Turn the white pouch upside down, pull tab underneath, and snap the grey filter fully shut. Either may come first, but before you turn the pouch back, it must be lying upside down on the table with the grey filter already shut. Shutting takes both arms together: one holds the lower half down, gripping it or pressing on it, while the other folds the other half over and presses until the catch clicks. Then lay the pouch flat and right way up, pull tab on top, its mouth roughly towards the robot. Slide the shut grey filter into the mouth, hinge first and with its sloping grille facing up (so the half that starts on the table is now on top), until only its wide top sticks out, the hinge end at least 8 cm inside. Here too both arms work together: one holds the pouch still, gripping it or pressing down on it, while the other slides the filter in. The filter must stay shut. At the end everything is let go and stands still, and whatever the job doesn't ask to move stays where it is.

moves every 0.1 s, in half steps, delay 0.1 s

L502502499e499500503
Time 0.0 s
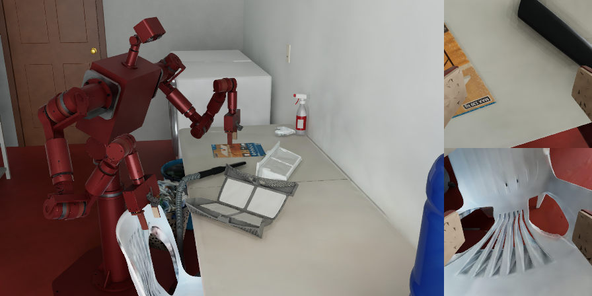C520 R440691590523597494464503407074e379676591 L513686785501600500470500405074e479668817

L504506501499498498500e498500507
L511510500499496496500e494502513
L515516501497494497500e494502517
L522520501496492495500e489502523
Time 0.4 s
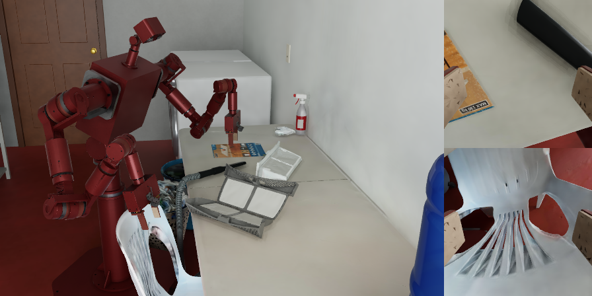C520 R440691590523597494464503407074e379676591 L515688784502600497472498404074e478668819

L526524501495492493500e487502528
L531528504494490489500e483502534
L537532508493488488500e480502539
L543534512493488488500e480500544
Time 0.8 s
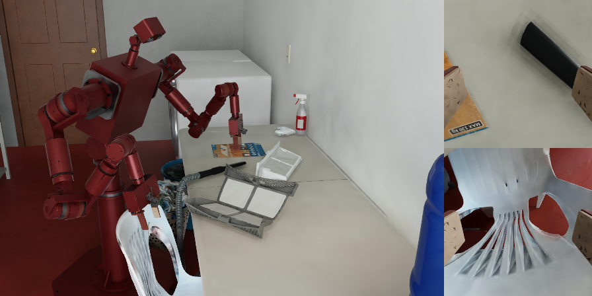C520 R440691590523597494464503407074e379676591 L522693785511599492480494402074e474669826

L547534517493488488500e479498546
L550534520492488484500e475496548
L554534525493488481500e472496551
L557532533495490481500e472492553
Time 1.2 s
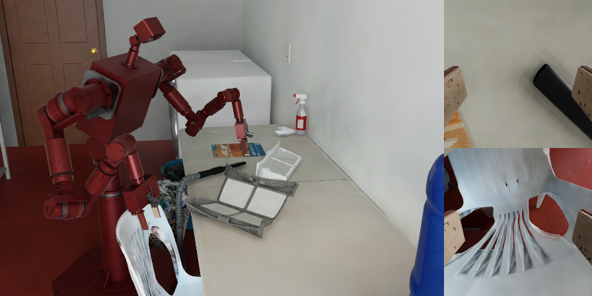C520 R440691590523597494464503407074e379676591 L533700788524596487488489401074e469668836

L559530538496490478500e473488555
L556526543498492477500e469486556
L556522548498494477500e469482554
L556518550497496475500e469480554
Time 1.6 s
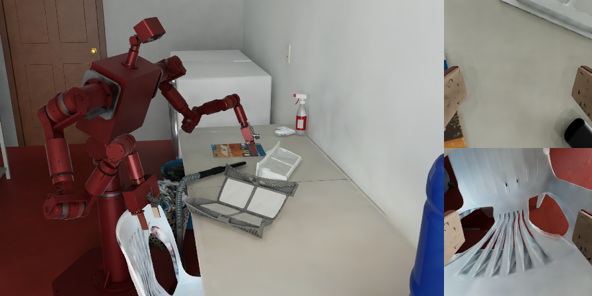C520 R440691590523597494464503407074e379676591 L546705797541590485493487401074e463665847

L553516553499498475500e467476555
L547510553501500474500e469474554
L541504549501504474500e470472551
L537500550501506474500e472468551
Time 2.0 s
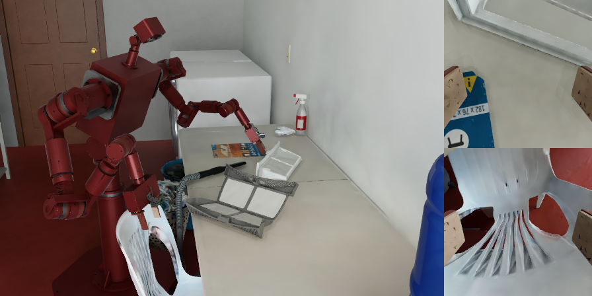C520 R440691590523597494464503407074e379676591 L557706807558580484490487401074e456660858

L532496548502508476500e473466548
L527494544503510478500e476464545
L520490537503512478500e479462542
L514488533503514480500e480462539
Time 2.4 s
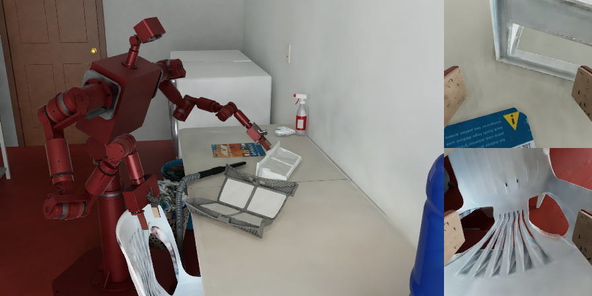C520 R440691590523597494464503407074e379676591 L564704816571568480481490402074e451653867

L508488527504516482500e483462534
L502488523503516484500e484464531
L498490518502516487500e487464528
L495490515502516489500e490466525
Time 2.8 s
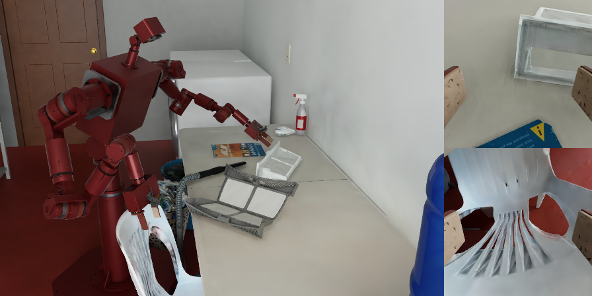C520 R440691590523597494464503407074e379676591 L565700820576558472469494405074e447645874

L491490512502516489500e491468522
L490492508503516490500e492470520
L489494504504514492500e495474515
L489496504502512495500e496478512
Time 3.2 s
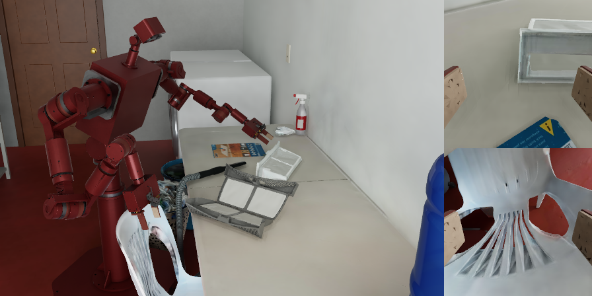C520 R440691590523597494464503407074e379676591 L564697822577552464459498409074e445640878

L491498503501510497500e497482510
L492500501499506498500e498488507
L494500500e499492504
L496504501e501496502
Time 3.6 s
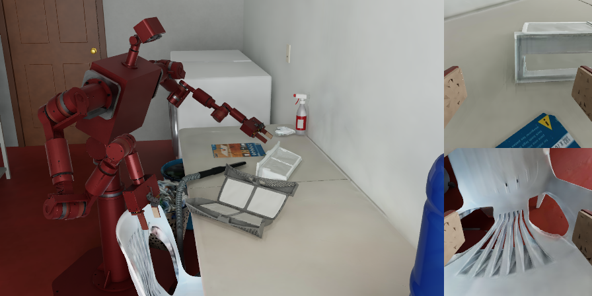C520 R440691590523597494464503407074e379676591 L563696822577550460455499411074e445637880

L498504501
L498504501
L498504501
L498504501
L498504501
L498504501
L508508499499500498500e504512492
L532522495497500491500e507546474
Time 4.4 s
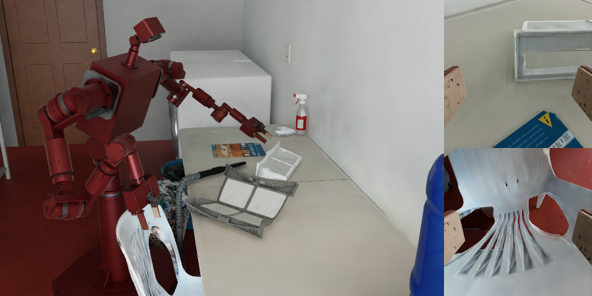C520 R440691590523597494464503407074e379676591 L563697823577550461454500411074e445640878

L552538485492500484500e513582448
L555550469489498483500e517594430
L547548459489498487500e518584427
L529534464493502492500e515554448
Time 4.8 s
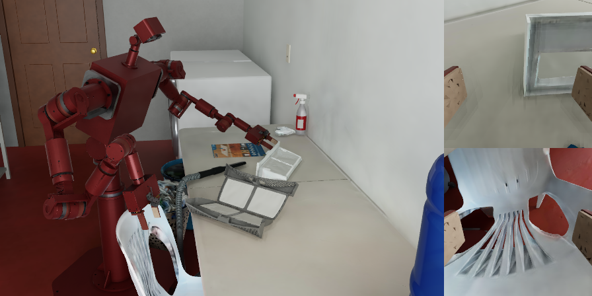C520 R440691590523597494464503407074e379676591 L573708817582540458455499411074e447652869

L510512481e507522478
L503502497
hold
hold
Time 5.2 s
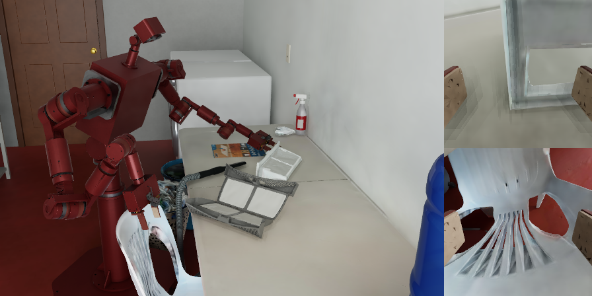C520 R440691590523597494464503407074e379676591 L574709815582538457454499411074e449657864

hold
hold
L507504495500500500468
L514506493500500500468
L512502493500500500490
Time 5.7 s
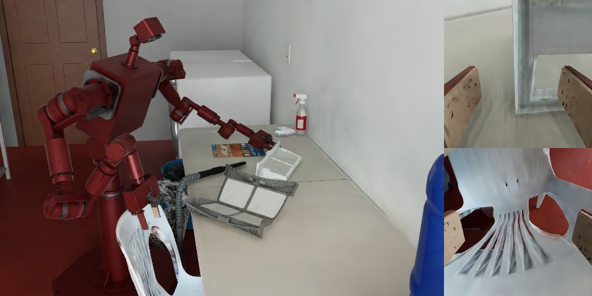C520 R440691590523597494464503407074e379676591 L576709816582538457454500411045e450657863

L511504494
L512506493
L507502495500500500460
L501500497500500500460
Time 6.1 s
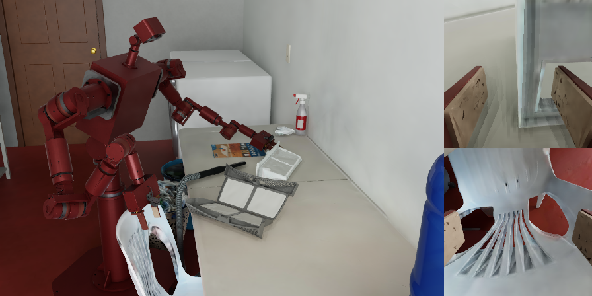C520 R440691590523597494464503407074e379676591 L578710815582538457454501411018e452658862

L500502500500500500482
L500502500500500500489
L500500500500500500489
L500500500500500500489
L500490500
L500480500
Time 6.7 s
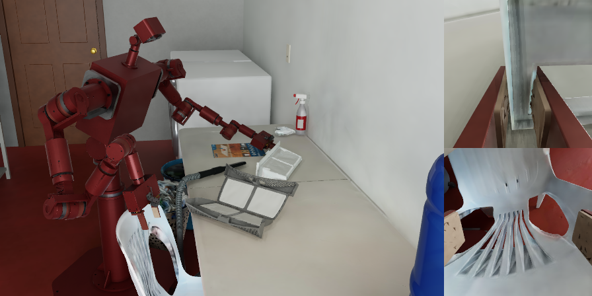C520 R440691590523597494464503407074e379676591 L578709814582538457454499411012e452657863

L499478498
L500476500
L500476500
L500476500
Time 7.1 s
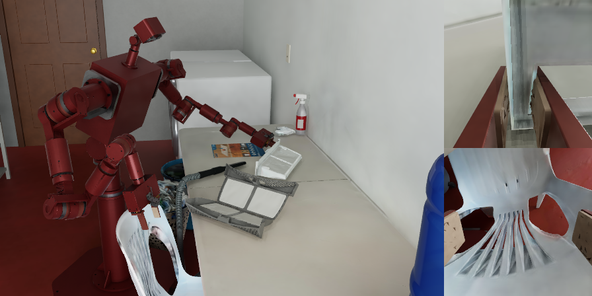C520 R440691590523597494464503407074e379676591 L578705813582538457453500412012e452656864

L500488500
hold
hold
hold
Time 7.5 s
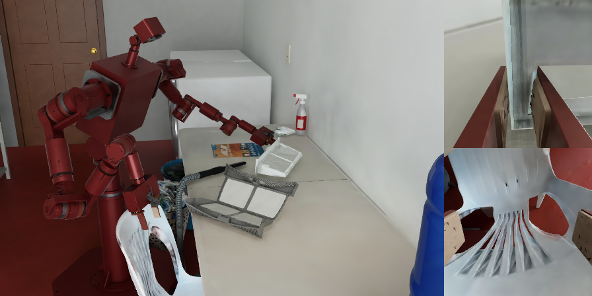C520 R440691590523597494464503407074e379676591 L578703813582538457453500412012e452654866

L497494491489496504490
L495488481480494509490
L494486477478494510490
L494488479480492509490
L494488477479492512490
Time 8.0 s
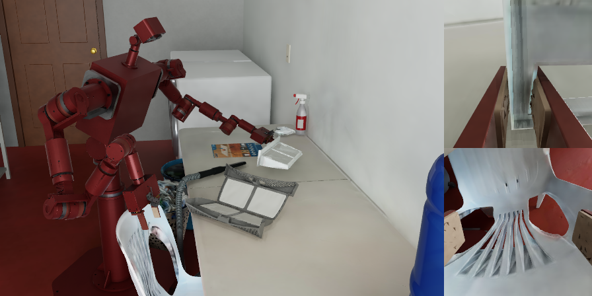C520 R440691590523597494464503407074e379676591 L577700810582537456459484410012e452654866

L494486477479494512490
L494486477478494510490
L493488475477492513490
L494490479479494512490
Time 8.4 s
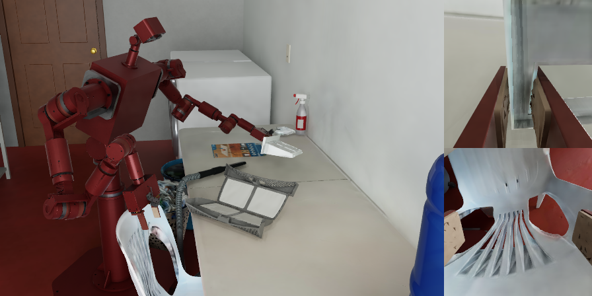C520 R440691590523597494464503407074e379676591 L575698805581537454466466412012e452655866

L494488477478494510490
L494488477476492511490
L494490477481494511490
L494492477481494511490
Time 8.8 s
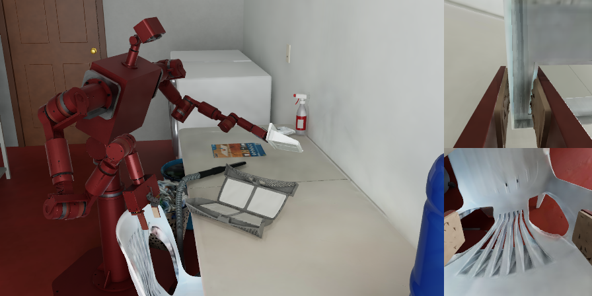C520 R440691590523597494464503407074e379676591 L574696800580536452474450417012e451656864

L493490475477492513490
L494492477479494512490
L494492479479494512490
L494494477477494513490
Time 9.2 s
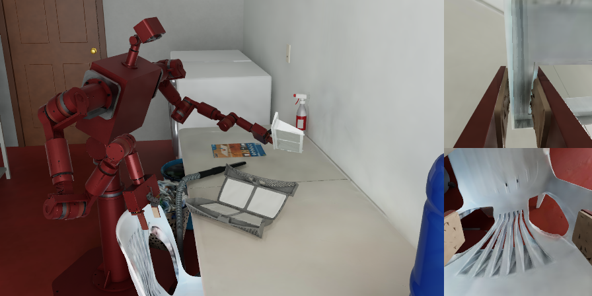C520 R440691590523597494464503407074e379676591 L573694796579536451483435425012e451658863

L494494479481494511490
L494496477481494511490
L492496473475494513490
L494496479481494511490
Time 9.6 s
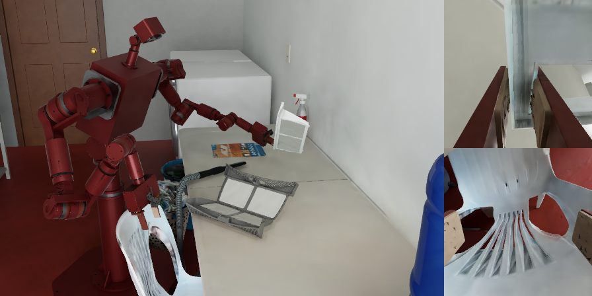C520 R440691590523597494464503407074e379676591 L571694790578535449493423437012e450660860

L494496479481494513490
L492498473476494515490
L494498479481494511490
L494500479481494511490
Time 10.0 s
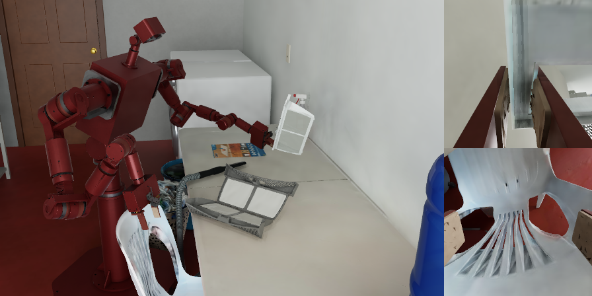C520 R440691590523597494464503407074e379676591 L570693786577535447504414449012e450663857

L492500473478494515490
L494500479483494511490
L494498479481494511490
L492500473476494515490
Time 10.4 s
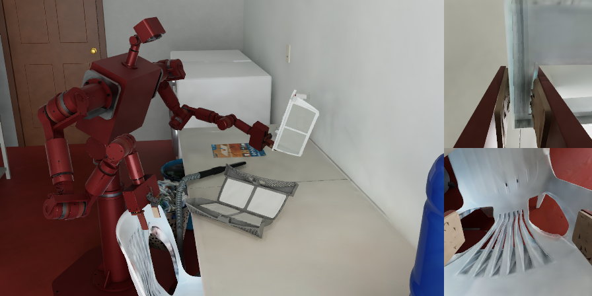C520 R440691590523597494464503407074e379676591 L569693781577534446514408463012e448667853

L494500479481496513490
L494500479483496512490
L493498475478494515490
L494498477481494511490
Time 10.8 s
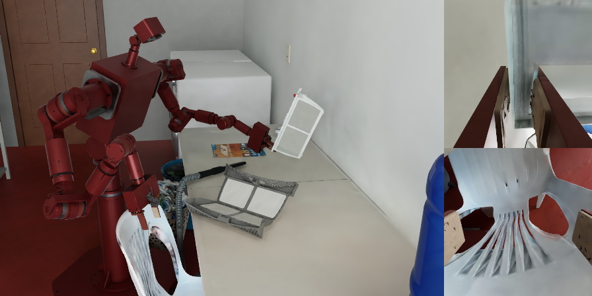C520 R440691590523597494464503407074e379676591 L567693776575534444526406479012e448670849

L494498477481494513490
L492500473478494516490
L494500479483496512490
L494498479483496512490
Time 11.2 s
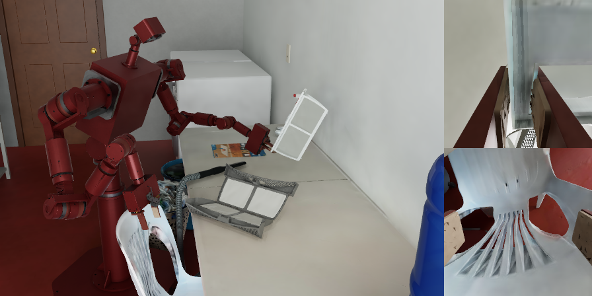C520 R440691590523597494464503407074e379676591 L566693772574533442537407494012e446674843

L493498475478494515490
L494498479483494511490
L494500479483496512490
L493500475478494516490
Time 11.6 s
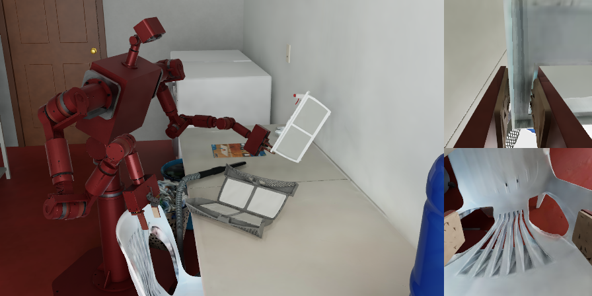C520 R440691590523597494464503407074e379676591 L565693767573533441546412509012e445676838

L494498479483496512490
L494500477483496512490
L495500474478494516490
L494500477483496512490
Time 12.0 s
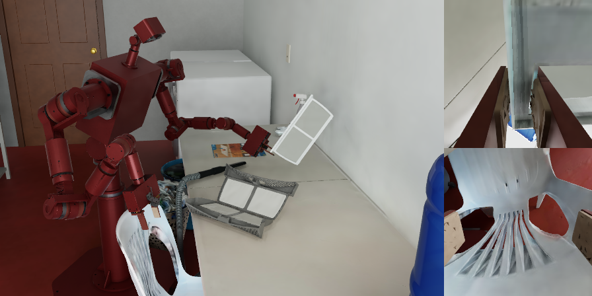C520 R440691590523597494464503407074e379676591 L563693762573532439556421525012e444679832

L494502479483496512490
L493502475478494516490
L494500477483496512490
L494502479483496512490
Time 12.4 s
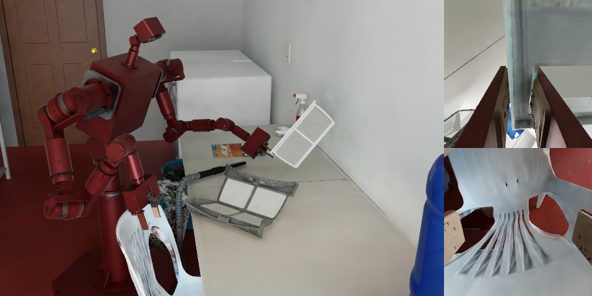C520 R440691590523597494464503407074e379676591 L562694757571531437562431537012e442681826

L493504475480494516490
L494502477484496514490
L494504479484496514490
L495504474480494516490
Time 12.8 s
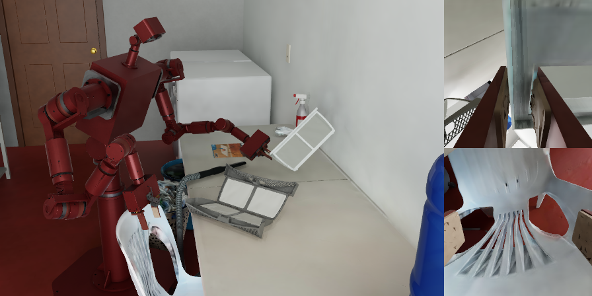C520 R440691590523597494464503407074e379676591 L561694753571530436568445549012e441683820

L494502477483496512490
L494502477484498514490
L494504477481496518490
L494502479484496514490
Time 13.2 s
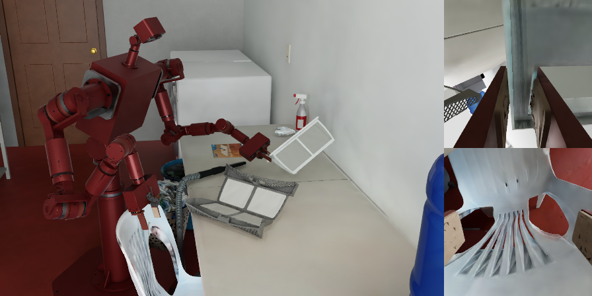C520 R440691590523597494464503407074e379676591 L560696748569530435572462559012e440684815

L494504477484496514490
L495504474480494516490
L494502479485496512490
L494502479484496514490
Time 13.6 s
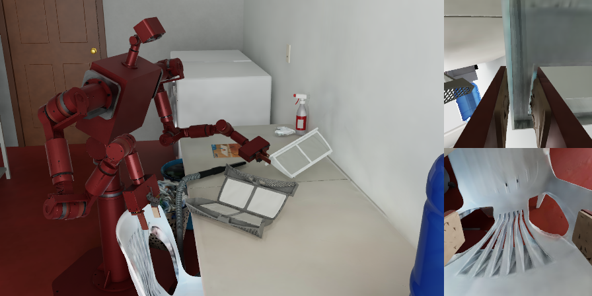C520 R440691590523597494464503407074e379676591 L558696743568529433573478565012e439684809

L493502475481496518490
L494502477484498514490
L496508482489498510490
L496516484489496510490
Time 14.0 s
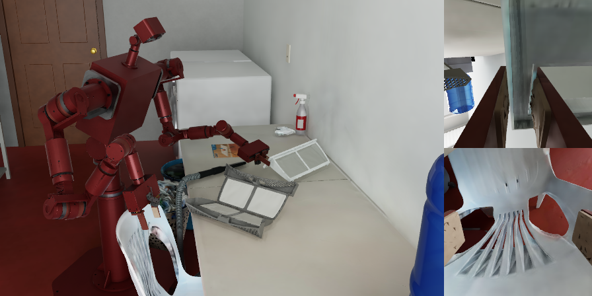C520 R440691590523597494464503407074e379676591 L557697739567528431573495569012e438684804

L497518491494498507490
L497518499e501500515
L496520506504500505490e502500518
L495522508507500506490
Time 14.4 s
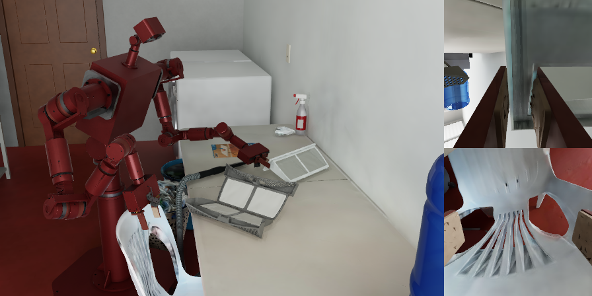C520 R440691590523597494464503407074e379676591 L557700738567528431572499570012e438684803

L494522507505500507490
L492522507505500509490
L492522507507500508490
L492520507507500506490
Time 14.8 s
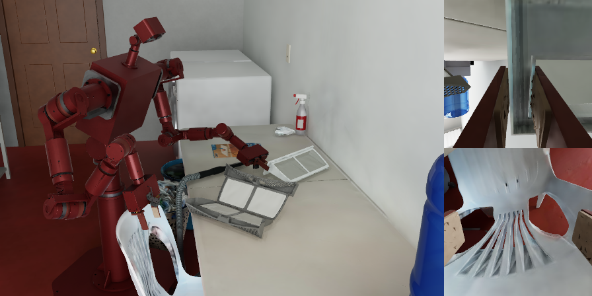C520 R440691590523597494464503407074e379676591 L555704739565535433572499570012e438684804

L495512504503500503531
L498504501501500502531
L500502500500500500515e503500509
Le503500509
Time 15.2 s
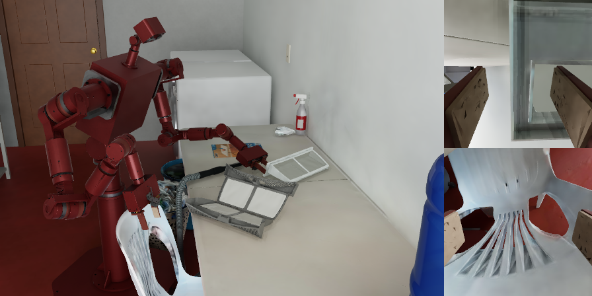C520 R440691590523597494464503407074e379676591 L555706740565537434571501570042e438684804

hold
hold
L492494507
L485490516
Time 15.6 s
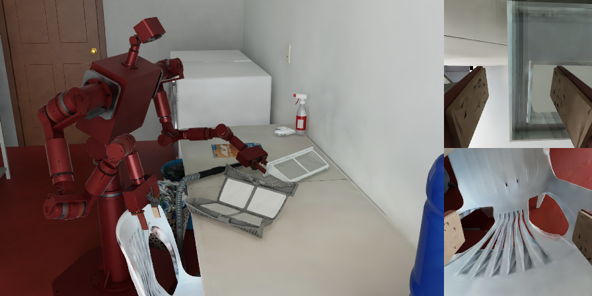C520 R440691590523597494464503407074e379676591 L554706740565537434571500570042e437685806

L482490520
L482492520
L485492516
L486494514
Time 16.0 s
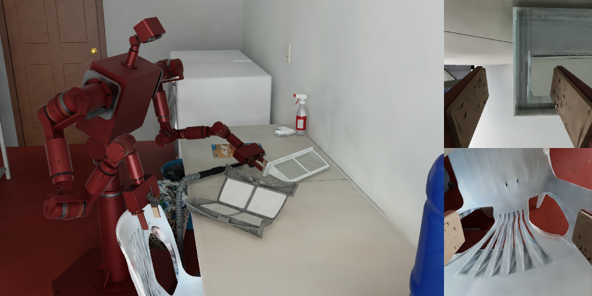C520 R440691590523597494464503407074e379676591 L550703744565537433572500570042e434685808

L490494512
L490488512
L489482510
L489478510
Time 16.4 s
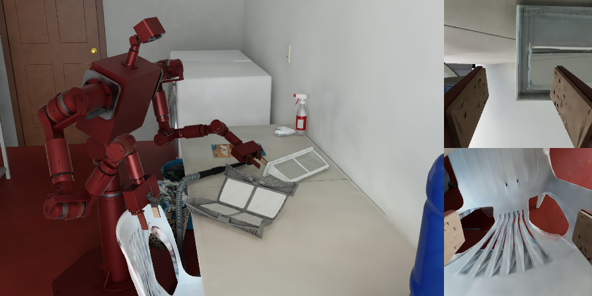C520 R440691590523597494464503407074e379676591 L548701745564537433572500569042e432685810

L491476510
L491476510
L493476509
L496488506
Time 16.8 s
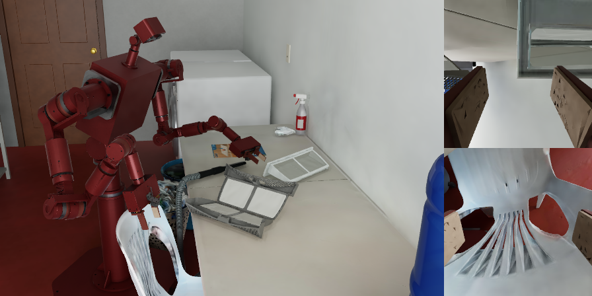C520 R440691590523597494464503407074e379676591 L546695747564537433572501569042e431685810

hold
hold
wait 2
R507502506499494498500e498500501
R521506522500478494500e492504503
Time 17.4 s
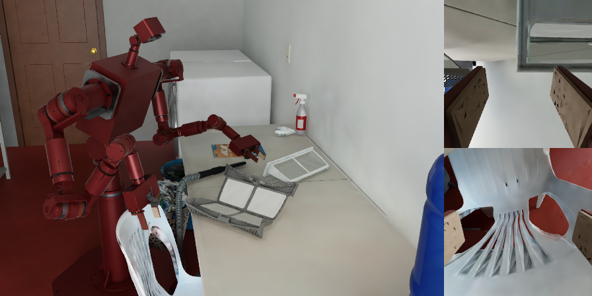C520 R441691590524597495465503406074e378676591 L546695748564537433572500569042e430685811

R537512544502460487500e486506507
R551516569504444482500e478508510
R558518594506432475500e474510511
R556512614508428469500e471510513
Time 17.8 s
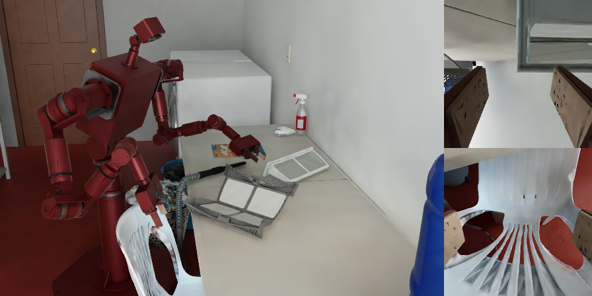C520 R451694604537592508506507400074e375678592 L546695748564537433572500569042e430685811

R549504627511432466500e471510513
R541496634514436463500e469510514
R530488629514442463500e469508514
R520480614515454465500e473506512
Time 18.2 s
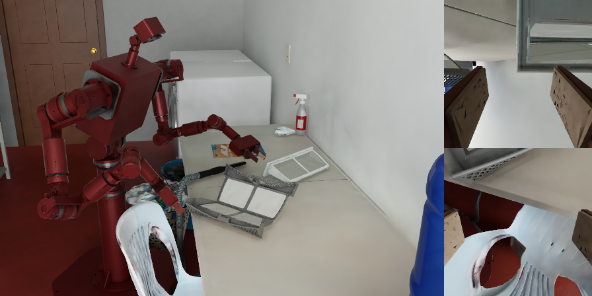C520 R461693632550578538555505417074e369679595 L546695748564537433572500569042e430685811

R513478595514464469500e474506511
R509482567511476477500e479504508
R504488539508488486500e485502505
R499496515504496494500e492500503
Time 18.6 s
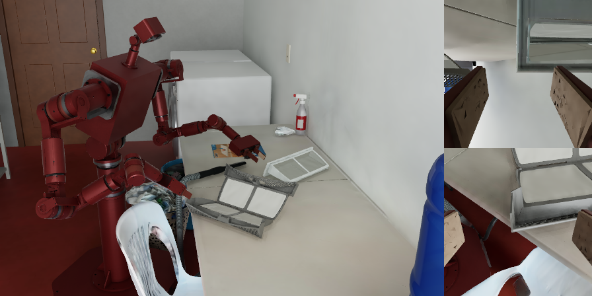C520 R463689647554565554571500429074e365680597 L546695748564537433572500569042e430685811

hold
hold
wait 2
R508516510494500507500e524502506
R522552526482500521500e570504521
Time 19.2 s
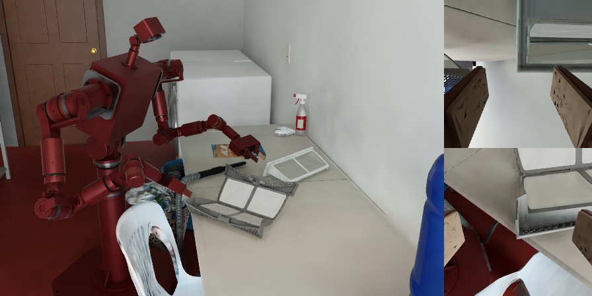C520 R462691649552567554572501430074e368681598 L546695748564537433572500569042e430685811

R533570533470500528500e603502532
R528550524473500520500e586498526
R514518510488498509500e540498511
R505502502
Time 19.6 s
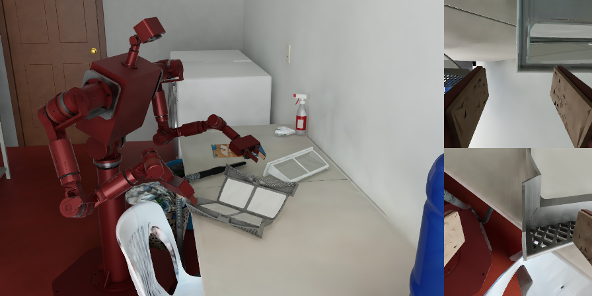C520 R467701654541581542572501430074e380681602 L546695748564537433572500569042e430685811

hold
hold
hold
R493486494506500493500e478502493
R480448480523500481500e436502477
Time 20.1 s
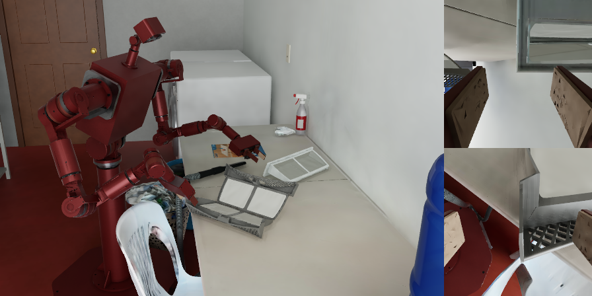C520 R468699653543579544571500430074e378681601 L546695748564537433572500569042e430685811

R470418464530502472500e408498463
R474430465521502477500e424494468
R488470483509502490500e467496486
R497496497
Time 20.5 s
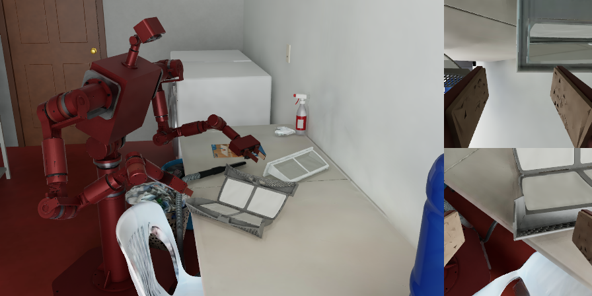C520 R464687647554565554571500429074e367680596 L546695748564537433572500569042e430685811

hold
hold
hold
R505518509494498507500e522502507
R519558529482498521500e566504523
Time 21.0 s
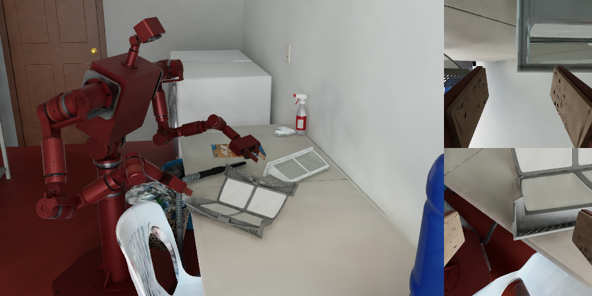C520 R463689648552567554572501430074e370680598 L546695748564537433572500569042e430685811

R531578538472500527500e595502533
R525558527473500520500e581498528
R512520510486500509500e539498513
R503502503
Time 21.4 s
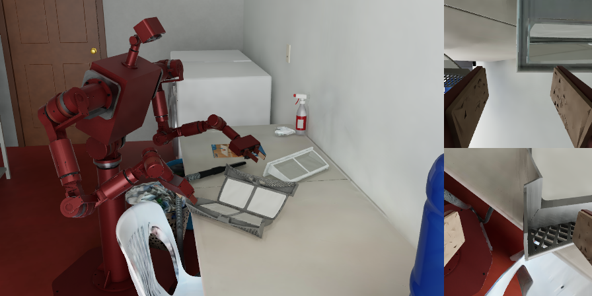C520 R467701654541581542572500430074e381681602 L546695748564537433572500569042e430685811

hold
hold
hold
R504504501500500500461
R506506500502500499461
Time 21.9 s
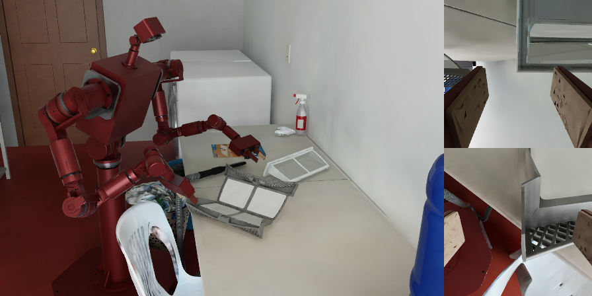C520 R468701654541581541571500430049e382681602 L546695748564537433572500569042e430685811

R507506502502500499486
R507508502
R504504501500500500462
R502500499500500500463
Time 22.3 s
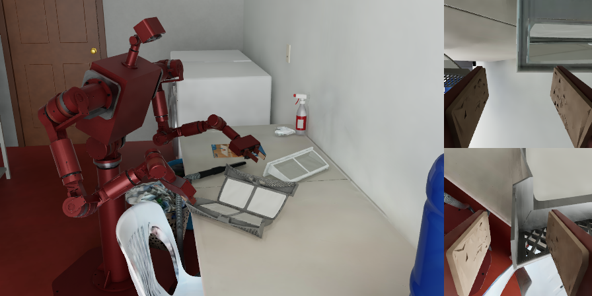C520 R469702654541581542571501429011e382681603 L546695748564537433572500569042e430685811

R500500500500500500489
hold
hold
hold
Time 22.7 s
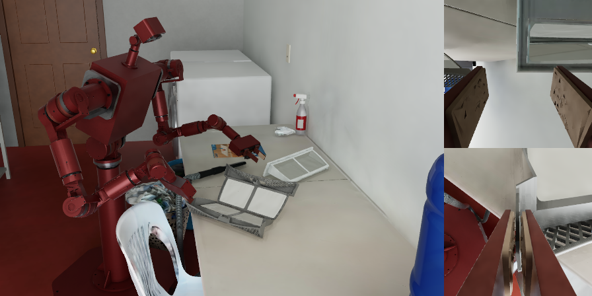C520 R469702654541581542571501429003e382681603 L546695748564537433572500569042e430685811

R510500505500510500497
R522500509500518500497
R526500512500522500497
R526500512500522500497
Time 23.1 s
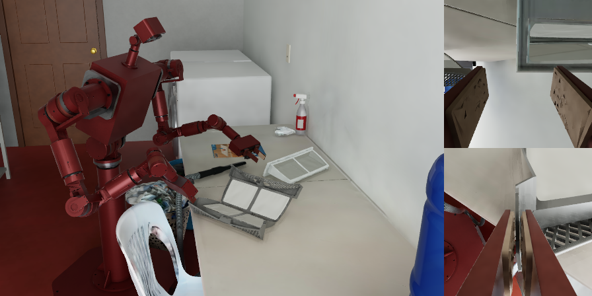C520 R473702655545581537563500422003e384681607 L546695748564537433572500569042e430685811

R526500512500522500497
R524500513500522500497
R524500513500522500497
R526500512500520500497
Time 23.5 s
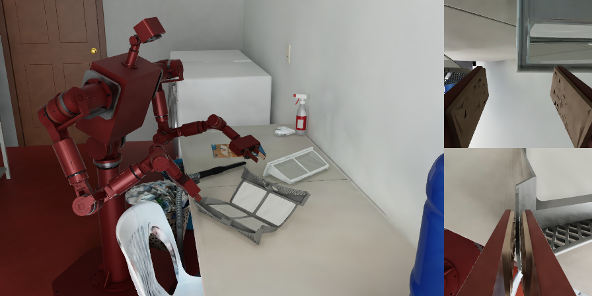C520 R479702657551581529549500413003e386682613 L546695748564537433572500569042e430685811

R526500514500520500497
R524500514500522500497
R524500513500522500497
R526500512500522500497
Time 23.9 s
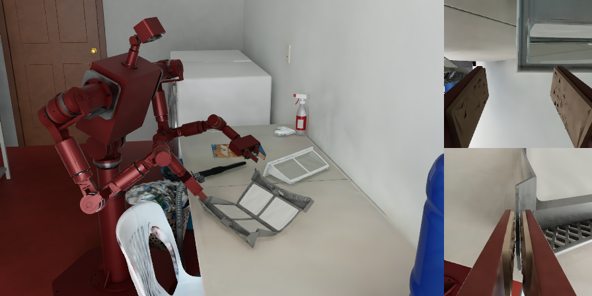C520 R484702660555581520535500406003e389682621 L546695748564537433572500569042e430685811

R526500512500522500497
R524500513500522500497
R524500513500522500497
R525500510500522500497
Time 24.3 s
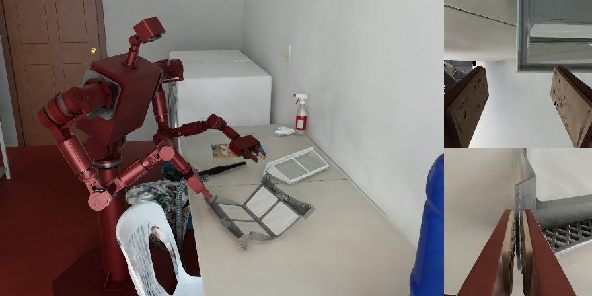C520 R489702663558581511519500402003e392681629 L546695748564537433572500569042e430685811

R525500510500522500497
R524500513500522500497
R524500513500522500497
R524500513500520500497
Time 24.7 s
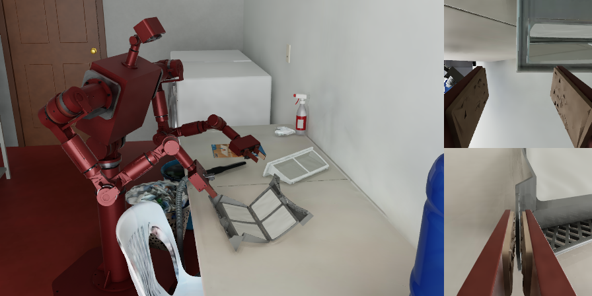C520 R494702665559581502502500400003e395679636 L546695748564537433572500569042e430685811

R514500508500512500540
R503500503500504500540
R500500500500500500527
R500500500500500500507
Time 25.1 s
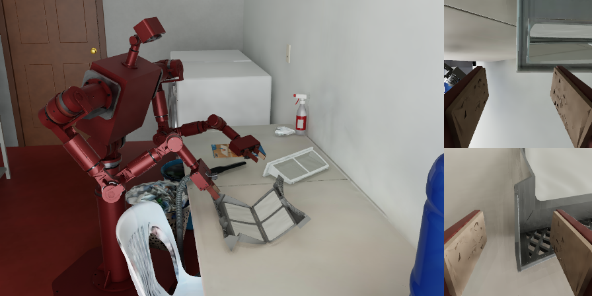C520 R496702666559581498497500400047e397678640 L546695748564537433572500569042e430685811

hold
hold
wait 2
R496492499
R491482499
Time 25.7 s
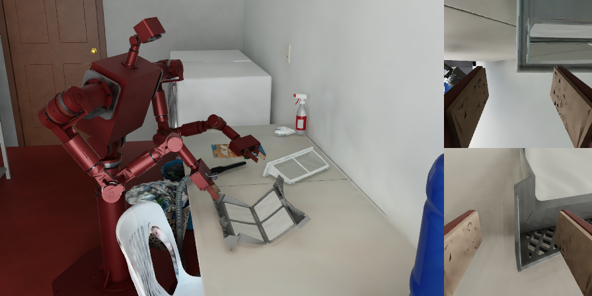C520 R495702666558581498497500400049e397678640 L546695748564537433572500569042e430685811

R489478500e509498490
R490478502e510498488
R490476502
R489478500
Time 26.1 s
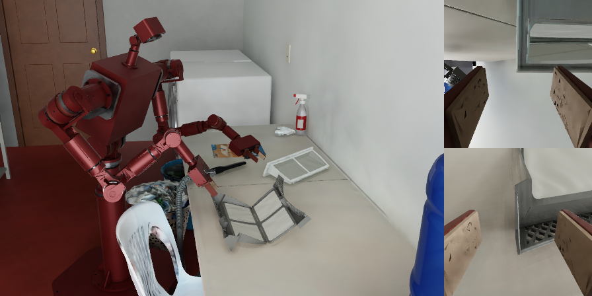C520 R493697666558581498497500400049e398678639 L546695748564537433572500569042e430685811

R489478500
R490478502
R492478501
R491478499
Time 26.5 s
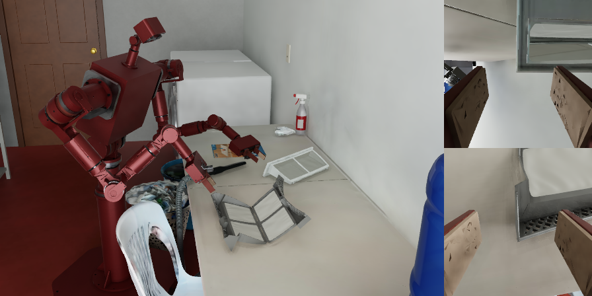C520 R491693666558581498496500400049e399677639 L546695748564537433572500569042e430685811

R491476499
R492476501
R496486501
Re505498492
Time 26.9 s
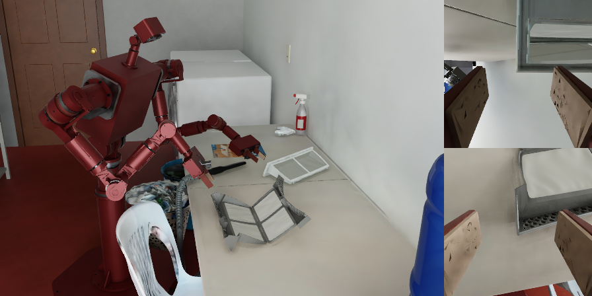C520 R489689666558581498496500400049e401676640 L546695748564537433572500569042e430685811

Re505500492
hold
hold
hold
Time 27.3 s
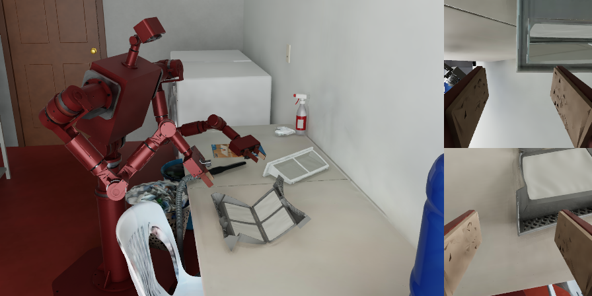C520 R490688666558581498497500400049e400677639 L546695748564537433572500569042e430685811

R499504503503496501500e496502499
R494514507510488503500e480510497
R489526510518480502500e460518495
R486532509523476498500e440524494
R483530500527476492500e425526493
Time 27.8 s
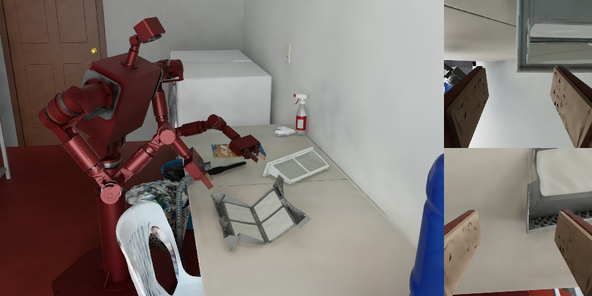C520 R488692668558580515511511401049e394679638 L546695748564537433572500569042e430685811

R482522485531478486500e416524492
R484510463529486479500e412520492
R486502443523494475500e412516492
R483498430516500475500e418510492
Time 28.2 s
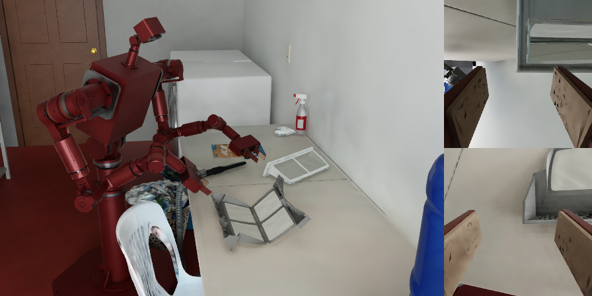C520 R485694662565565538526527407049e377683636 L546695748564537433572500569042e430685811

R483494423513506476500e429506492
R486494433506506483500e444502493
R491498457503504490500e468500495
R496500482e485500499
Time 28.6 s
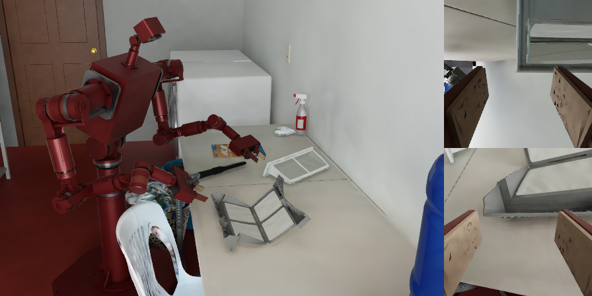C520 R483693648575554539527529408049e366684635 L546695748564537433572500569042e430685811

hold
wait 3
L501496491500502500500e506500500
L506490470502506495500e519500499
L508480442505512490500e536498500
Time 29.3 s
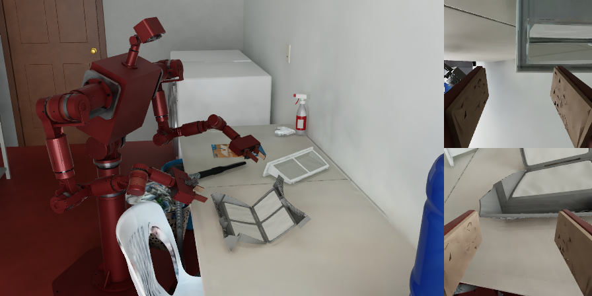C520 R483693648575554539527529408049e365684635 L546694746564537432573499568042e433684811

L510470416507518485500e551496499
L509466397510524481500e564492496
L504466383513526476500e574488494
L499466375516528473500e581482494
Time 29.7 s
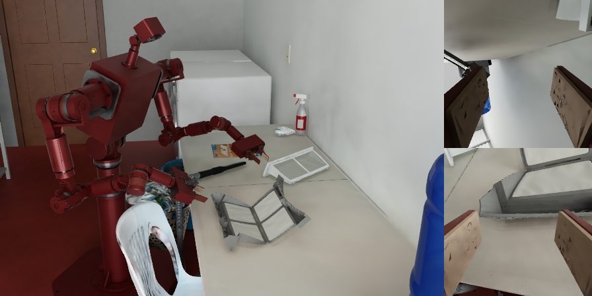C520 R483693648575554539527529408049e365684635 L548688724557534425582484555042e445683810

L493474375519530472500e586476492
L488482381523530468500e588470491
L484494391524530466500e586466492
L485504406526530465500e583462493
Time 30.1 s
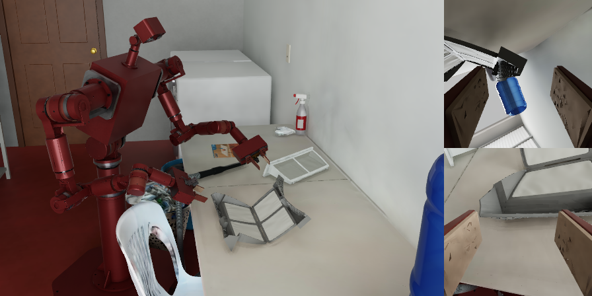C520 R483693648575554539527529408049e365684635 L545685698546535418585458531042e462677808

L488516421527528464500e580458492
L493524439526524467500e572456493
L499530456525522470500e563458492
L506534470525518470500e555460493
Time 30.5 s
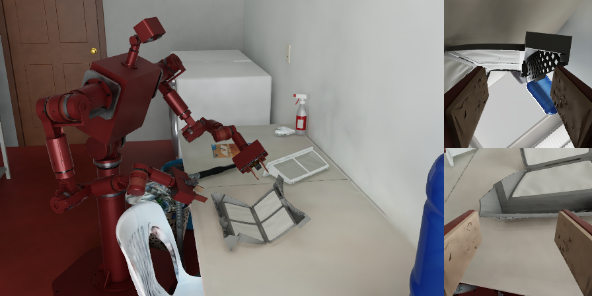C520 R483693648575554539527529408049e365684635 L542690684540540418576435504042e477669807

L511532483523516475500e547462494
L512526491518512479500e537468497
L512520498512508485500e526476497
L508512499507506491500e515488499
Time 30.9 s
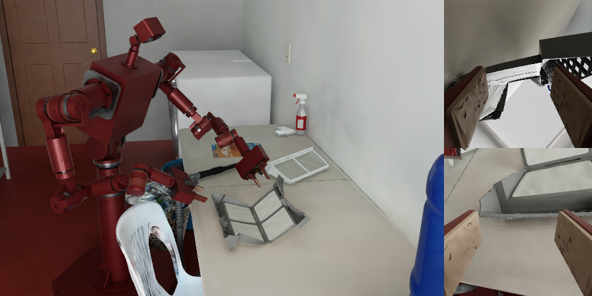C520 R483693648575554539527529408049e365684635 L544696682539545420564424488042e485662806

L504502501e506494498
hold
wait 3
R507508506499498504500e515500501
R520530520497492520500e559498493
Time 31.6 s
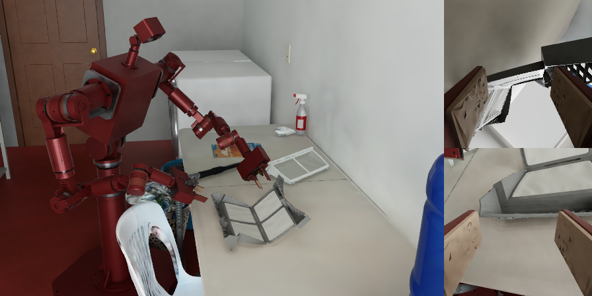C520 R482694648574555539527529408049e369684634 L545697682539546420563423487042e486661806

R533546531492486537500e608492486
R535544526486484543500e630482482
R526530512483488540500e620474484
R516512503487494528500e579478490
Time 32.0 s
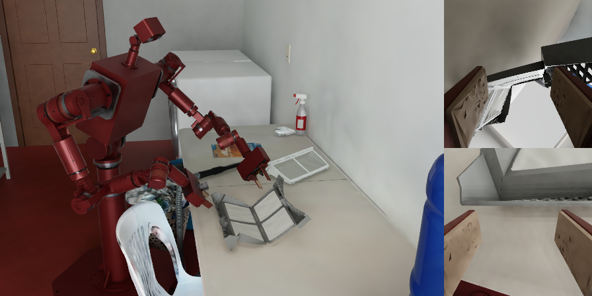C520 R488704653550577539527529408049e385682632 L545697682539546420563423487042e486661806

R508500499495498510500e535490496
hold
hold
hold
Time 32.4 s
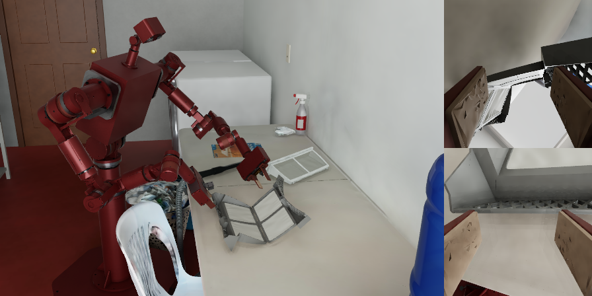C520 R489703653547580538527528408049e393680631 L545697682539546420563423487042e487661805

hold
R502508506 L506508493500500500460
R506518511 L514514486502500499460
R506516511 L516516486502500499483
R505508507 L516514486
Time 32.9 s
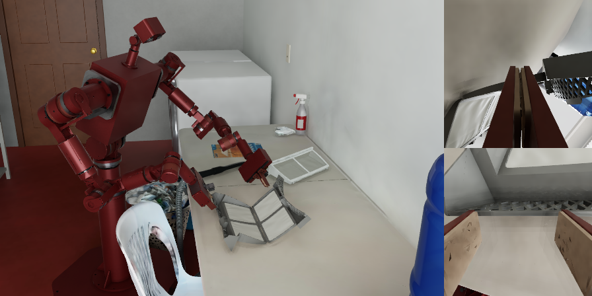C520 R490705654547580538526529408049e393680632 L548699681540546421563423486000e487661803

R504508505 L517514483e496502472
R503508503 L517514483501498502500e496502472
R503504501 L513514484
L515514484
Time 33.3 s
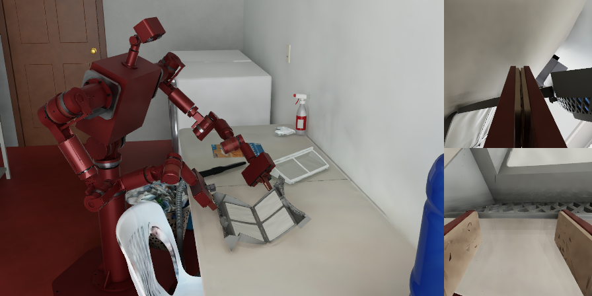C520 R492706655547579538527528408049e393680632 L551703678540547421563424486000e488660797

L515514482
L511512479
L508508476
Re502500489 L507506474
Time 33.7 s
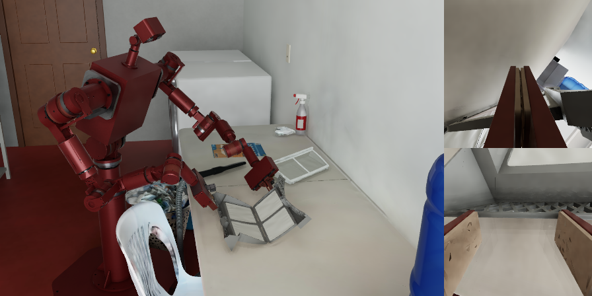C520 R492706655547579538527528408049e393680632 L554706674540547421564424487000e489658792

Re502502487 L503502473
L499498475497502499500
L490488484495504498500
L485480493492504496500
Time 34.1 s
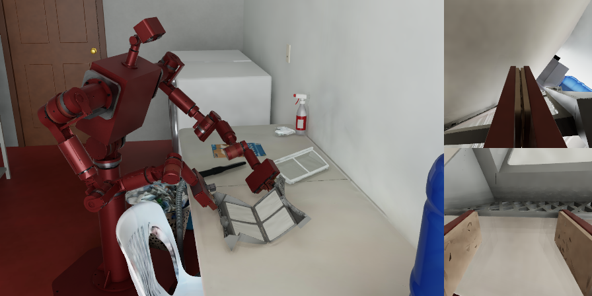C520 R492706656547579538527528408049e393680631 L553705669539546420563423487000e488657788

L484480497492504496500
L480482497492504496500
L480482497492504495500
L478484497490506495500
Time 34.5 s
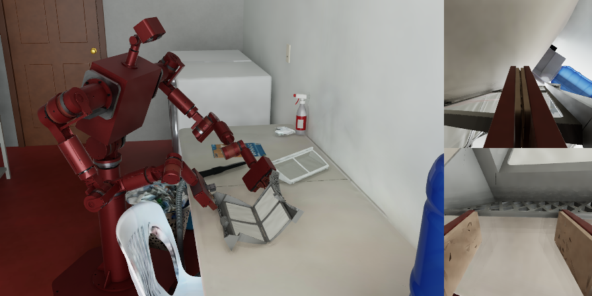C520 R492706656547579538527528408049e393680631 L549700667537539416560421490000e486659790

L478484497490506497500
L478484497492504496500
L475488494492504496500
L475490494495504498500
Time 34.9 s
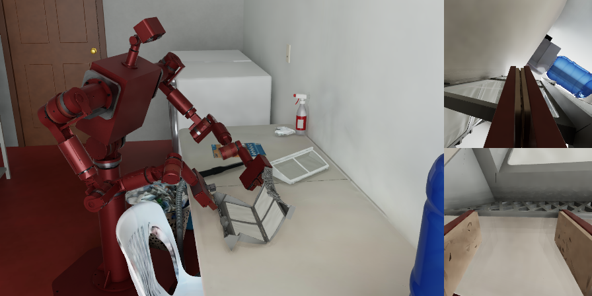C520 R492706656547579538527528408049e393680631 L545697667536533412557418493000e484662793

L475490496497506499500
L473490497
L473492497500504500500
L473496495500506500500
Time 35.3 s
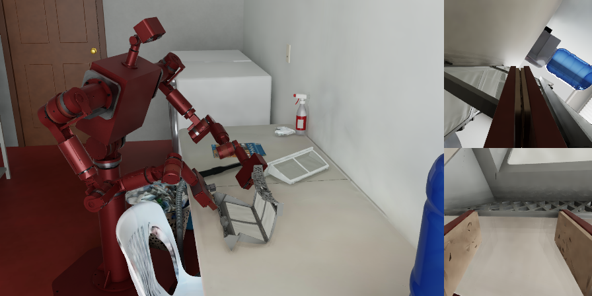C520 R492706656547579538527528408049e393680631 L539695666533531411557418492000e483664795

L473496495
L473498495500506500500
L471502496500506500500e501500508
R500502500 L473502497500506500500
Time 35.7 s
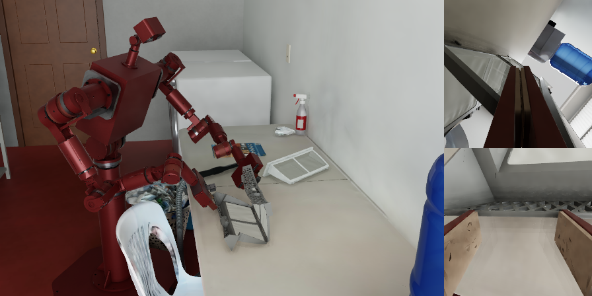C520 R492706656547579538527528408049e393680631 L534694665529531410556418490000e482664796

L473504495
L473504495500504500500
L473508495505504502500
L473510497507502502500
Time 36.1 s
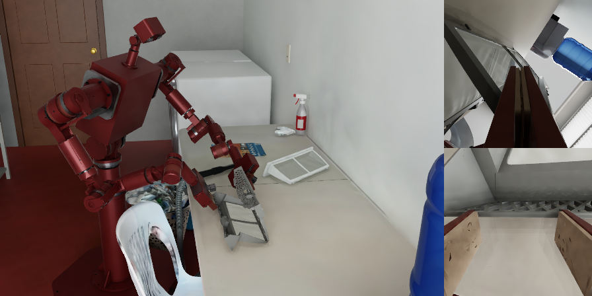C520 R492706656547579538527528408049e393680631 L528696665526533409556418487000e482665797

L475512496507500502500
R500502500 L475514494508500504500
L475514496510502503500
L478516497509502501500
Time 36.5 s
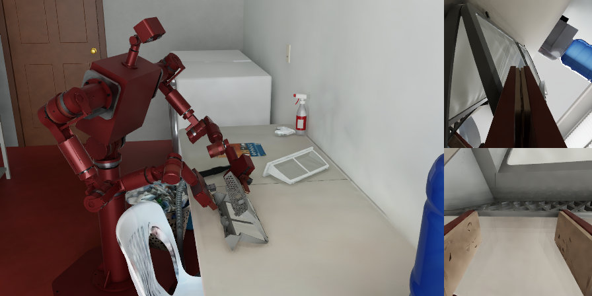C520 R492706656547579538527528408049e393680631 L524698664526538411557420482000e480666796

L480518497507500502500
L480518497508500504500
L482516498508500504500
L484516497507500502500
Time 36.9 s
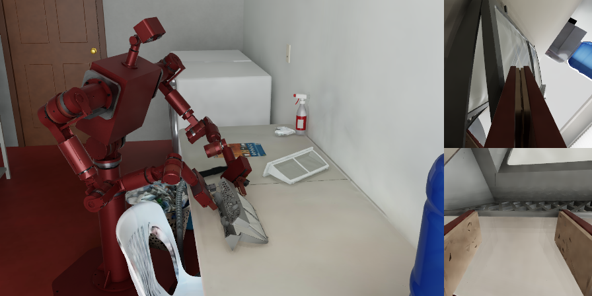C520 R492706656547579538527528408049e393680631 L521701664525543413559422478000e480666795

L484518497507500502500
L486518497
L493508498
L496504501
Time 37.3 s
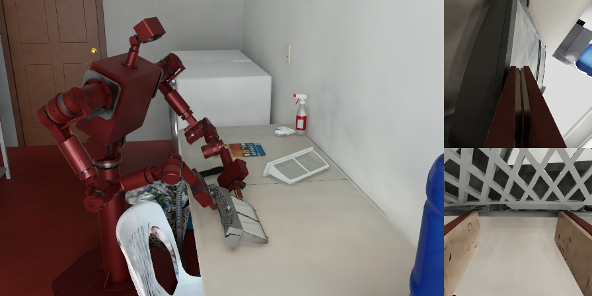C520 R492706656547579538527528408049e393680631 L518704663525546415559423476000e479667794

L499494503
L497484503
R494492496 L497480503
R490484491 L499480504
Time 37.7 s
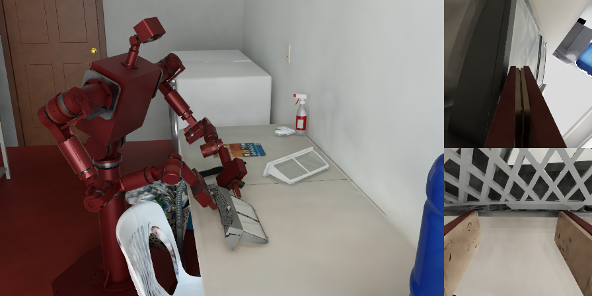C520 R491707655546580539527529408049e393680631 L516702663524546415559424475000e479666794

R490480491500502500500 L500480506502500499540
R491476493503506501500 L498480507502500499540
R492476496509512501524 L498480505500500500521
R495476498511518502524 L498482505
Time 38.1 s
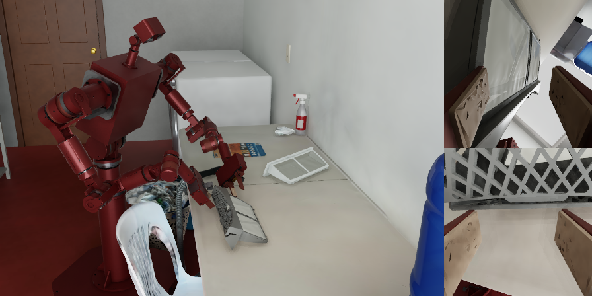C520 R489702653548579538522531408068e392680632 L516697664524547415559424475041e480666796

R496476499514524503506 L499478504
R496474501518528502500 L499480504
R497476503518530502500 L499480504
R499476504516528503500e485502516 L499480504
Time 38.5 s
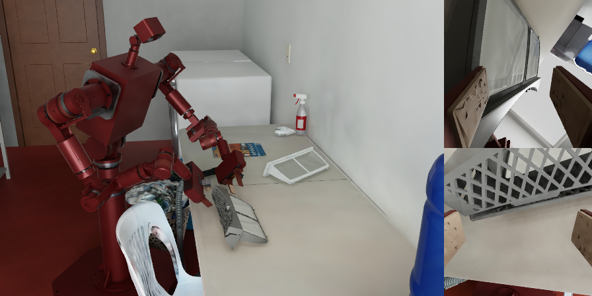C520 R488697653553576537502543410073e390680635 L515694665523547415559424474042e481665797

R499486503509514501500e494502500 L499488503
R500496500 L501496502
hold
hold
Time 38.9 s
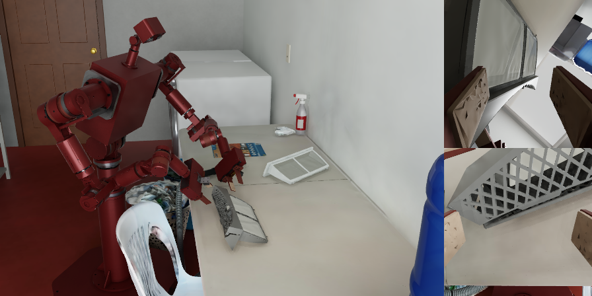C520 R488695654555575537495547412073e389680637 L515692665524547415559424474042e482665797

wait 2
L500496500e498502501
L503488503496496506500e492506501
L508478505490492512500e482514504
L513470512487488516500e474520505
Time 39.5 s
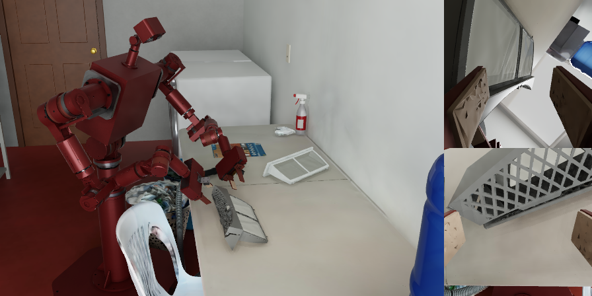C520 R488695654555575537495547412073e389680637 L517689667525545414563425479042e480666798

L520464518484484521500e464526507
L528460530481480524500e456530508
L535462545478478527500e448534510
L545470558477474530500e443536512
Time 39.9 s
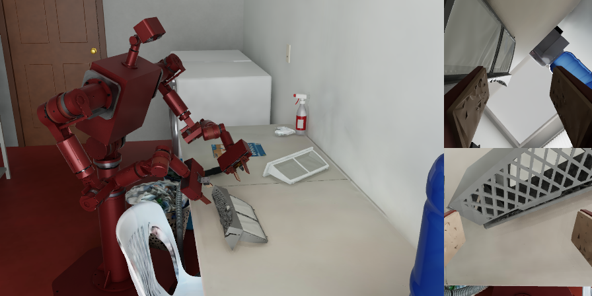C520 R488695654555575537495547412073e389680637 L524681673530537412577436499042e471672800

L550480573477472532500e436536513
L554492591478470534500e432534512
L556504607478468534500e426532512
L553518617480466533500e423528511
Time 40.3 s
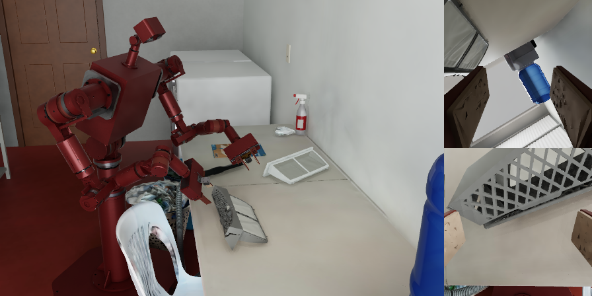C520 R488695654555575537495547412073e389680637 L536678692542531415586458527042e457679803

L547532630480464533500e421526512
L539544637484466531500e421520512
L528552641487468528500e424516508
L518554636488468526500e426512508
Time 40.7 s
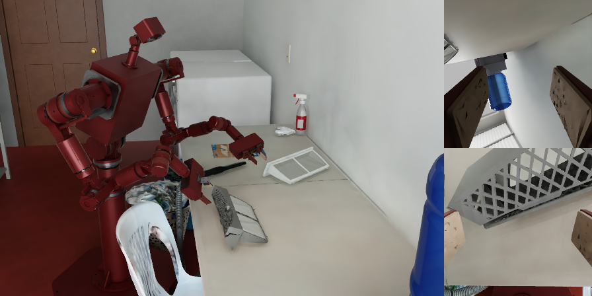C520 R488695654555575537495547412073e389680637 L545686721556532424583482553042e442683805

L508554627489470523500e434508507
L498552611492476520500e442504504
L493544592495480517500e454502502
L493532569496484512500e467500502
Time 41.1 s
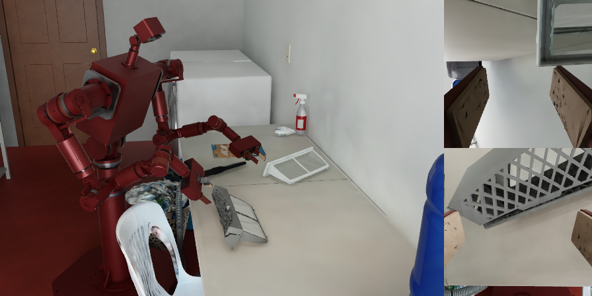C520 R488695654555575537495547412073e389680637 L545696745565536433573497569042e430685806

L494520541498492507500e479500501
L497508514e492500501
hold
hold
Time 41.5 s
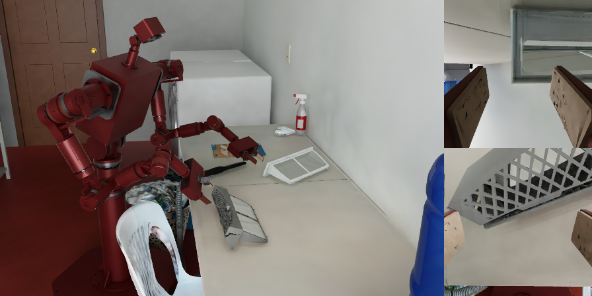C520 R488695654555575537495547412073e389680637 L545698751566538435570500571042e427685807

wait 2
Re500500500
R502500499501504502500e499500498
R503498501503508501500e500502494
R504496501503512503500e498502490
R506496500503514503500e502502489
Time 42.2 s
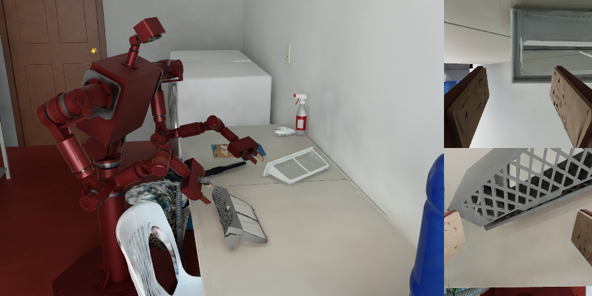C520 R488696654556575535490548413073e388681636 L545698751566538435570500571042e427685807

R506496500505518502500e501502485
R506496500506520504500e502502482
R507496502506522504500e504502482
R510494503508524504500e503502480
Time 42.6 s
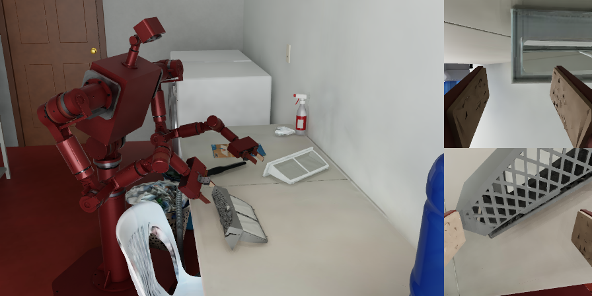C520 R489695655558575530475552418073e388681633 L545698751566538435570500571042e427685807

R507494502510524503500e504502475
R507494502511526502500e503502473
R508496504511528502500e503502473
R506496504511528502500e503500473
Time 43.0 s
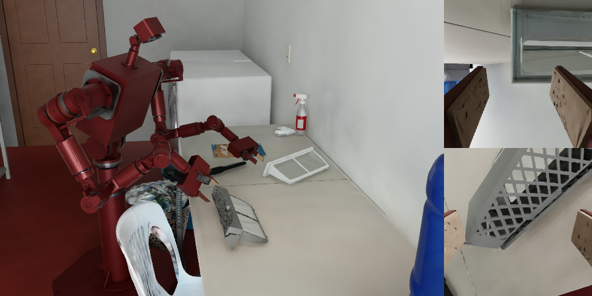C520 R491694655562575524458558430073e389682627 L545698751566538435570500571042e427685807

R504498505513528502500e502500471
R504500505513526500500e502500471
R502500506515526499500e500500472
R502500506515526499500e502500471
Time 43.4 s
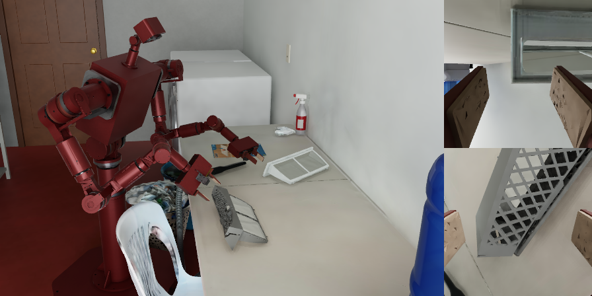C520 R492693657566573518444564448073e389682622 L545698751566538435570500571042e427685807

R500502506515524499500e502498471
R499502504516524498500e500498472
R498504505516522498500e501498474
R498506505515520499500e502498476
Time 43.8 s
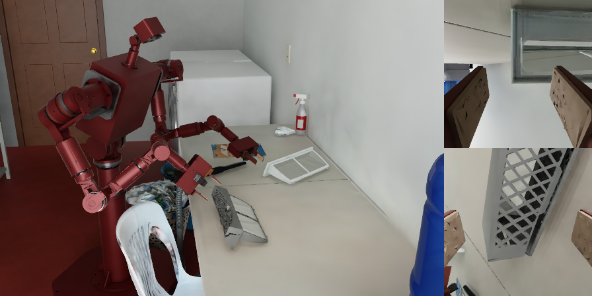C520 R491694658570570515436570467073e389682616 L545698751566538435570500571042e427685807

R498506505515518499500e503498478
R497504503512516498500e501498480
R497504503510514498500e502498482
R497506503511512500500e501498485
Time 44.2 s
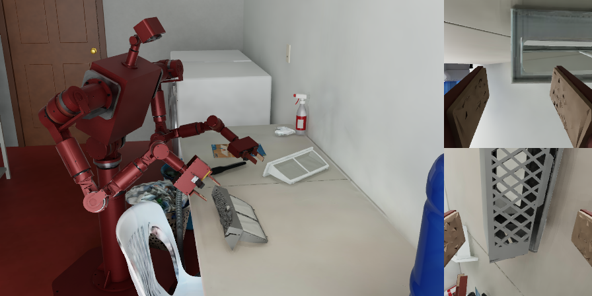C520 R491695659572568512434573483073e390681612 L545698751566538435570500571042e427685807

R497504503508510499500e500498487
R498502501506506498500e498498490
R500502500e500500494
Re499500498
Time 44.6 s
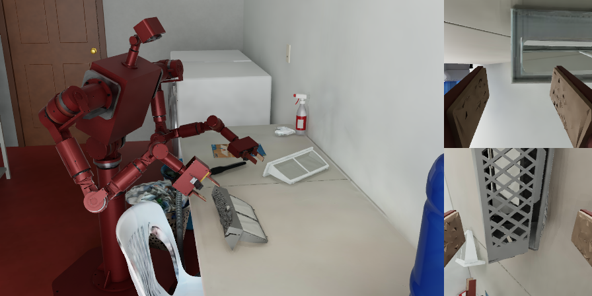C520 R490696659573567512434574489073e390681610 L545698751566538435570500571042e427685806

hold
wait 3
L512510487e509500490
L541530460e534500471
L560540438e553498457
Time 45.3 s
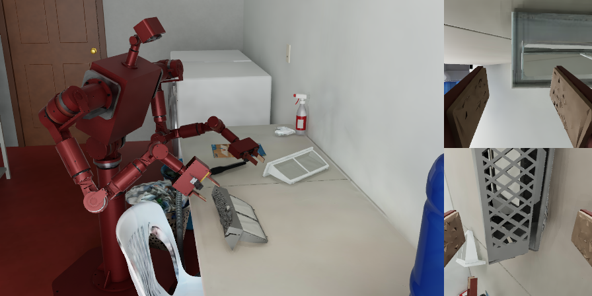C520 R490696659573567512434574489073e390681609 L548702747566538435570501571042e429685804

L548528444e545496465
L523510475e520498484
L504500494
hold
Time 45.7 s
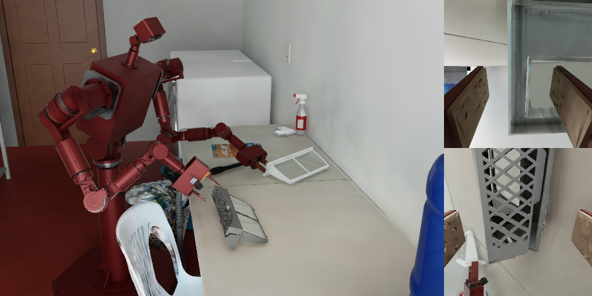C520 R490696659573567512434574489073e390681609 L554705741566538435570501572042e436685799

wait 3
R507504502 L504502499
R516510503 L507504495
R520512503 L506504493
R518512504e500504523 L506502493
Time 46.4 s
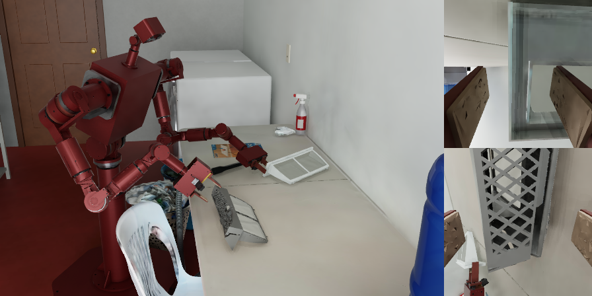C520 R493697659573567512434574489073e390681610 L555706740566538435570501572042e436685800

R518514504e495506527 L503502497500500500460e508500521
R516518503 L502500499500500500460e505500526
R514516503 L501502504502500499484
R514512503 L501502502500500500489
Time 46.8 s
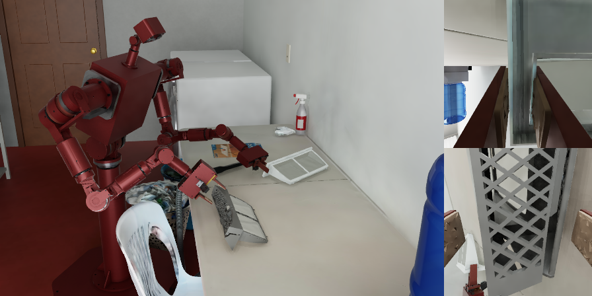C520 R497700660574567512434574490073e391681613 L556705738566537435571500571012e438684801

R513510502 L500500500498500501489
R511510500e497504520 L500500500500500500489
R504506501501500502460e494504519
R499502503501500502460 Le500500511
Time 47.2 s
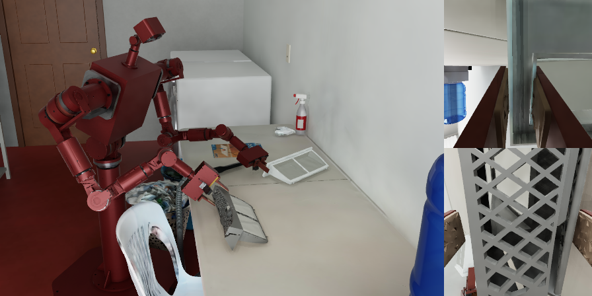C520 R499701660574567512434575490066e391681615 L556705738566537435571500571012e438684802

R500500500500500500460 Le500500511
R500502500500500500460
R500500500500500500460
hold
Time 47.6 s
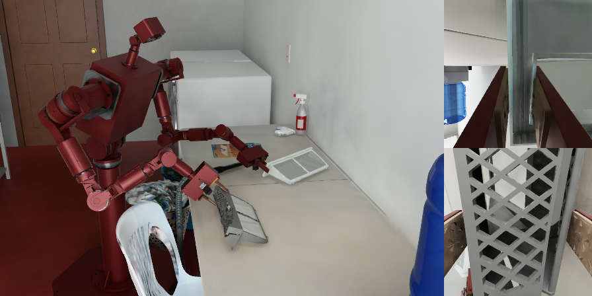C520 R499701660574567512434574490066e388682615 L556705738566537435571500571012e438684802

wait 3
R493494498505500485490
R486488497510500469490
R482486492510502469490
R484482491512502474490
R488476491514502480490
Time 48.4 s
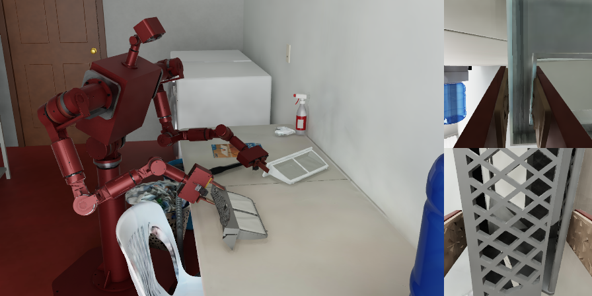C520 R497698660586549516451587497066e377684612 L556705738566537435571500571012e438684802

R490476491513500484490
R492476490512500487490
R494476489512502487490
R497474491513502489490
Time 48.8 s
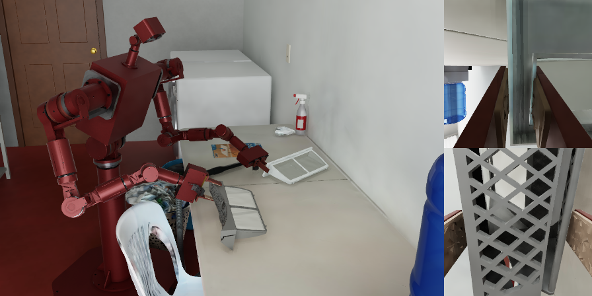C520 R495693658591537519461592505066e370684608 L556705738566537435571500571012e438684802

R496474489512502493490
R497474491511502494490
R497474492508502493490
R496472495505502492490
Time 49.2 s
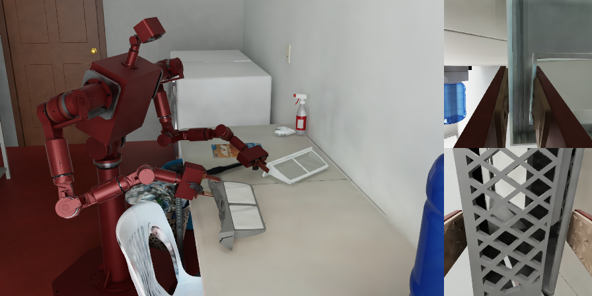C520 R495687656593531521466593514066e366684607 L556705738566537435571500571012e438684802

R497472497504502492490
R492474503498502490490
R488476507496504489490
R483482511494508489490
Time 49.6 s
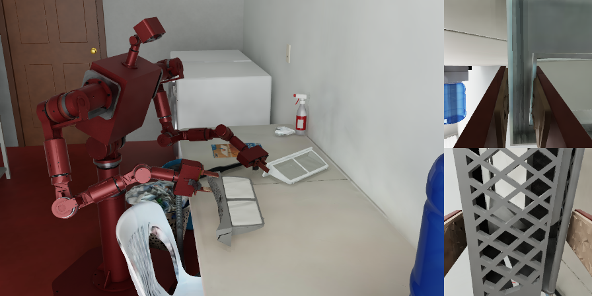C520 R493682656595524519473595515066e362684610 L556705738566537435571500571012e438684802

R481486513493510488490
R480486516491508488490
R480486516491508488490
R480486514491510488490
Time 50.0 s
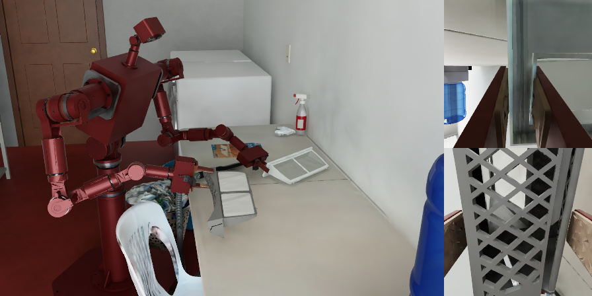C520 R489679659598517511482598512066e354685622 L556705738566537435571500571012e438684802

R481488513492510490490
R488494509495504493490
R490492508495504493490
R486490509493506492490
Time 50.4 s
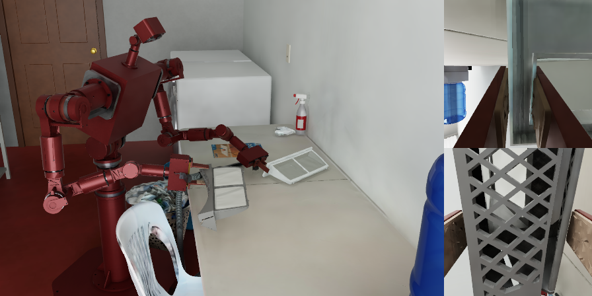C520 R486676660599510505489599509066e347683633 L556705738566537435571500571012e438684802

R488490509495504493490
R488488509495506493490 L500490500
R484484510493508492490e467476572 L500480500
R483480512492508490490 L500476500
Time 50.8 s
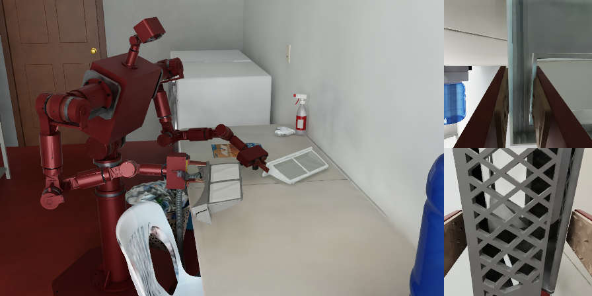C520 R483674663600505501495600505066e341680644 L555704738566538435570501571012e438684802

R483480512495508491490 L500476500
R483482512495506491490 L500476500
R483480512494506489490 L500474500
R489490506496504495490 L500484500
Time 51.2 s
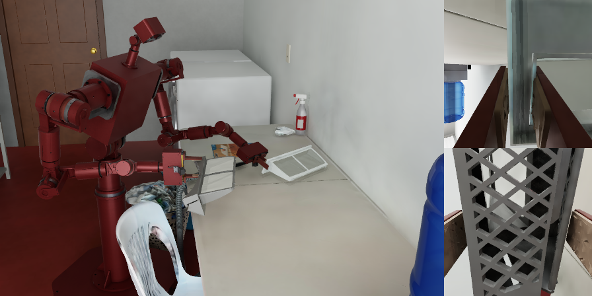C520 R479669666600497496503600502066e336674657 L555700739565539435570502571012e438684802

L502496499
L502498499
hold
hold
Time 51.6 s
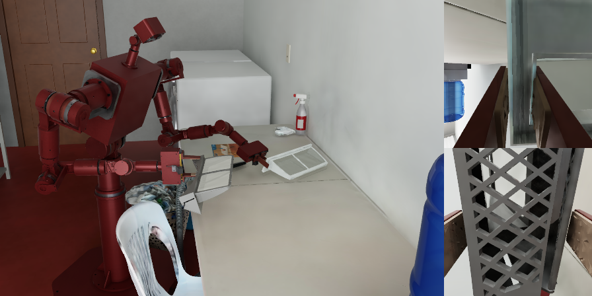C520 R479670666600498495502600502066e334672661 L555699739565539435570502571012e439684802

hold
hold
hold
hold
hold
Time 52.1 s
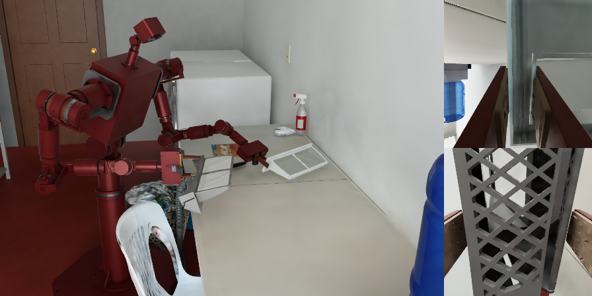C520 R479670666600498495502600502066e334672661 L555699739565538435570501571012e438684802

hold
L496496499511502490490
L491490499522504479490
L490488497527506475490
L491490499527508475490
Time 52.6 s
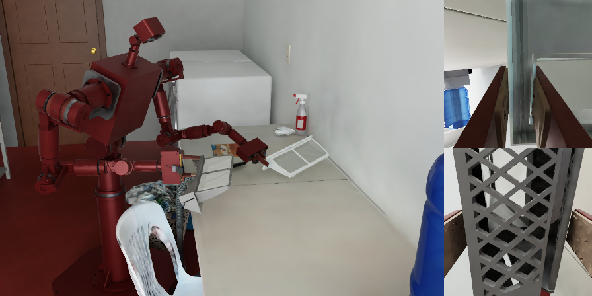C520 R479670666600498495502600502066e334672661 L555697739569538439571482568012e436684802

L491490499527508475490
L491490499528506477490
L491490499528506477490
L491490499528506477490e493500522
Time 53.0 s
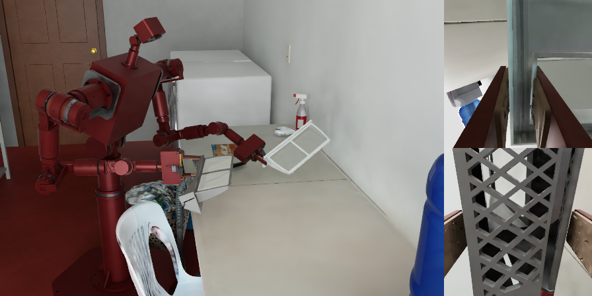C520 R479670666600498495502600502066e334672661 L553695739573538443569456558012e434684803

L491492499529506479490e496500523
L492492501530506478490
L492494501530506478490
L489496500530508478490
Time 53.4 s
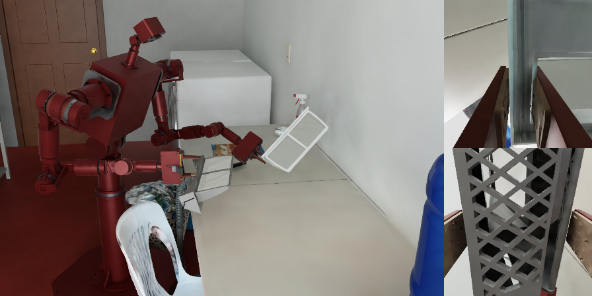C520 R479670666600498495502600502066e334672661 L551693738576538448562434542012e432684805

L489496500529508481490
L492496501529506481490
L492498501531506480490
L491500499531506480490
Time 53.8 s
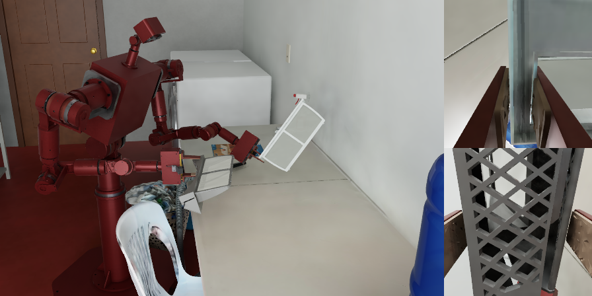C520 R479670666600498495502600502066e334672661 L549692738579538452553418522012e431684806

L491500499532506482490
L491500499530506483490e501498515
L491500499530506483490e504498516
L491502499532506484490
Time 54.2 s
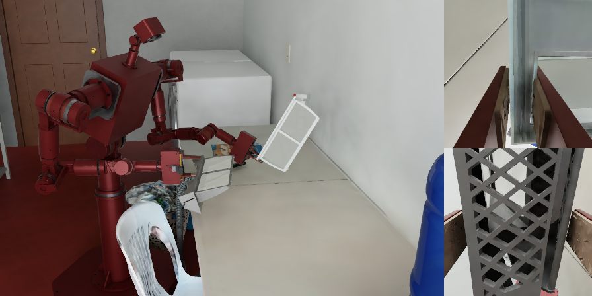C520 R479670666600498495502600502066e334672661 L547692738582538457541409499012e430684808

L491502499532506484490
L491500499532506484490
L491500499533506486490
L492500501533506486490
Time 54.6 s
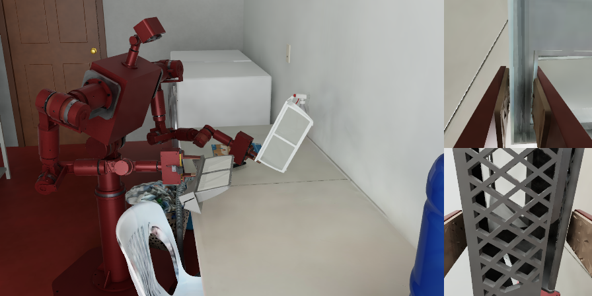C520 R479670666600498495502600502066e334672661 L545692738584538463530408473012e430684809

L492502501531506486490
L489502500531506486490
L489500500534506488490
L491502499534506488490
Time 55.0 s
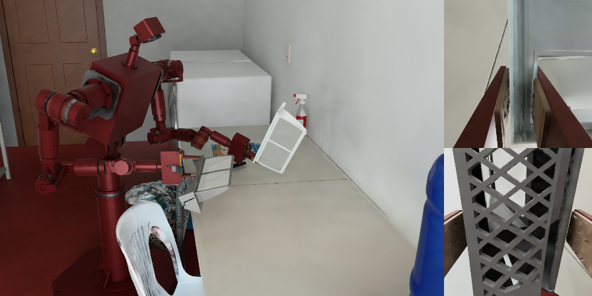C520 R479670666600498495502600502066e334672661 L543693738587538468518416449012e431684810

L494502500532506488490
L492502501534506488490
L491504499533506490490
L491504499533506490490
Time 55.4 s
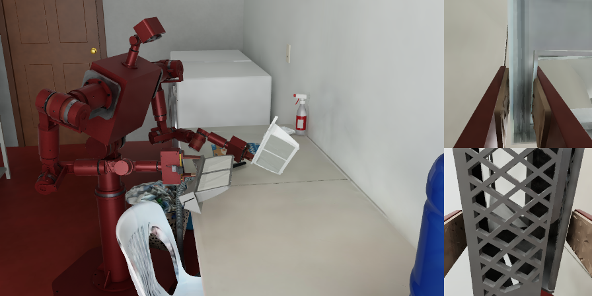C520 R479670666600498495502600502066e334672661 L541693737588539473508431428012e433683811

L492506501533506490490
L491506499533506490490
L492506501533504492490
L491506499533506492490
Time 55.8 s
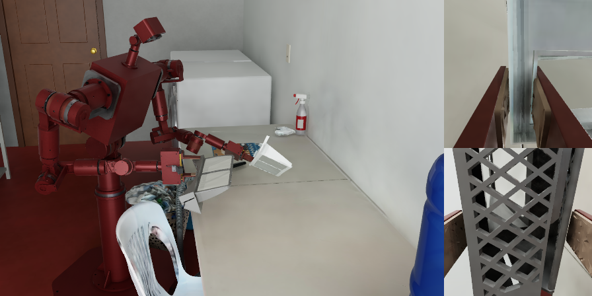C520 R479670666600498495502600502066e334672661 L539694737590538479500453412012e435683811

L491506499533506492490
L492508501533506492490
L493506498534506494490
L493506498534506494490
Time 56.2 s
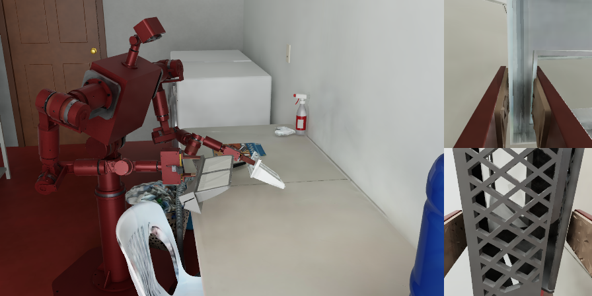C520 R479670666600498495502600502066e334672661 L537696737591538484492478403012e438683810

L493508498530504493490
L492514501528504496490
L494518502516502498490
L498520501
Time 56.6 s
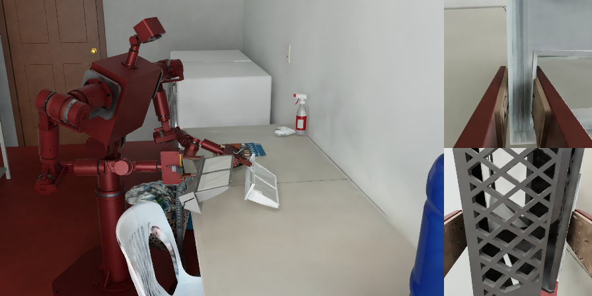C520 R479670666600498495502600502066e334672661 L536698737592538489489498401012e439683809

L497520499499500503490
L496520499
L494520500501500504490
L492522501502500506490
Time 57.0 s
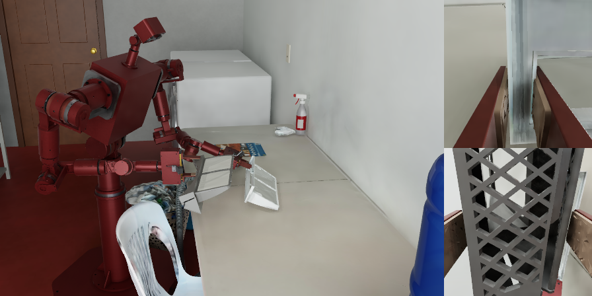C520 R479670666600498495502600502066e334672661 L536701737591539489489497401012e439683809

L490522502503500508490
L490520502503500508490
L492520501502500506490
L492522501502500506490
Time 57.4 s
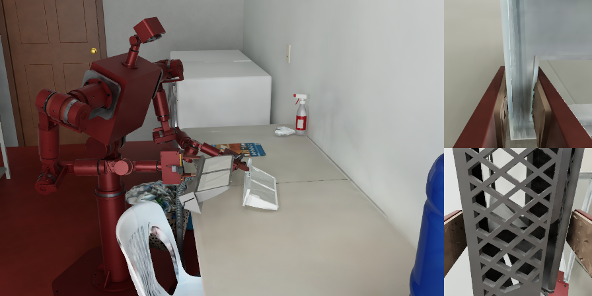C520 R479670666600498495502600502066e334672661 L534705737590543489488499401012e438683810

L492522501502500506490
L490522502502500506490
L494512502501500504531
L499504503501500502531
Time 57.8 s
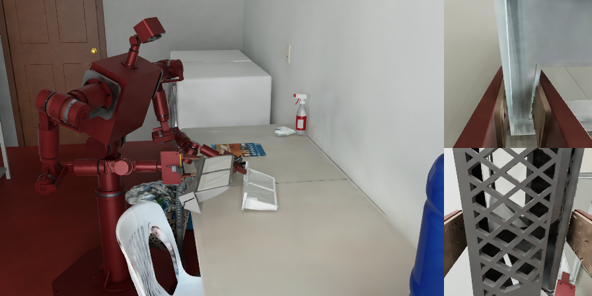C520 R479670666600498495502600502066e334672661 L532709737588546489488500401028e437683809

L500502500500500500515
hold
hold
hold
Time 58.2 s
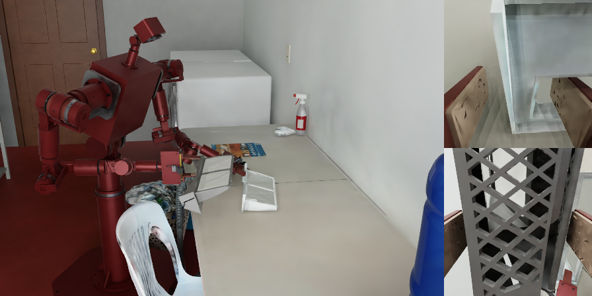C520 R479670666600498495502600502066e334672661 L532710737588547489488500401042e437683810

L489494504
L480488503
L475488503
L475488503
L476486504
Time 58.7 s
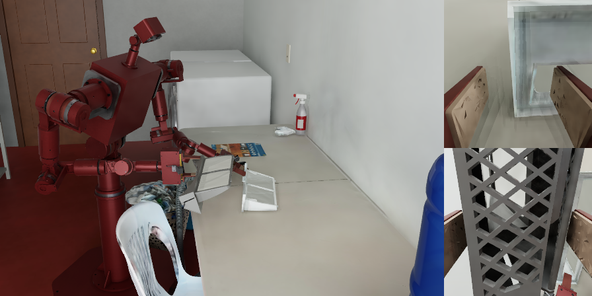C520 R479670666600498495502600502066e334672661 L528707738588547490488500401042e434683810

L476486504
L482484502
L485478501
L487476500
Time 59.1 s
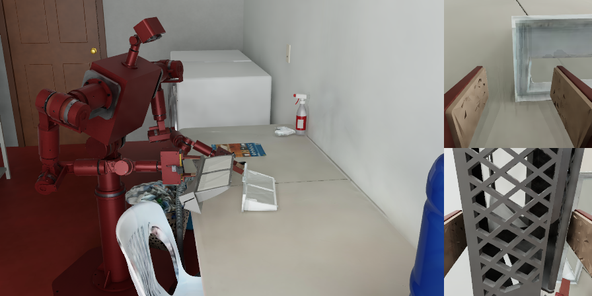C520 R479670666600498495502600502066e334672661 L524703739588547490488500401042e432683811

L488476502
L488476502
L487476500
L492486501
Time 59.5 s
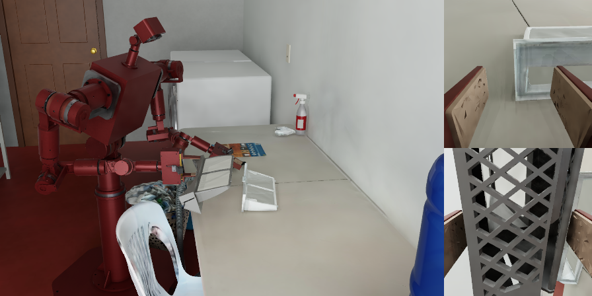C520 R479670666600498495502600502066e334672661 L521698739588547490488500401042e430683810

hold
hold
hold
L504496499501514504488
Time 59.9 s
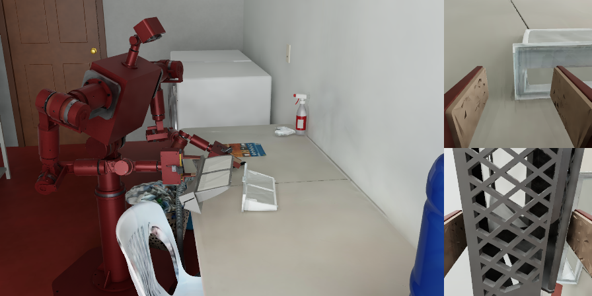C520 R479670666600498495502600502066e334672661 L521698739588547490488500401042e431683812

L508494497505528509488
L509494501505532509495
L509490501505532509500
L509490501505534509500
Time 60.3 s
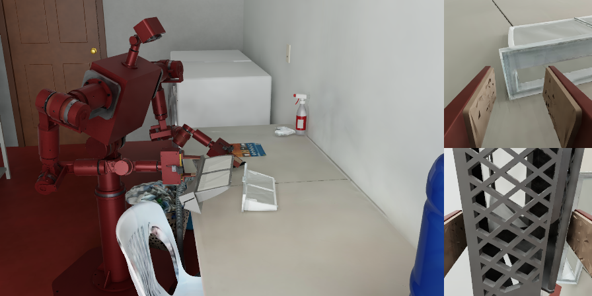C520 R479670666600498495502600502066e334672661 L521696738580554472465503406031e436682819

L510490498505532509500
L510490498505532509500
L511490500505534509500
L511490500505534509500
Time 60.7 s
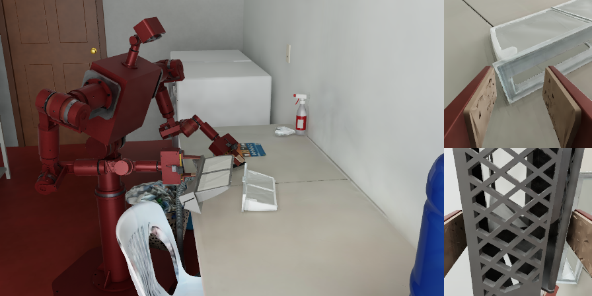C520 R479670666600498495502600502066e334672661 L523695737566560455442503418031e448677830

L511490500505532507500e559468545
L509488501505532507500e557464541
L509490501505532509500
L511488500505532509500
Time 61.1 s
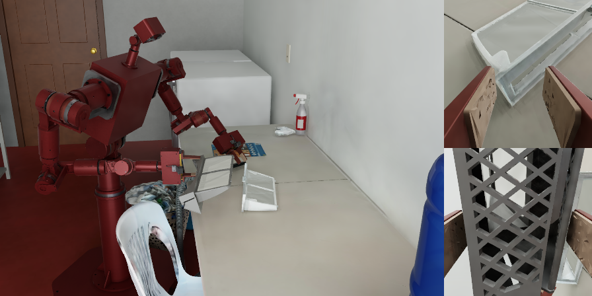C520 R479670666600498495502600502066e334672661 L524693737550566443423502436031e461669839

L511488500507532508500
L511488502507532508500
L511488502505532509500
L511488502505532509500
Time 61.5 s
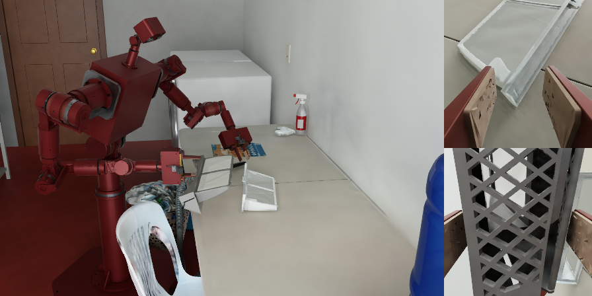C520 R479670666600498495502600502066e334672661 L526690737530571436410500457031e474659845

L511488500505532509500
L511488500505532509500
L509488501506532511500
L508486499506532511500
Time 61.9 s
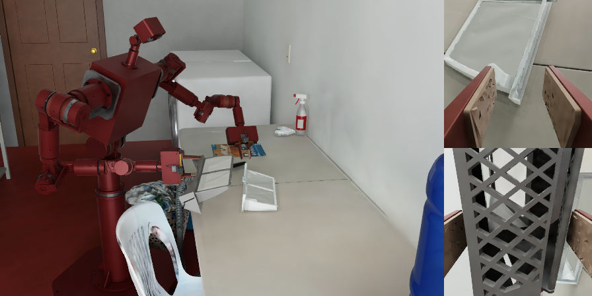C520 R479670666600498495502600502066e334672661 L528689737509575435402495481031e485650844

L508486499505532509500
L508486499503532509500
L508488499506532511500
L506492498504516505500
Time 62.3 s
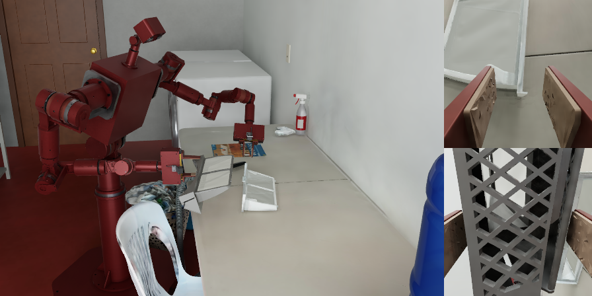C520 R479670666600498495502600502066e334672661 L530687738488578439401489505031e493644839

L503494497
hold
hold
hold
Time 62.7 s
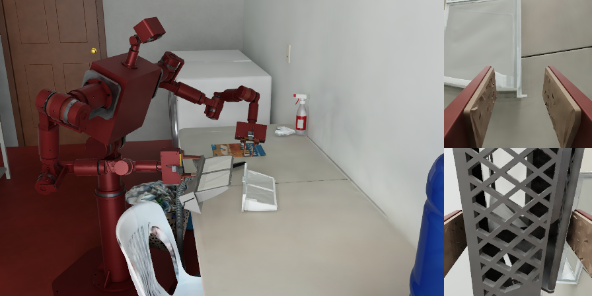C520 R479670666600498495502600502066e334672661 L530686737487578439401489507031e495644835

L498524490e497510491
L496572472e491528476
L493584469e488532473
L494544483e495518485
L497510497
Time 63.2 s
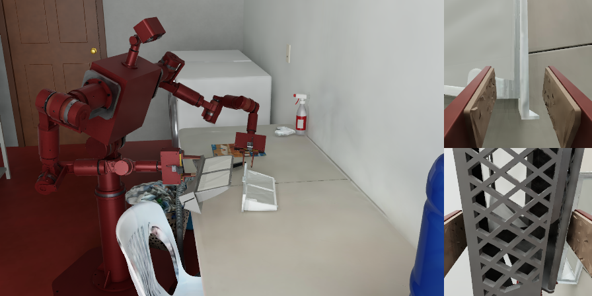C520 R479670666600498495502600502066e334672661 L528699733487579440401488506031e493647832

hold
hold
hold
L500500500498502501469
L500500500498502501469
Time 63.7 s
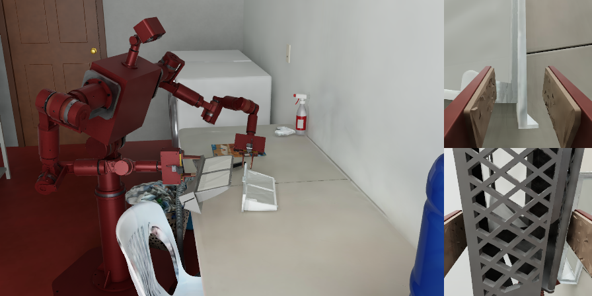C520 R479670666600498495502600502066e334672661 L529699733487578439401489507006e493648832

L500500500500500500495
hold
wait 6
R501500502496500501490e501500502
R502504506490500502490e503500501
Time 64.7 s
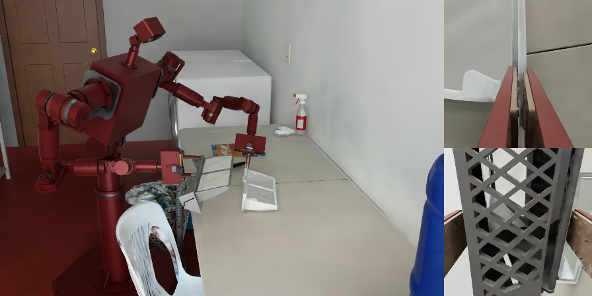C520 R479670666600498495502600500066e334672660 L529699733487578439401489507002e493648832

R502508510484498502490e501502497
R501514515474496503490e503506490
R502516518464496507490e505508490
R502522518456496508490e507508489
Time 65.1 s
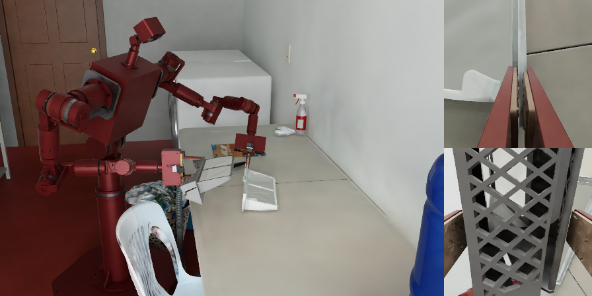C520 R479672669600501497499598480066e335673659 L529699733487578439401489507002e493648832

R503524520451496507490e508510486
R503526520445494507490e509510484
R502526518436494506490e508512482
R501530519436494504490e510512479
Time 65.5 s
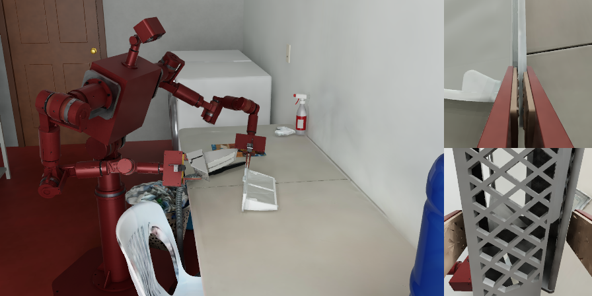C520 R480678673600505500496581442066e337675656 L529699733487578439401489507002e493648832

R501530515427494505490e511512477
R502530510423494505490e513514476
R501528508422494503490e513512476
R501526504420494504490e513512476
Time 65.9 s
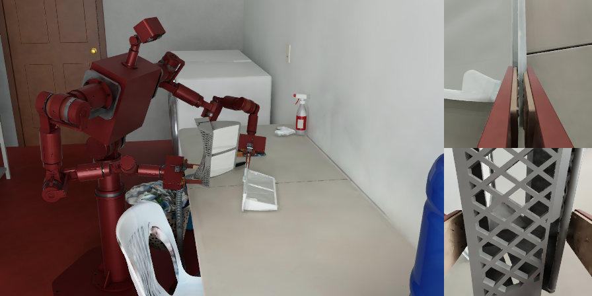C520 R480684675600509501498535407066e339678651 L529699733487578439401489507002e493648832

R501524497418496502490e514512474
R500522494419496500490e514512474
R501516491419496500490e514512474
R500512489419498500490e516512473
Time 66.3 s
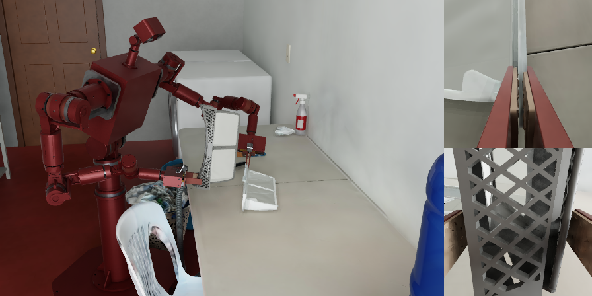C520 R480689674599510499502472404066e342680646 L529699733487578439401489507002e493648832

R502510487422500497490e514510474
R502504487424500496490e514510476
R501500485428500496490e512508474
R501498485433500497490e513508476
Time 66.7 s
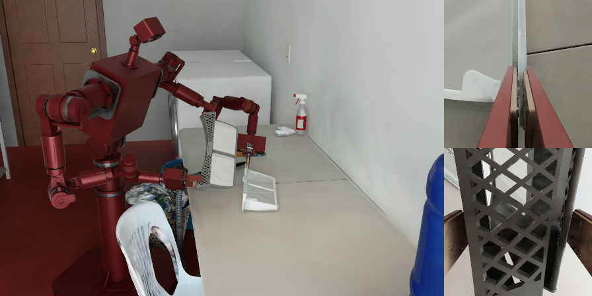C520 R480690672600506495502422437066e345683640 L529699733487578439401489507002e493648832

R500496483437502495490e511506479
R501492485443502495490e512506481
R500492487449504495490e510504481
R500492489456504495490e511504483
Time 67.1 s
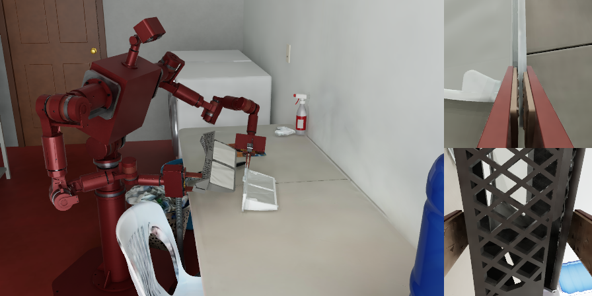C520 R480689668600500492498402479066e347684636 L529699733487578439401489507002e493648832

R501490491463502497490e508504486
R499492492473502497490e505502490
R498494494482502496490e504502492
R499496498489502498490e503502497
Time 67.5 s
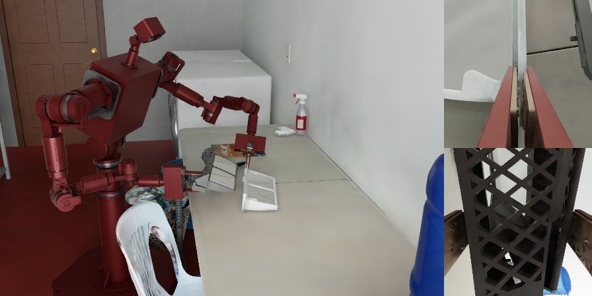C520 R480687667600496491496400502066e348684633 L529699733487578439401489507002e493648832

Re502500499
hold
hold
hold
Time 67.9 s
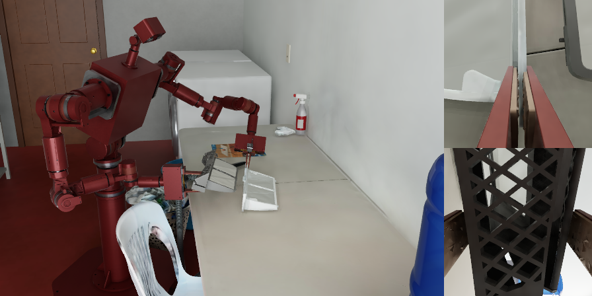C520 R480687667599495491496400505066e348685633 L529699733487578439401489507002e493648832

hold
hold
hold
R510508498505498507490
R518516496507498512490
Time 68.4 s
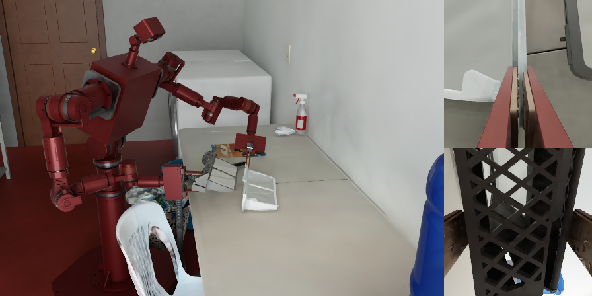C520 R481687667600497492498400504066e348684634 L529699733487578439401489507002e493648832

R519518495507500514490
R520520497505500515490
R522518496505500513490
R522516496506500511490
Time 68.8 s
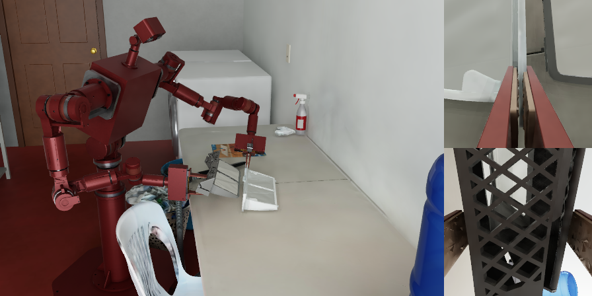C520 R485691666599508491508400500066e350684638 L529699733487578439401489507002e493648832

R525512497505500509490
R525510497503500508490
R526508497
R527506499
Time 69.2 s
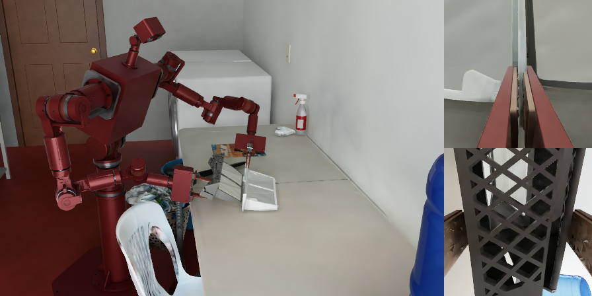C520 R490695665599514492514401498066e353684640 L529699733487578439401489507002e493648832

R527506499
R527506499
R527506499
R527504499
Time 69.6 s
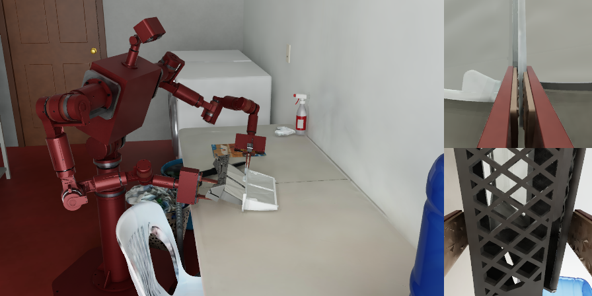C520 R496696665599514492514401498066e359685640 L529699733487578439401489507002e493648832

R527504499
R527506499
R527508499
R527508499
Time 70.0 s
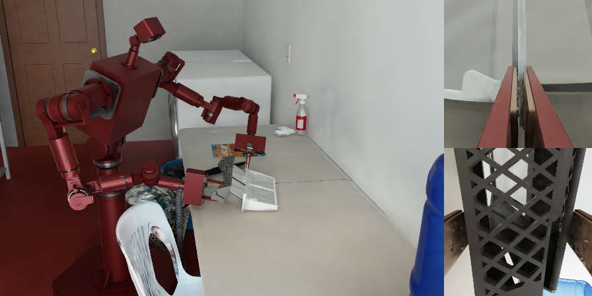C520 R501698665599514492514401497066e364685640 L529699733487578439401489507002e493648832

R523512498501500508490
R521516499502500516490
R521518499504500524490
R520522497505498530490
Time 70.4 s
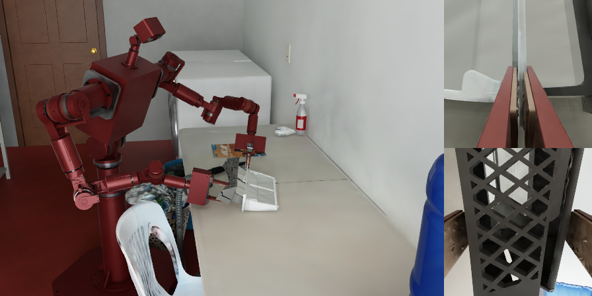C520 R506699665597524492524403496063e372684639 L529699733487578439401489507002e493648832

R518520498505498530500
R516520498502500529500
R511510500501500519500
R500500500501498519504
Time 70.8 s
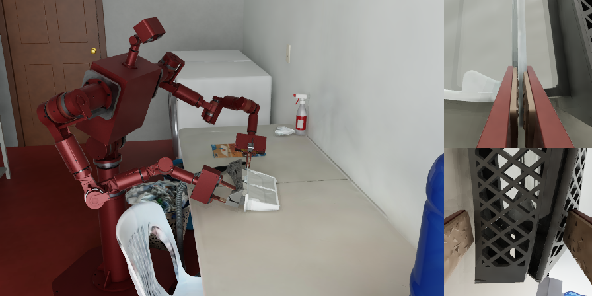C520 R511701665591541494540409493061e382684636 L530699733488578439401489505002e493648832

R493500498502498529500
R489494500501500519512
R488480502499500504507
R485482501e500502487
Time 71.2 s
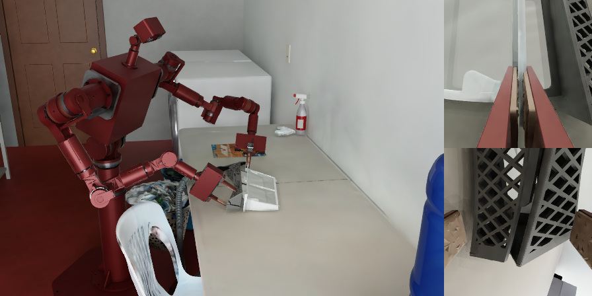C520 R508701663584553494553415493073e386683635 L530699733487578439401489506002e493648832

R485484501e499502485
R485482499
R485482501
R485484501
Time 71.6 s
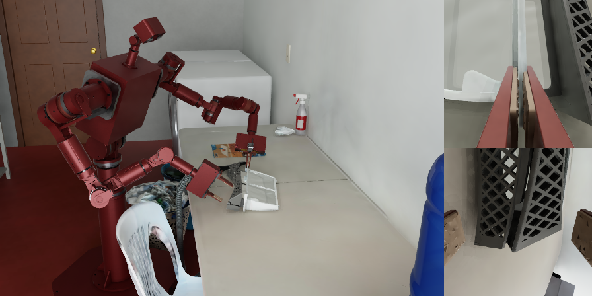C520 R505697664584553494553415493073e385683635 L530699733487578439401489506002e493648832

R485484501
R492490501
hold
hold
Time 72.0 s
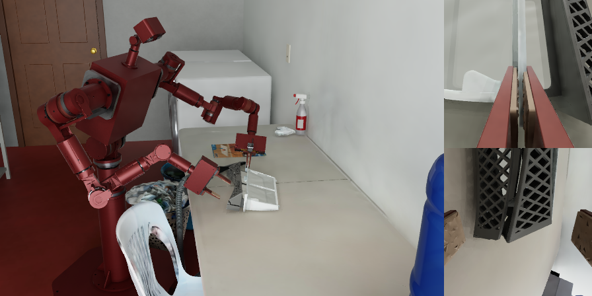C520 R503695664584553494553415493073e384683635 L530699733487578439401489506002e493648832

hold
R508502521499496498500e507498502
R526502576502492493500e530492512
R542502632502486487500e556482524
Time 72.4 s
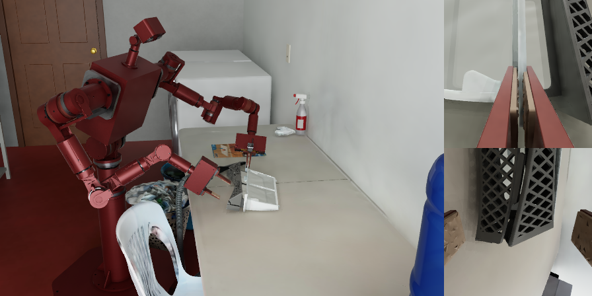C520 R505697671585552497552415493073e388682636 L530699733487578439401489506002e493648832

R546498662498480482500e571474532
R541498660494478479500e573468531
R532496629493480481500e563470526
R520496578493486488500e540478517
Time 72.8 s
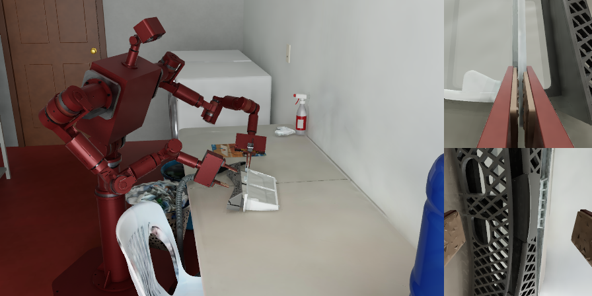C520 R513697703591541508540409502073e399678641 L530699733487578439401489506002e493648832

R508496529497494492500e515492507
R500498506
hold
hold
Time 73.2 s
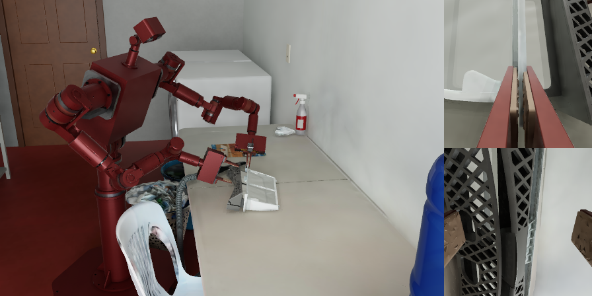C520 R514696707592537511537407504073e403675643 L530699733487578439401489506002e493648832

hold
R508502499
R517502500
R520502501e492498524
R520502501e488498530
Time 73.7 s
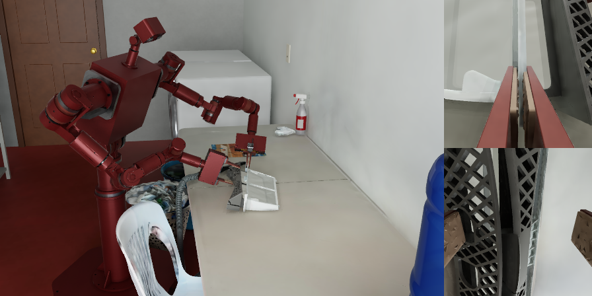C520 R518696706592537510536407504073e403675644 L530699733487578439401489506002e493648832

R517504500
R518502502
R511502500
hold
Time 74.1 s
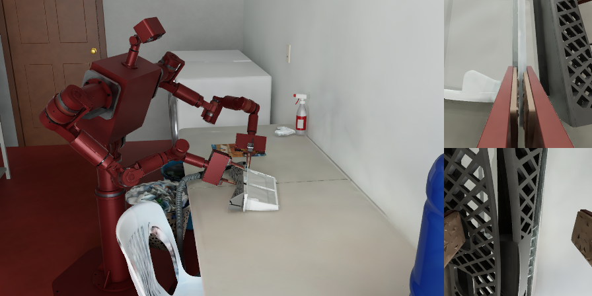C520 R520698707592538510537407504073e403674647 L530699733487578439401489506002e493648832

R494496500
R487492498
R487492498e479508508
R487490498e480506509
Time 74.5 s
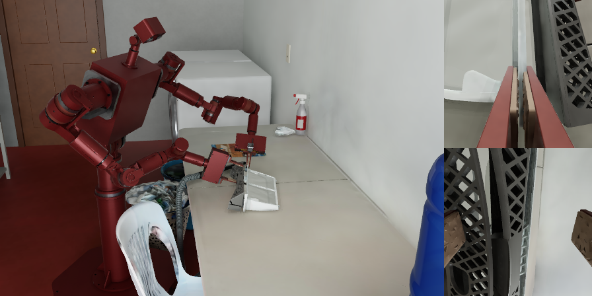C520 R519696707592537510537407504073e402675647 L530699733487578439401489506002e493648832

R485484499
R487482498
R489482498
R487480498
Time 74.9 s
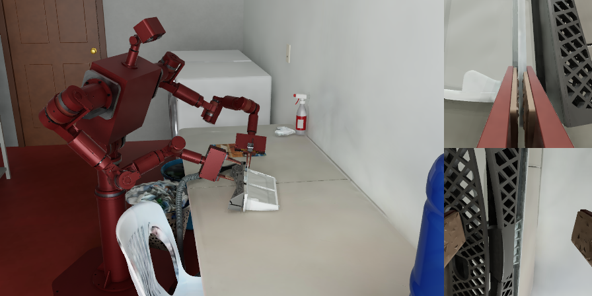C520 R516691707592537510537407504073e399676648 L530699733487578439401489506002e493648832

R487480498
R493490498
hold
hold
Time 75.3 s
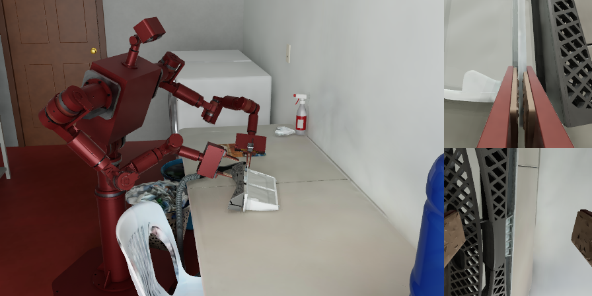C520 R514689706592537510537407504073e399676647 L530699733487578439401489506002e493648832

hold
L500500500501500502514
L500500500500500500511
hold
hold
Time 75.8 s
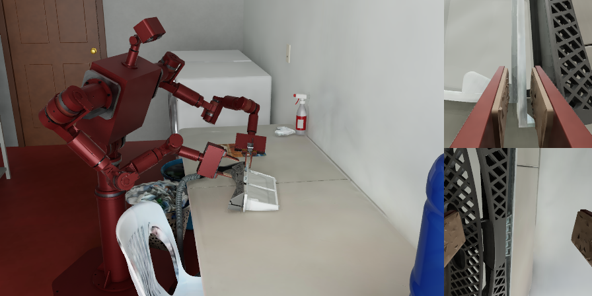C520 R514689706592537510537407504073e399676647 L529698733487578439401488507013e493648832

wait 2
L501488502
L500478506
L501474508
L503474509
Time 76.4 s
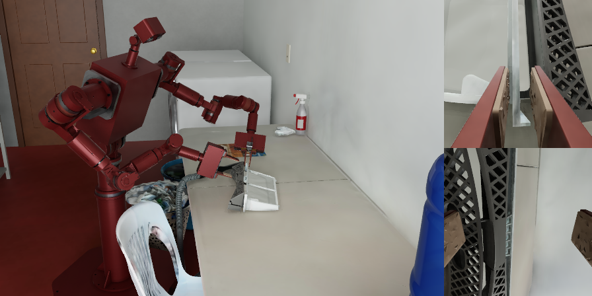C520 R514689706592537510537407504073e399676647 L529696733486578439401489508013e494647833

L503472509
L502474510
L502474510
L502474512
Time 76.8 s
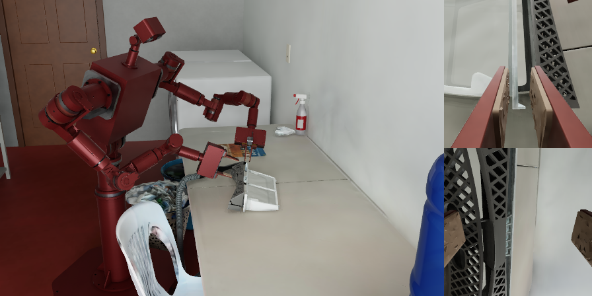C520 R514689706592537510537407504073e399676647 L529690735486578439401489508013e495645834

L503486508
hold
hold
hold
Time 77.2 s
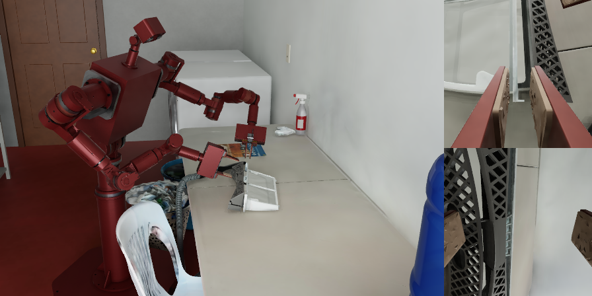C520 R514689706592537510537407504073e399676647 L529688736487578439401489507013e495644835

hold
hold
hold
hold
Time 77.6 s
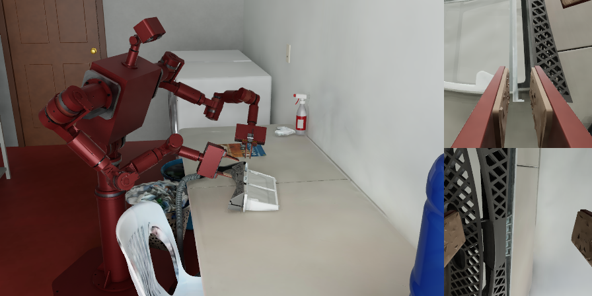C520 R514689706592537510537407504073e399676647 L529688736487578439401489507013e495644835

hold
hold
hold
hold
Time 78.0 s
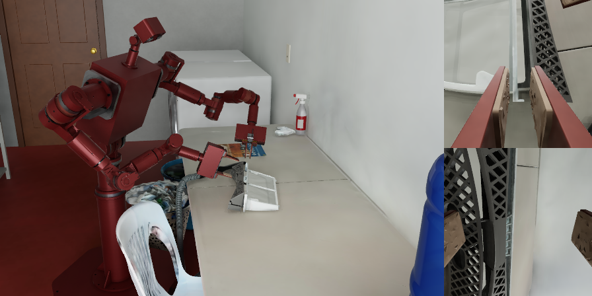C520 R514689706592537510537407504073e399676647 L529688736487578439401489507013e495644835

hold
hold
hold
hold
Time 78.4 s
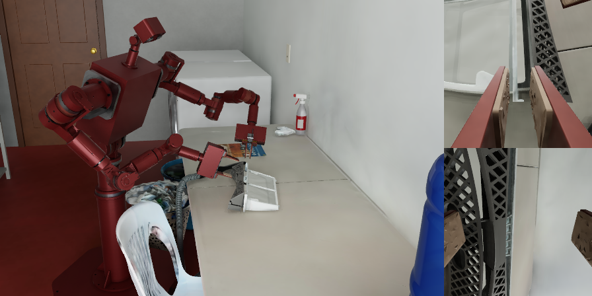C520 R514689706592537510537407504073e399676647 L529688736487578439401489507013e495644835

done
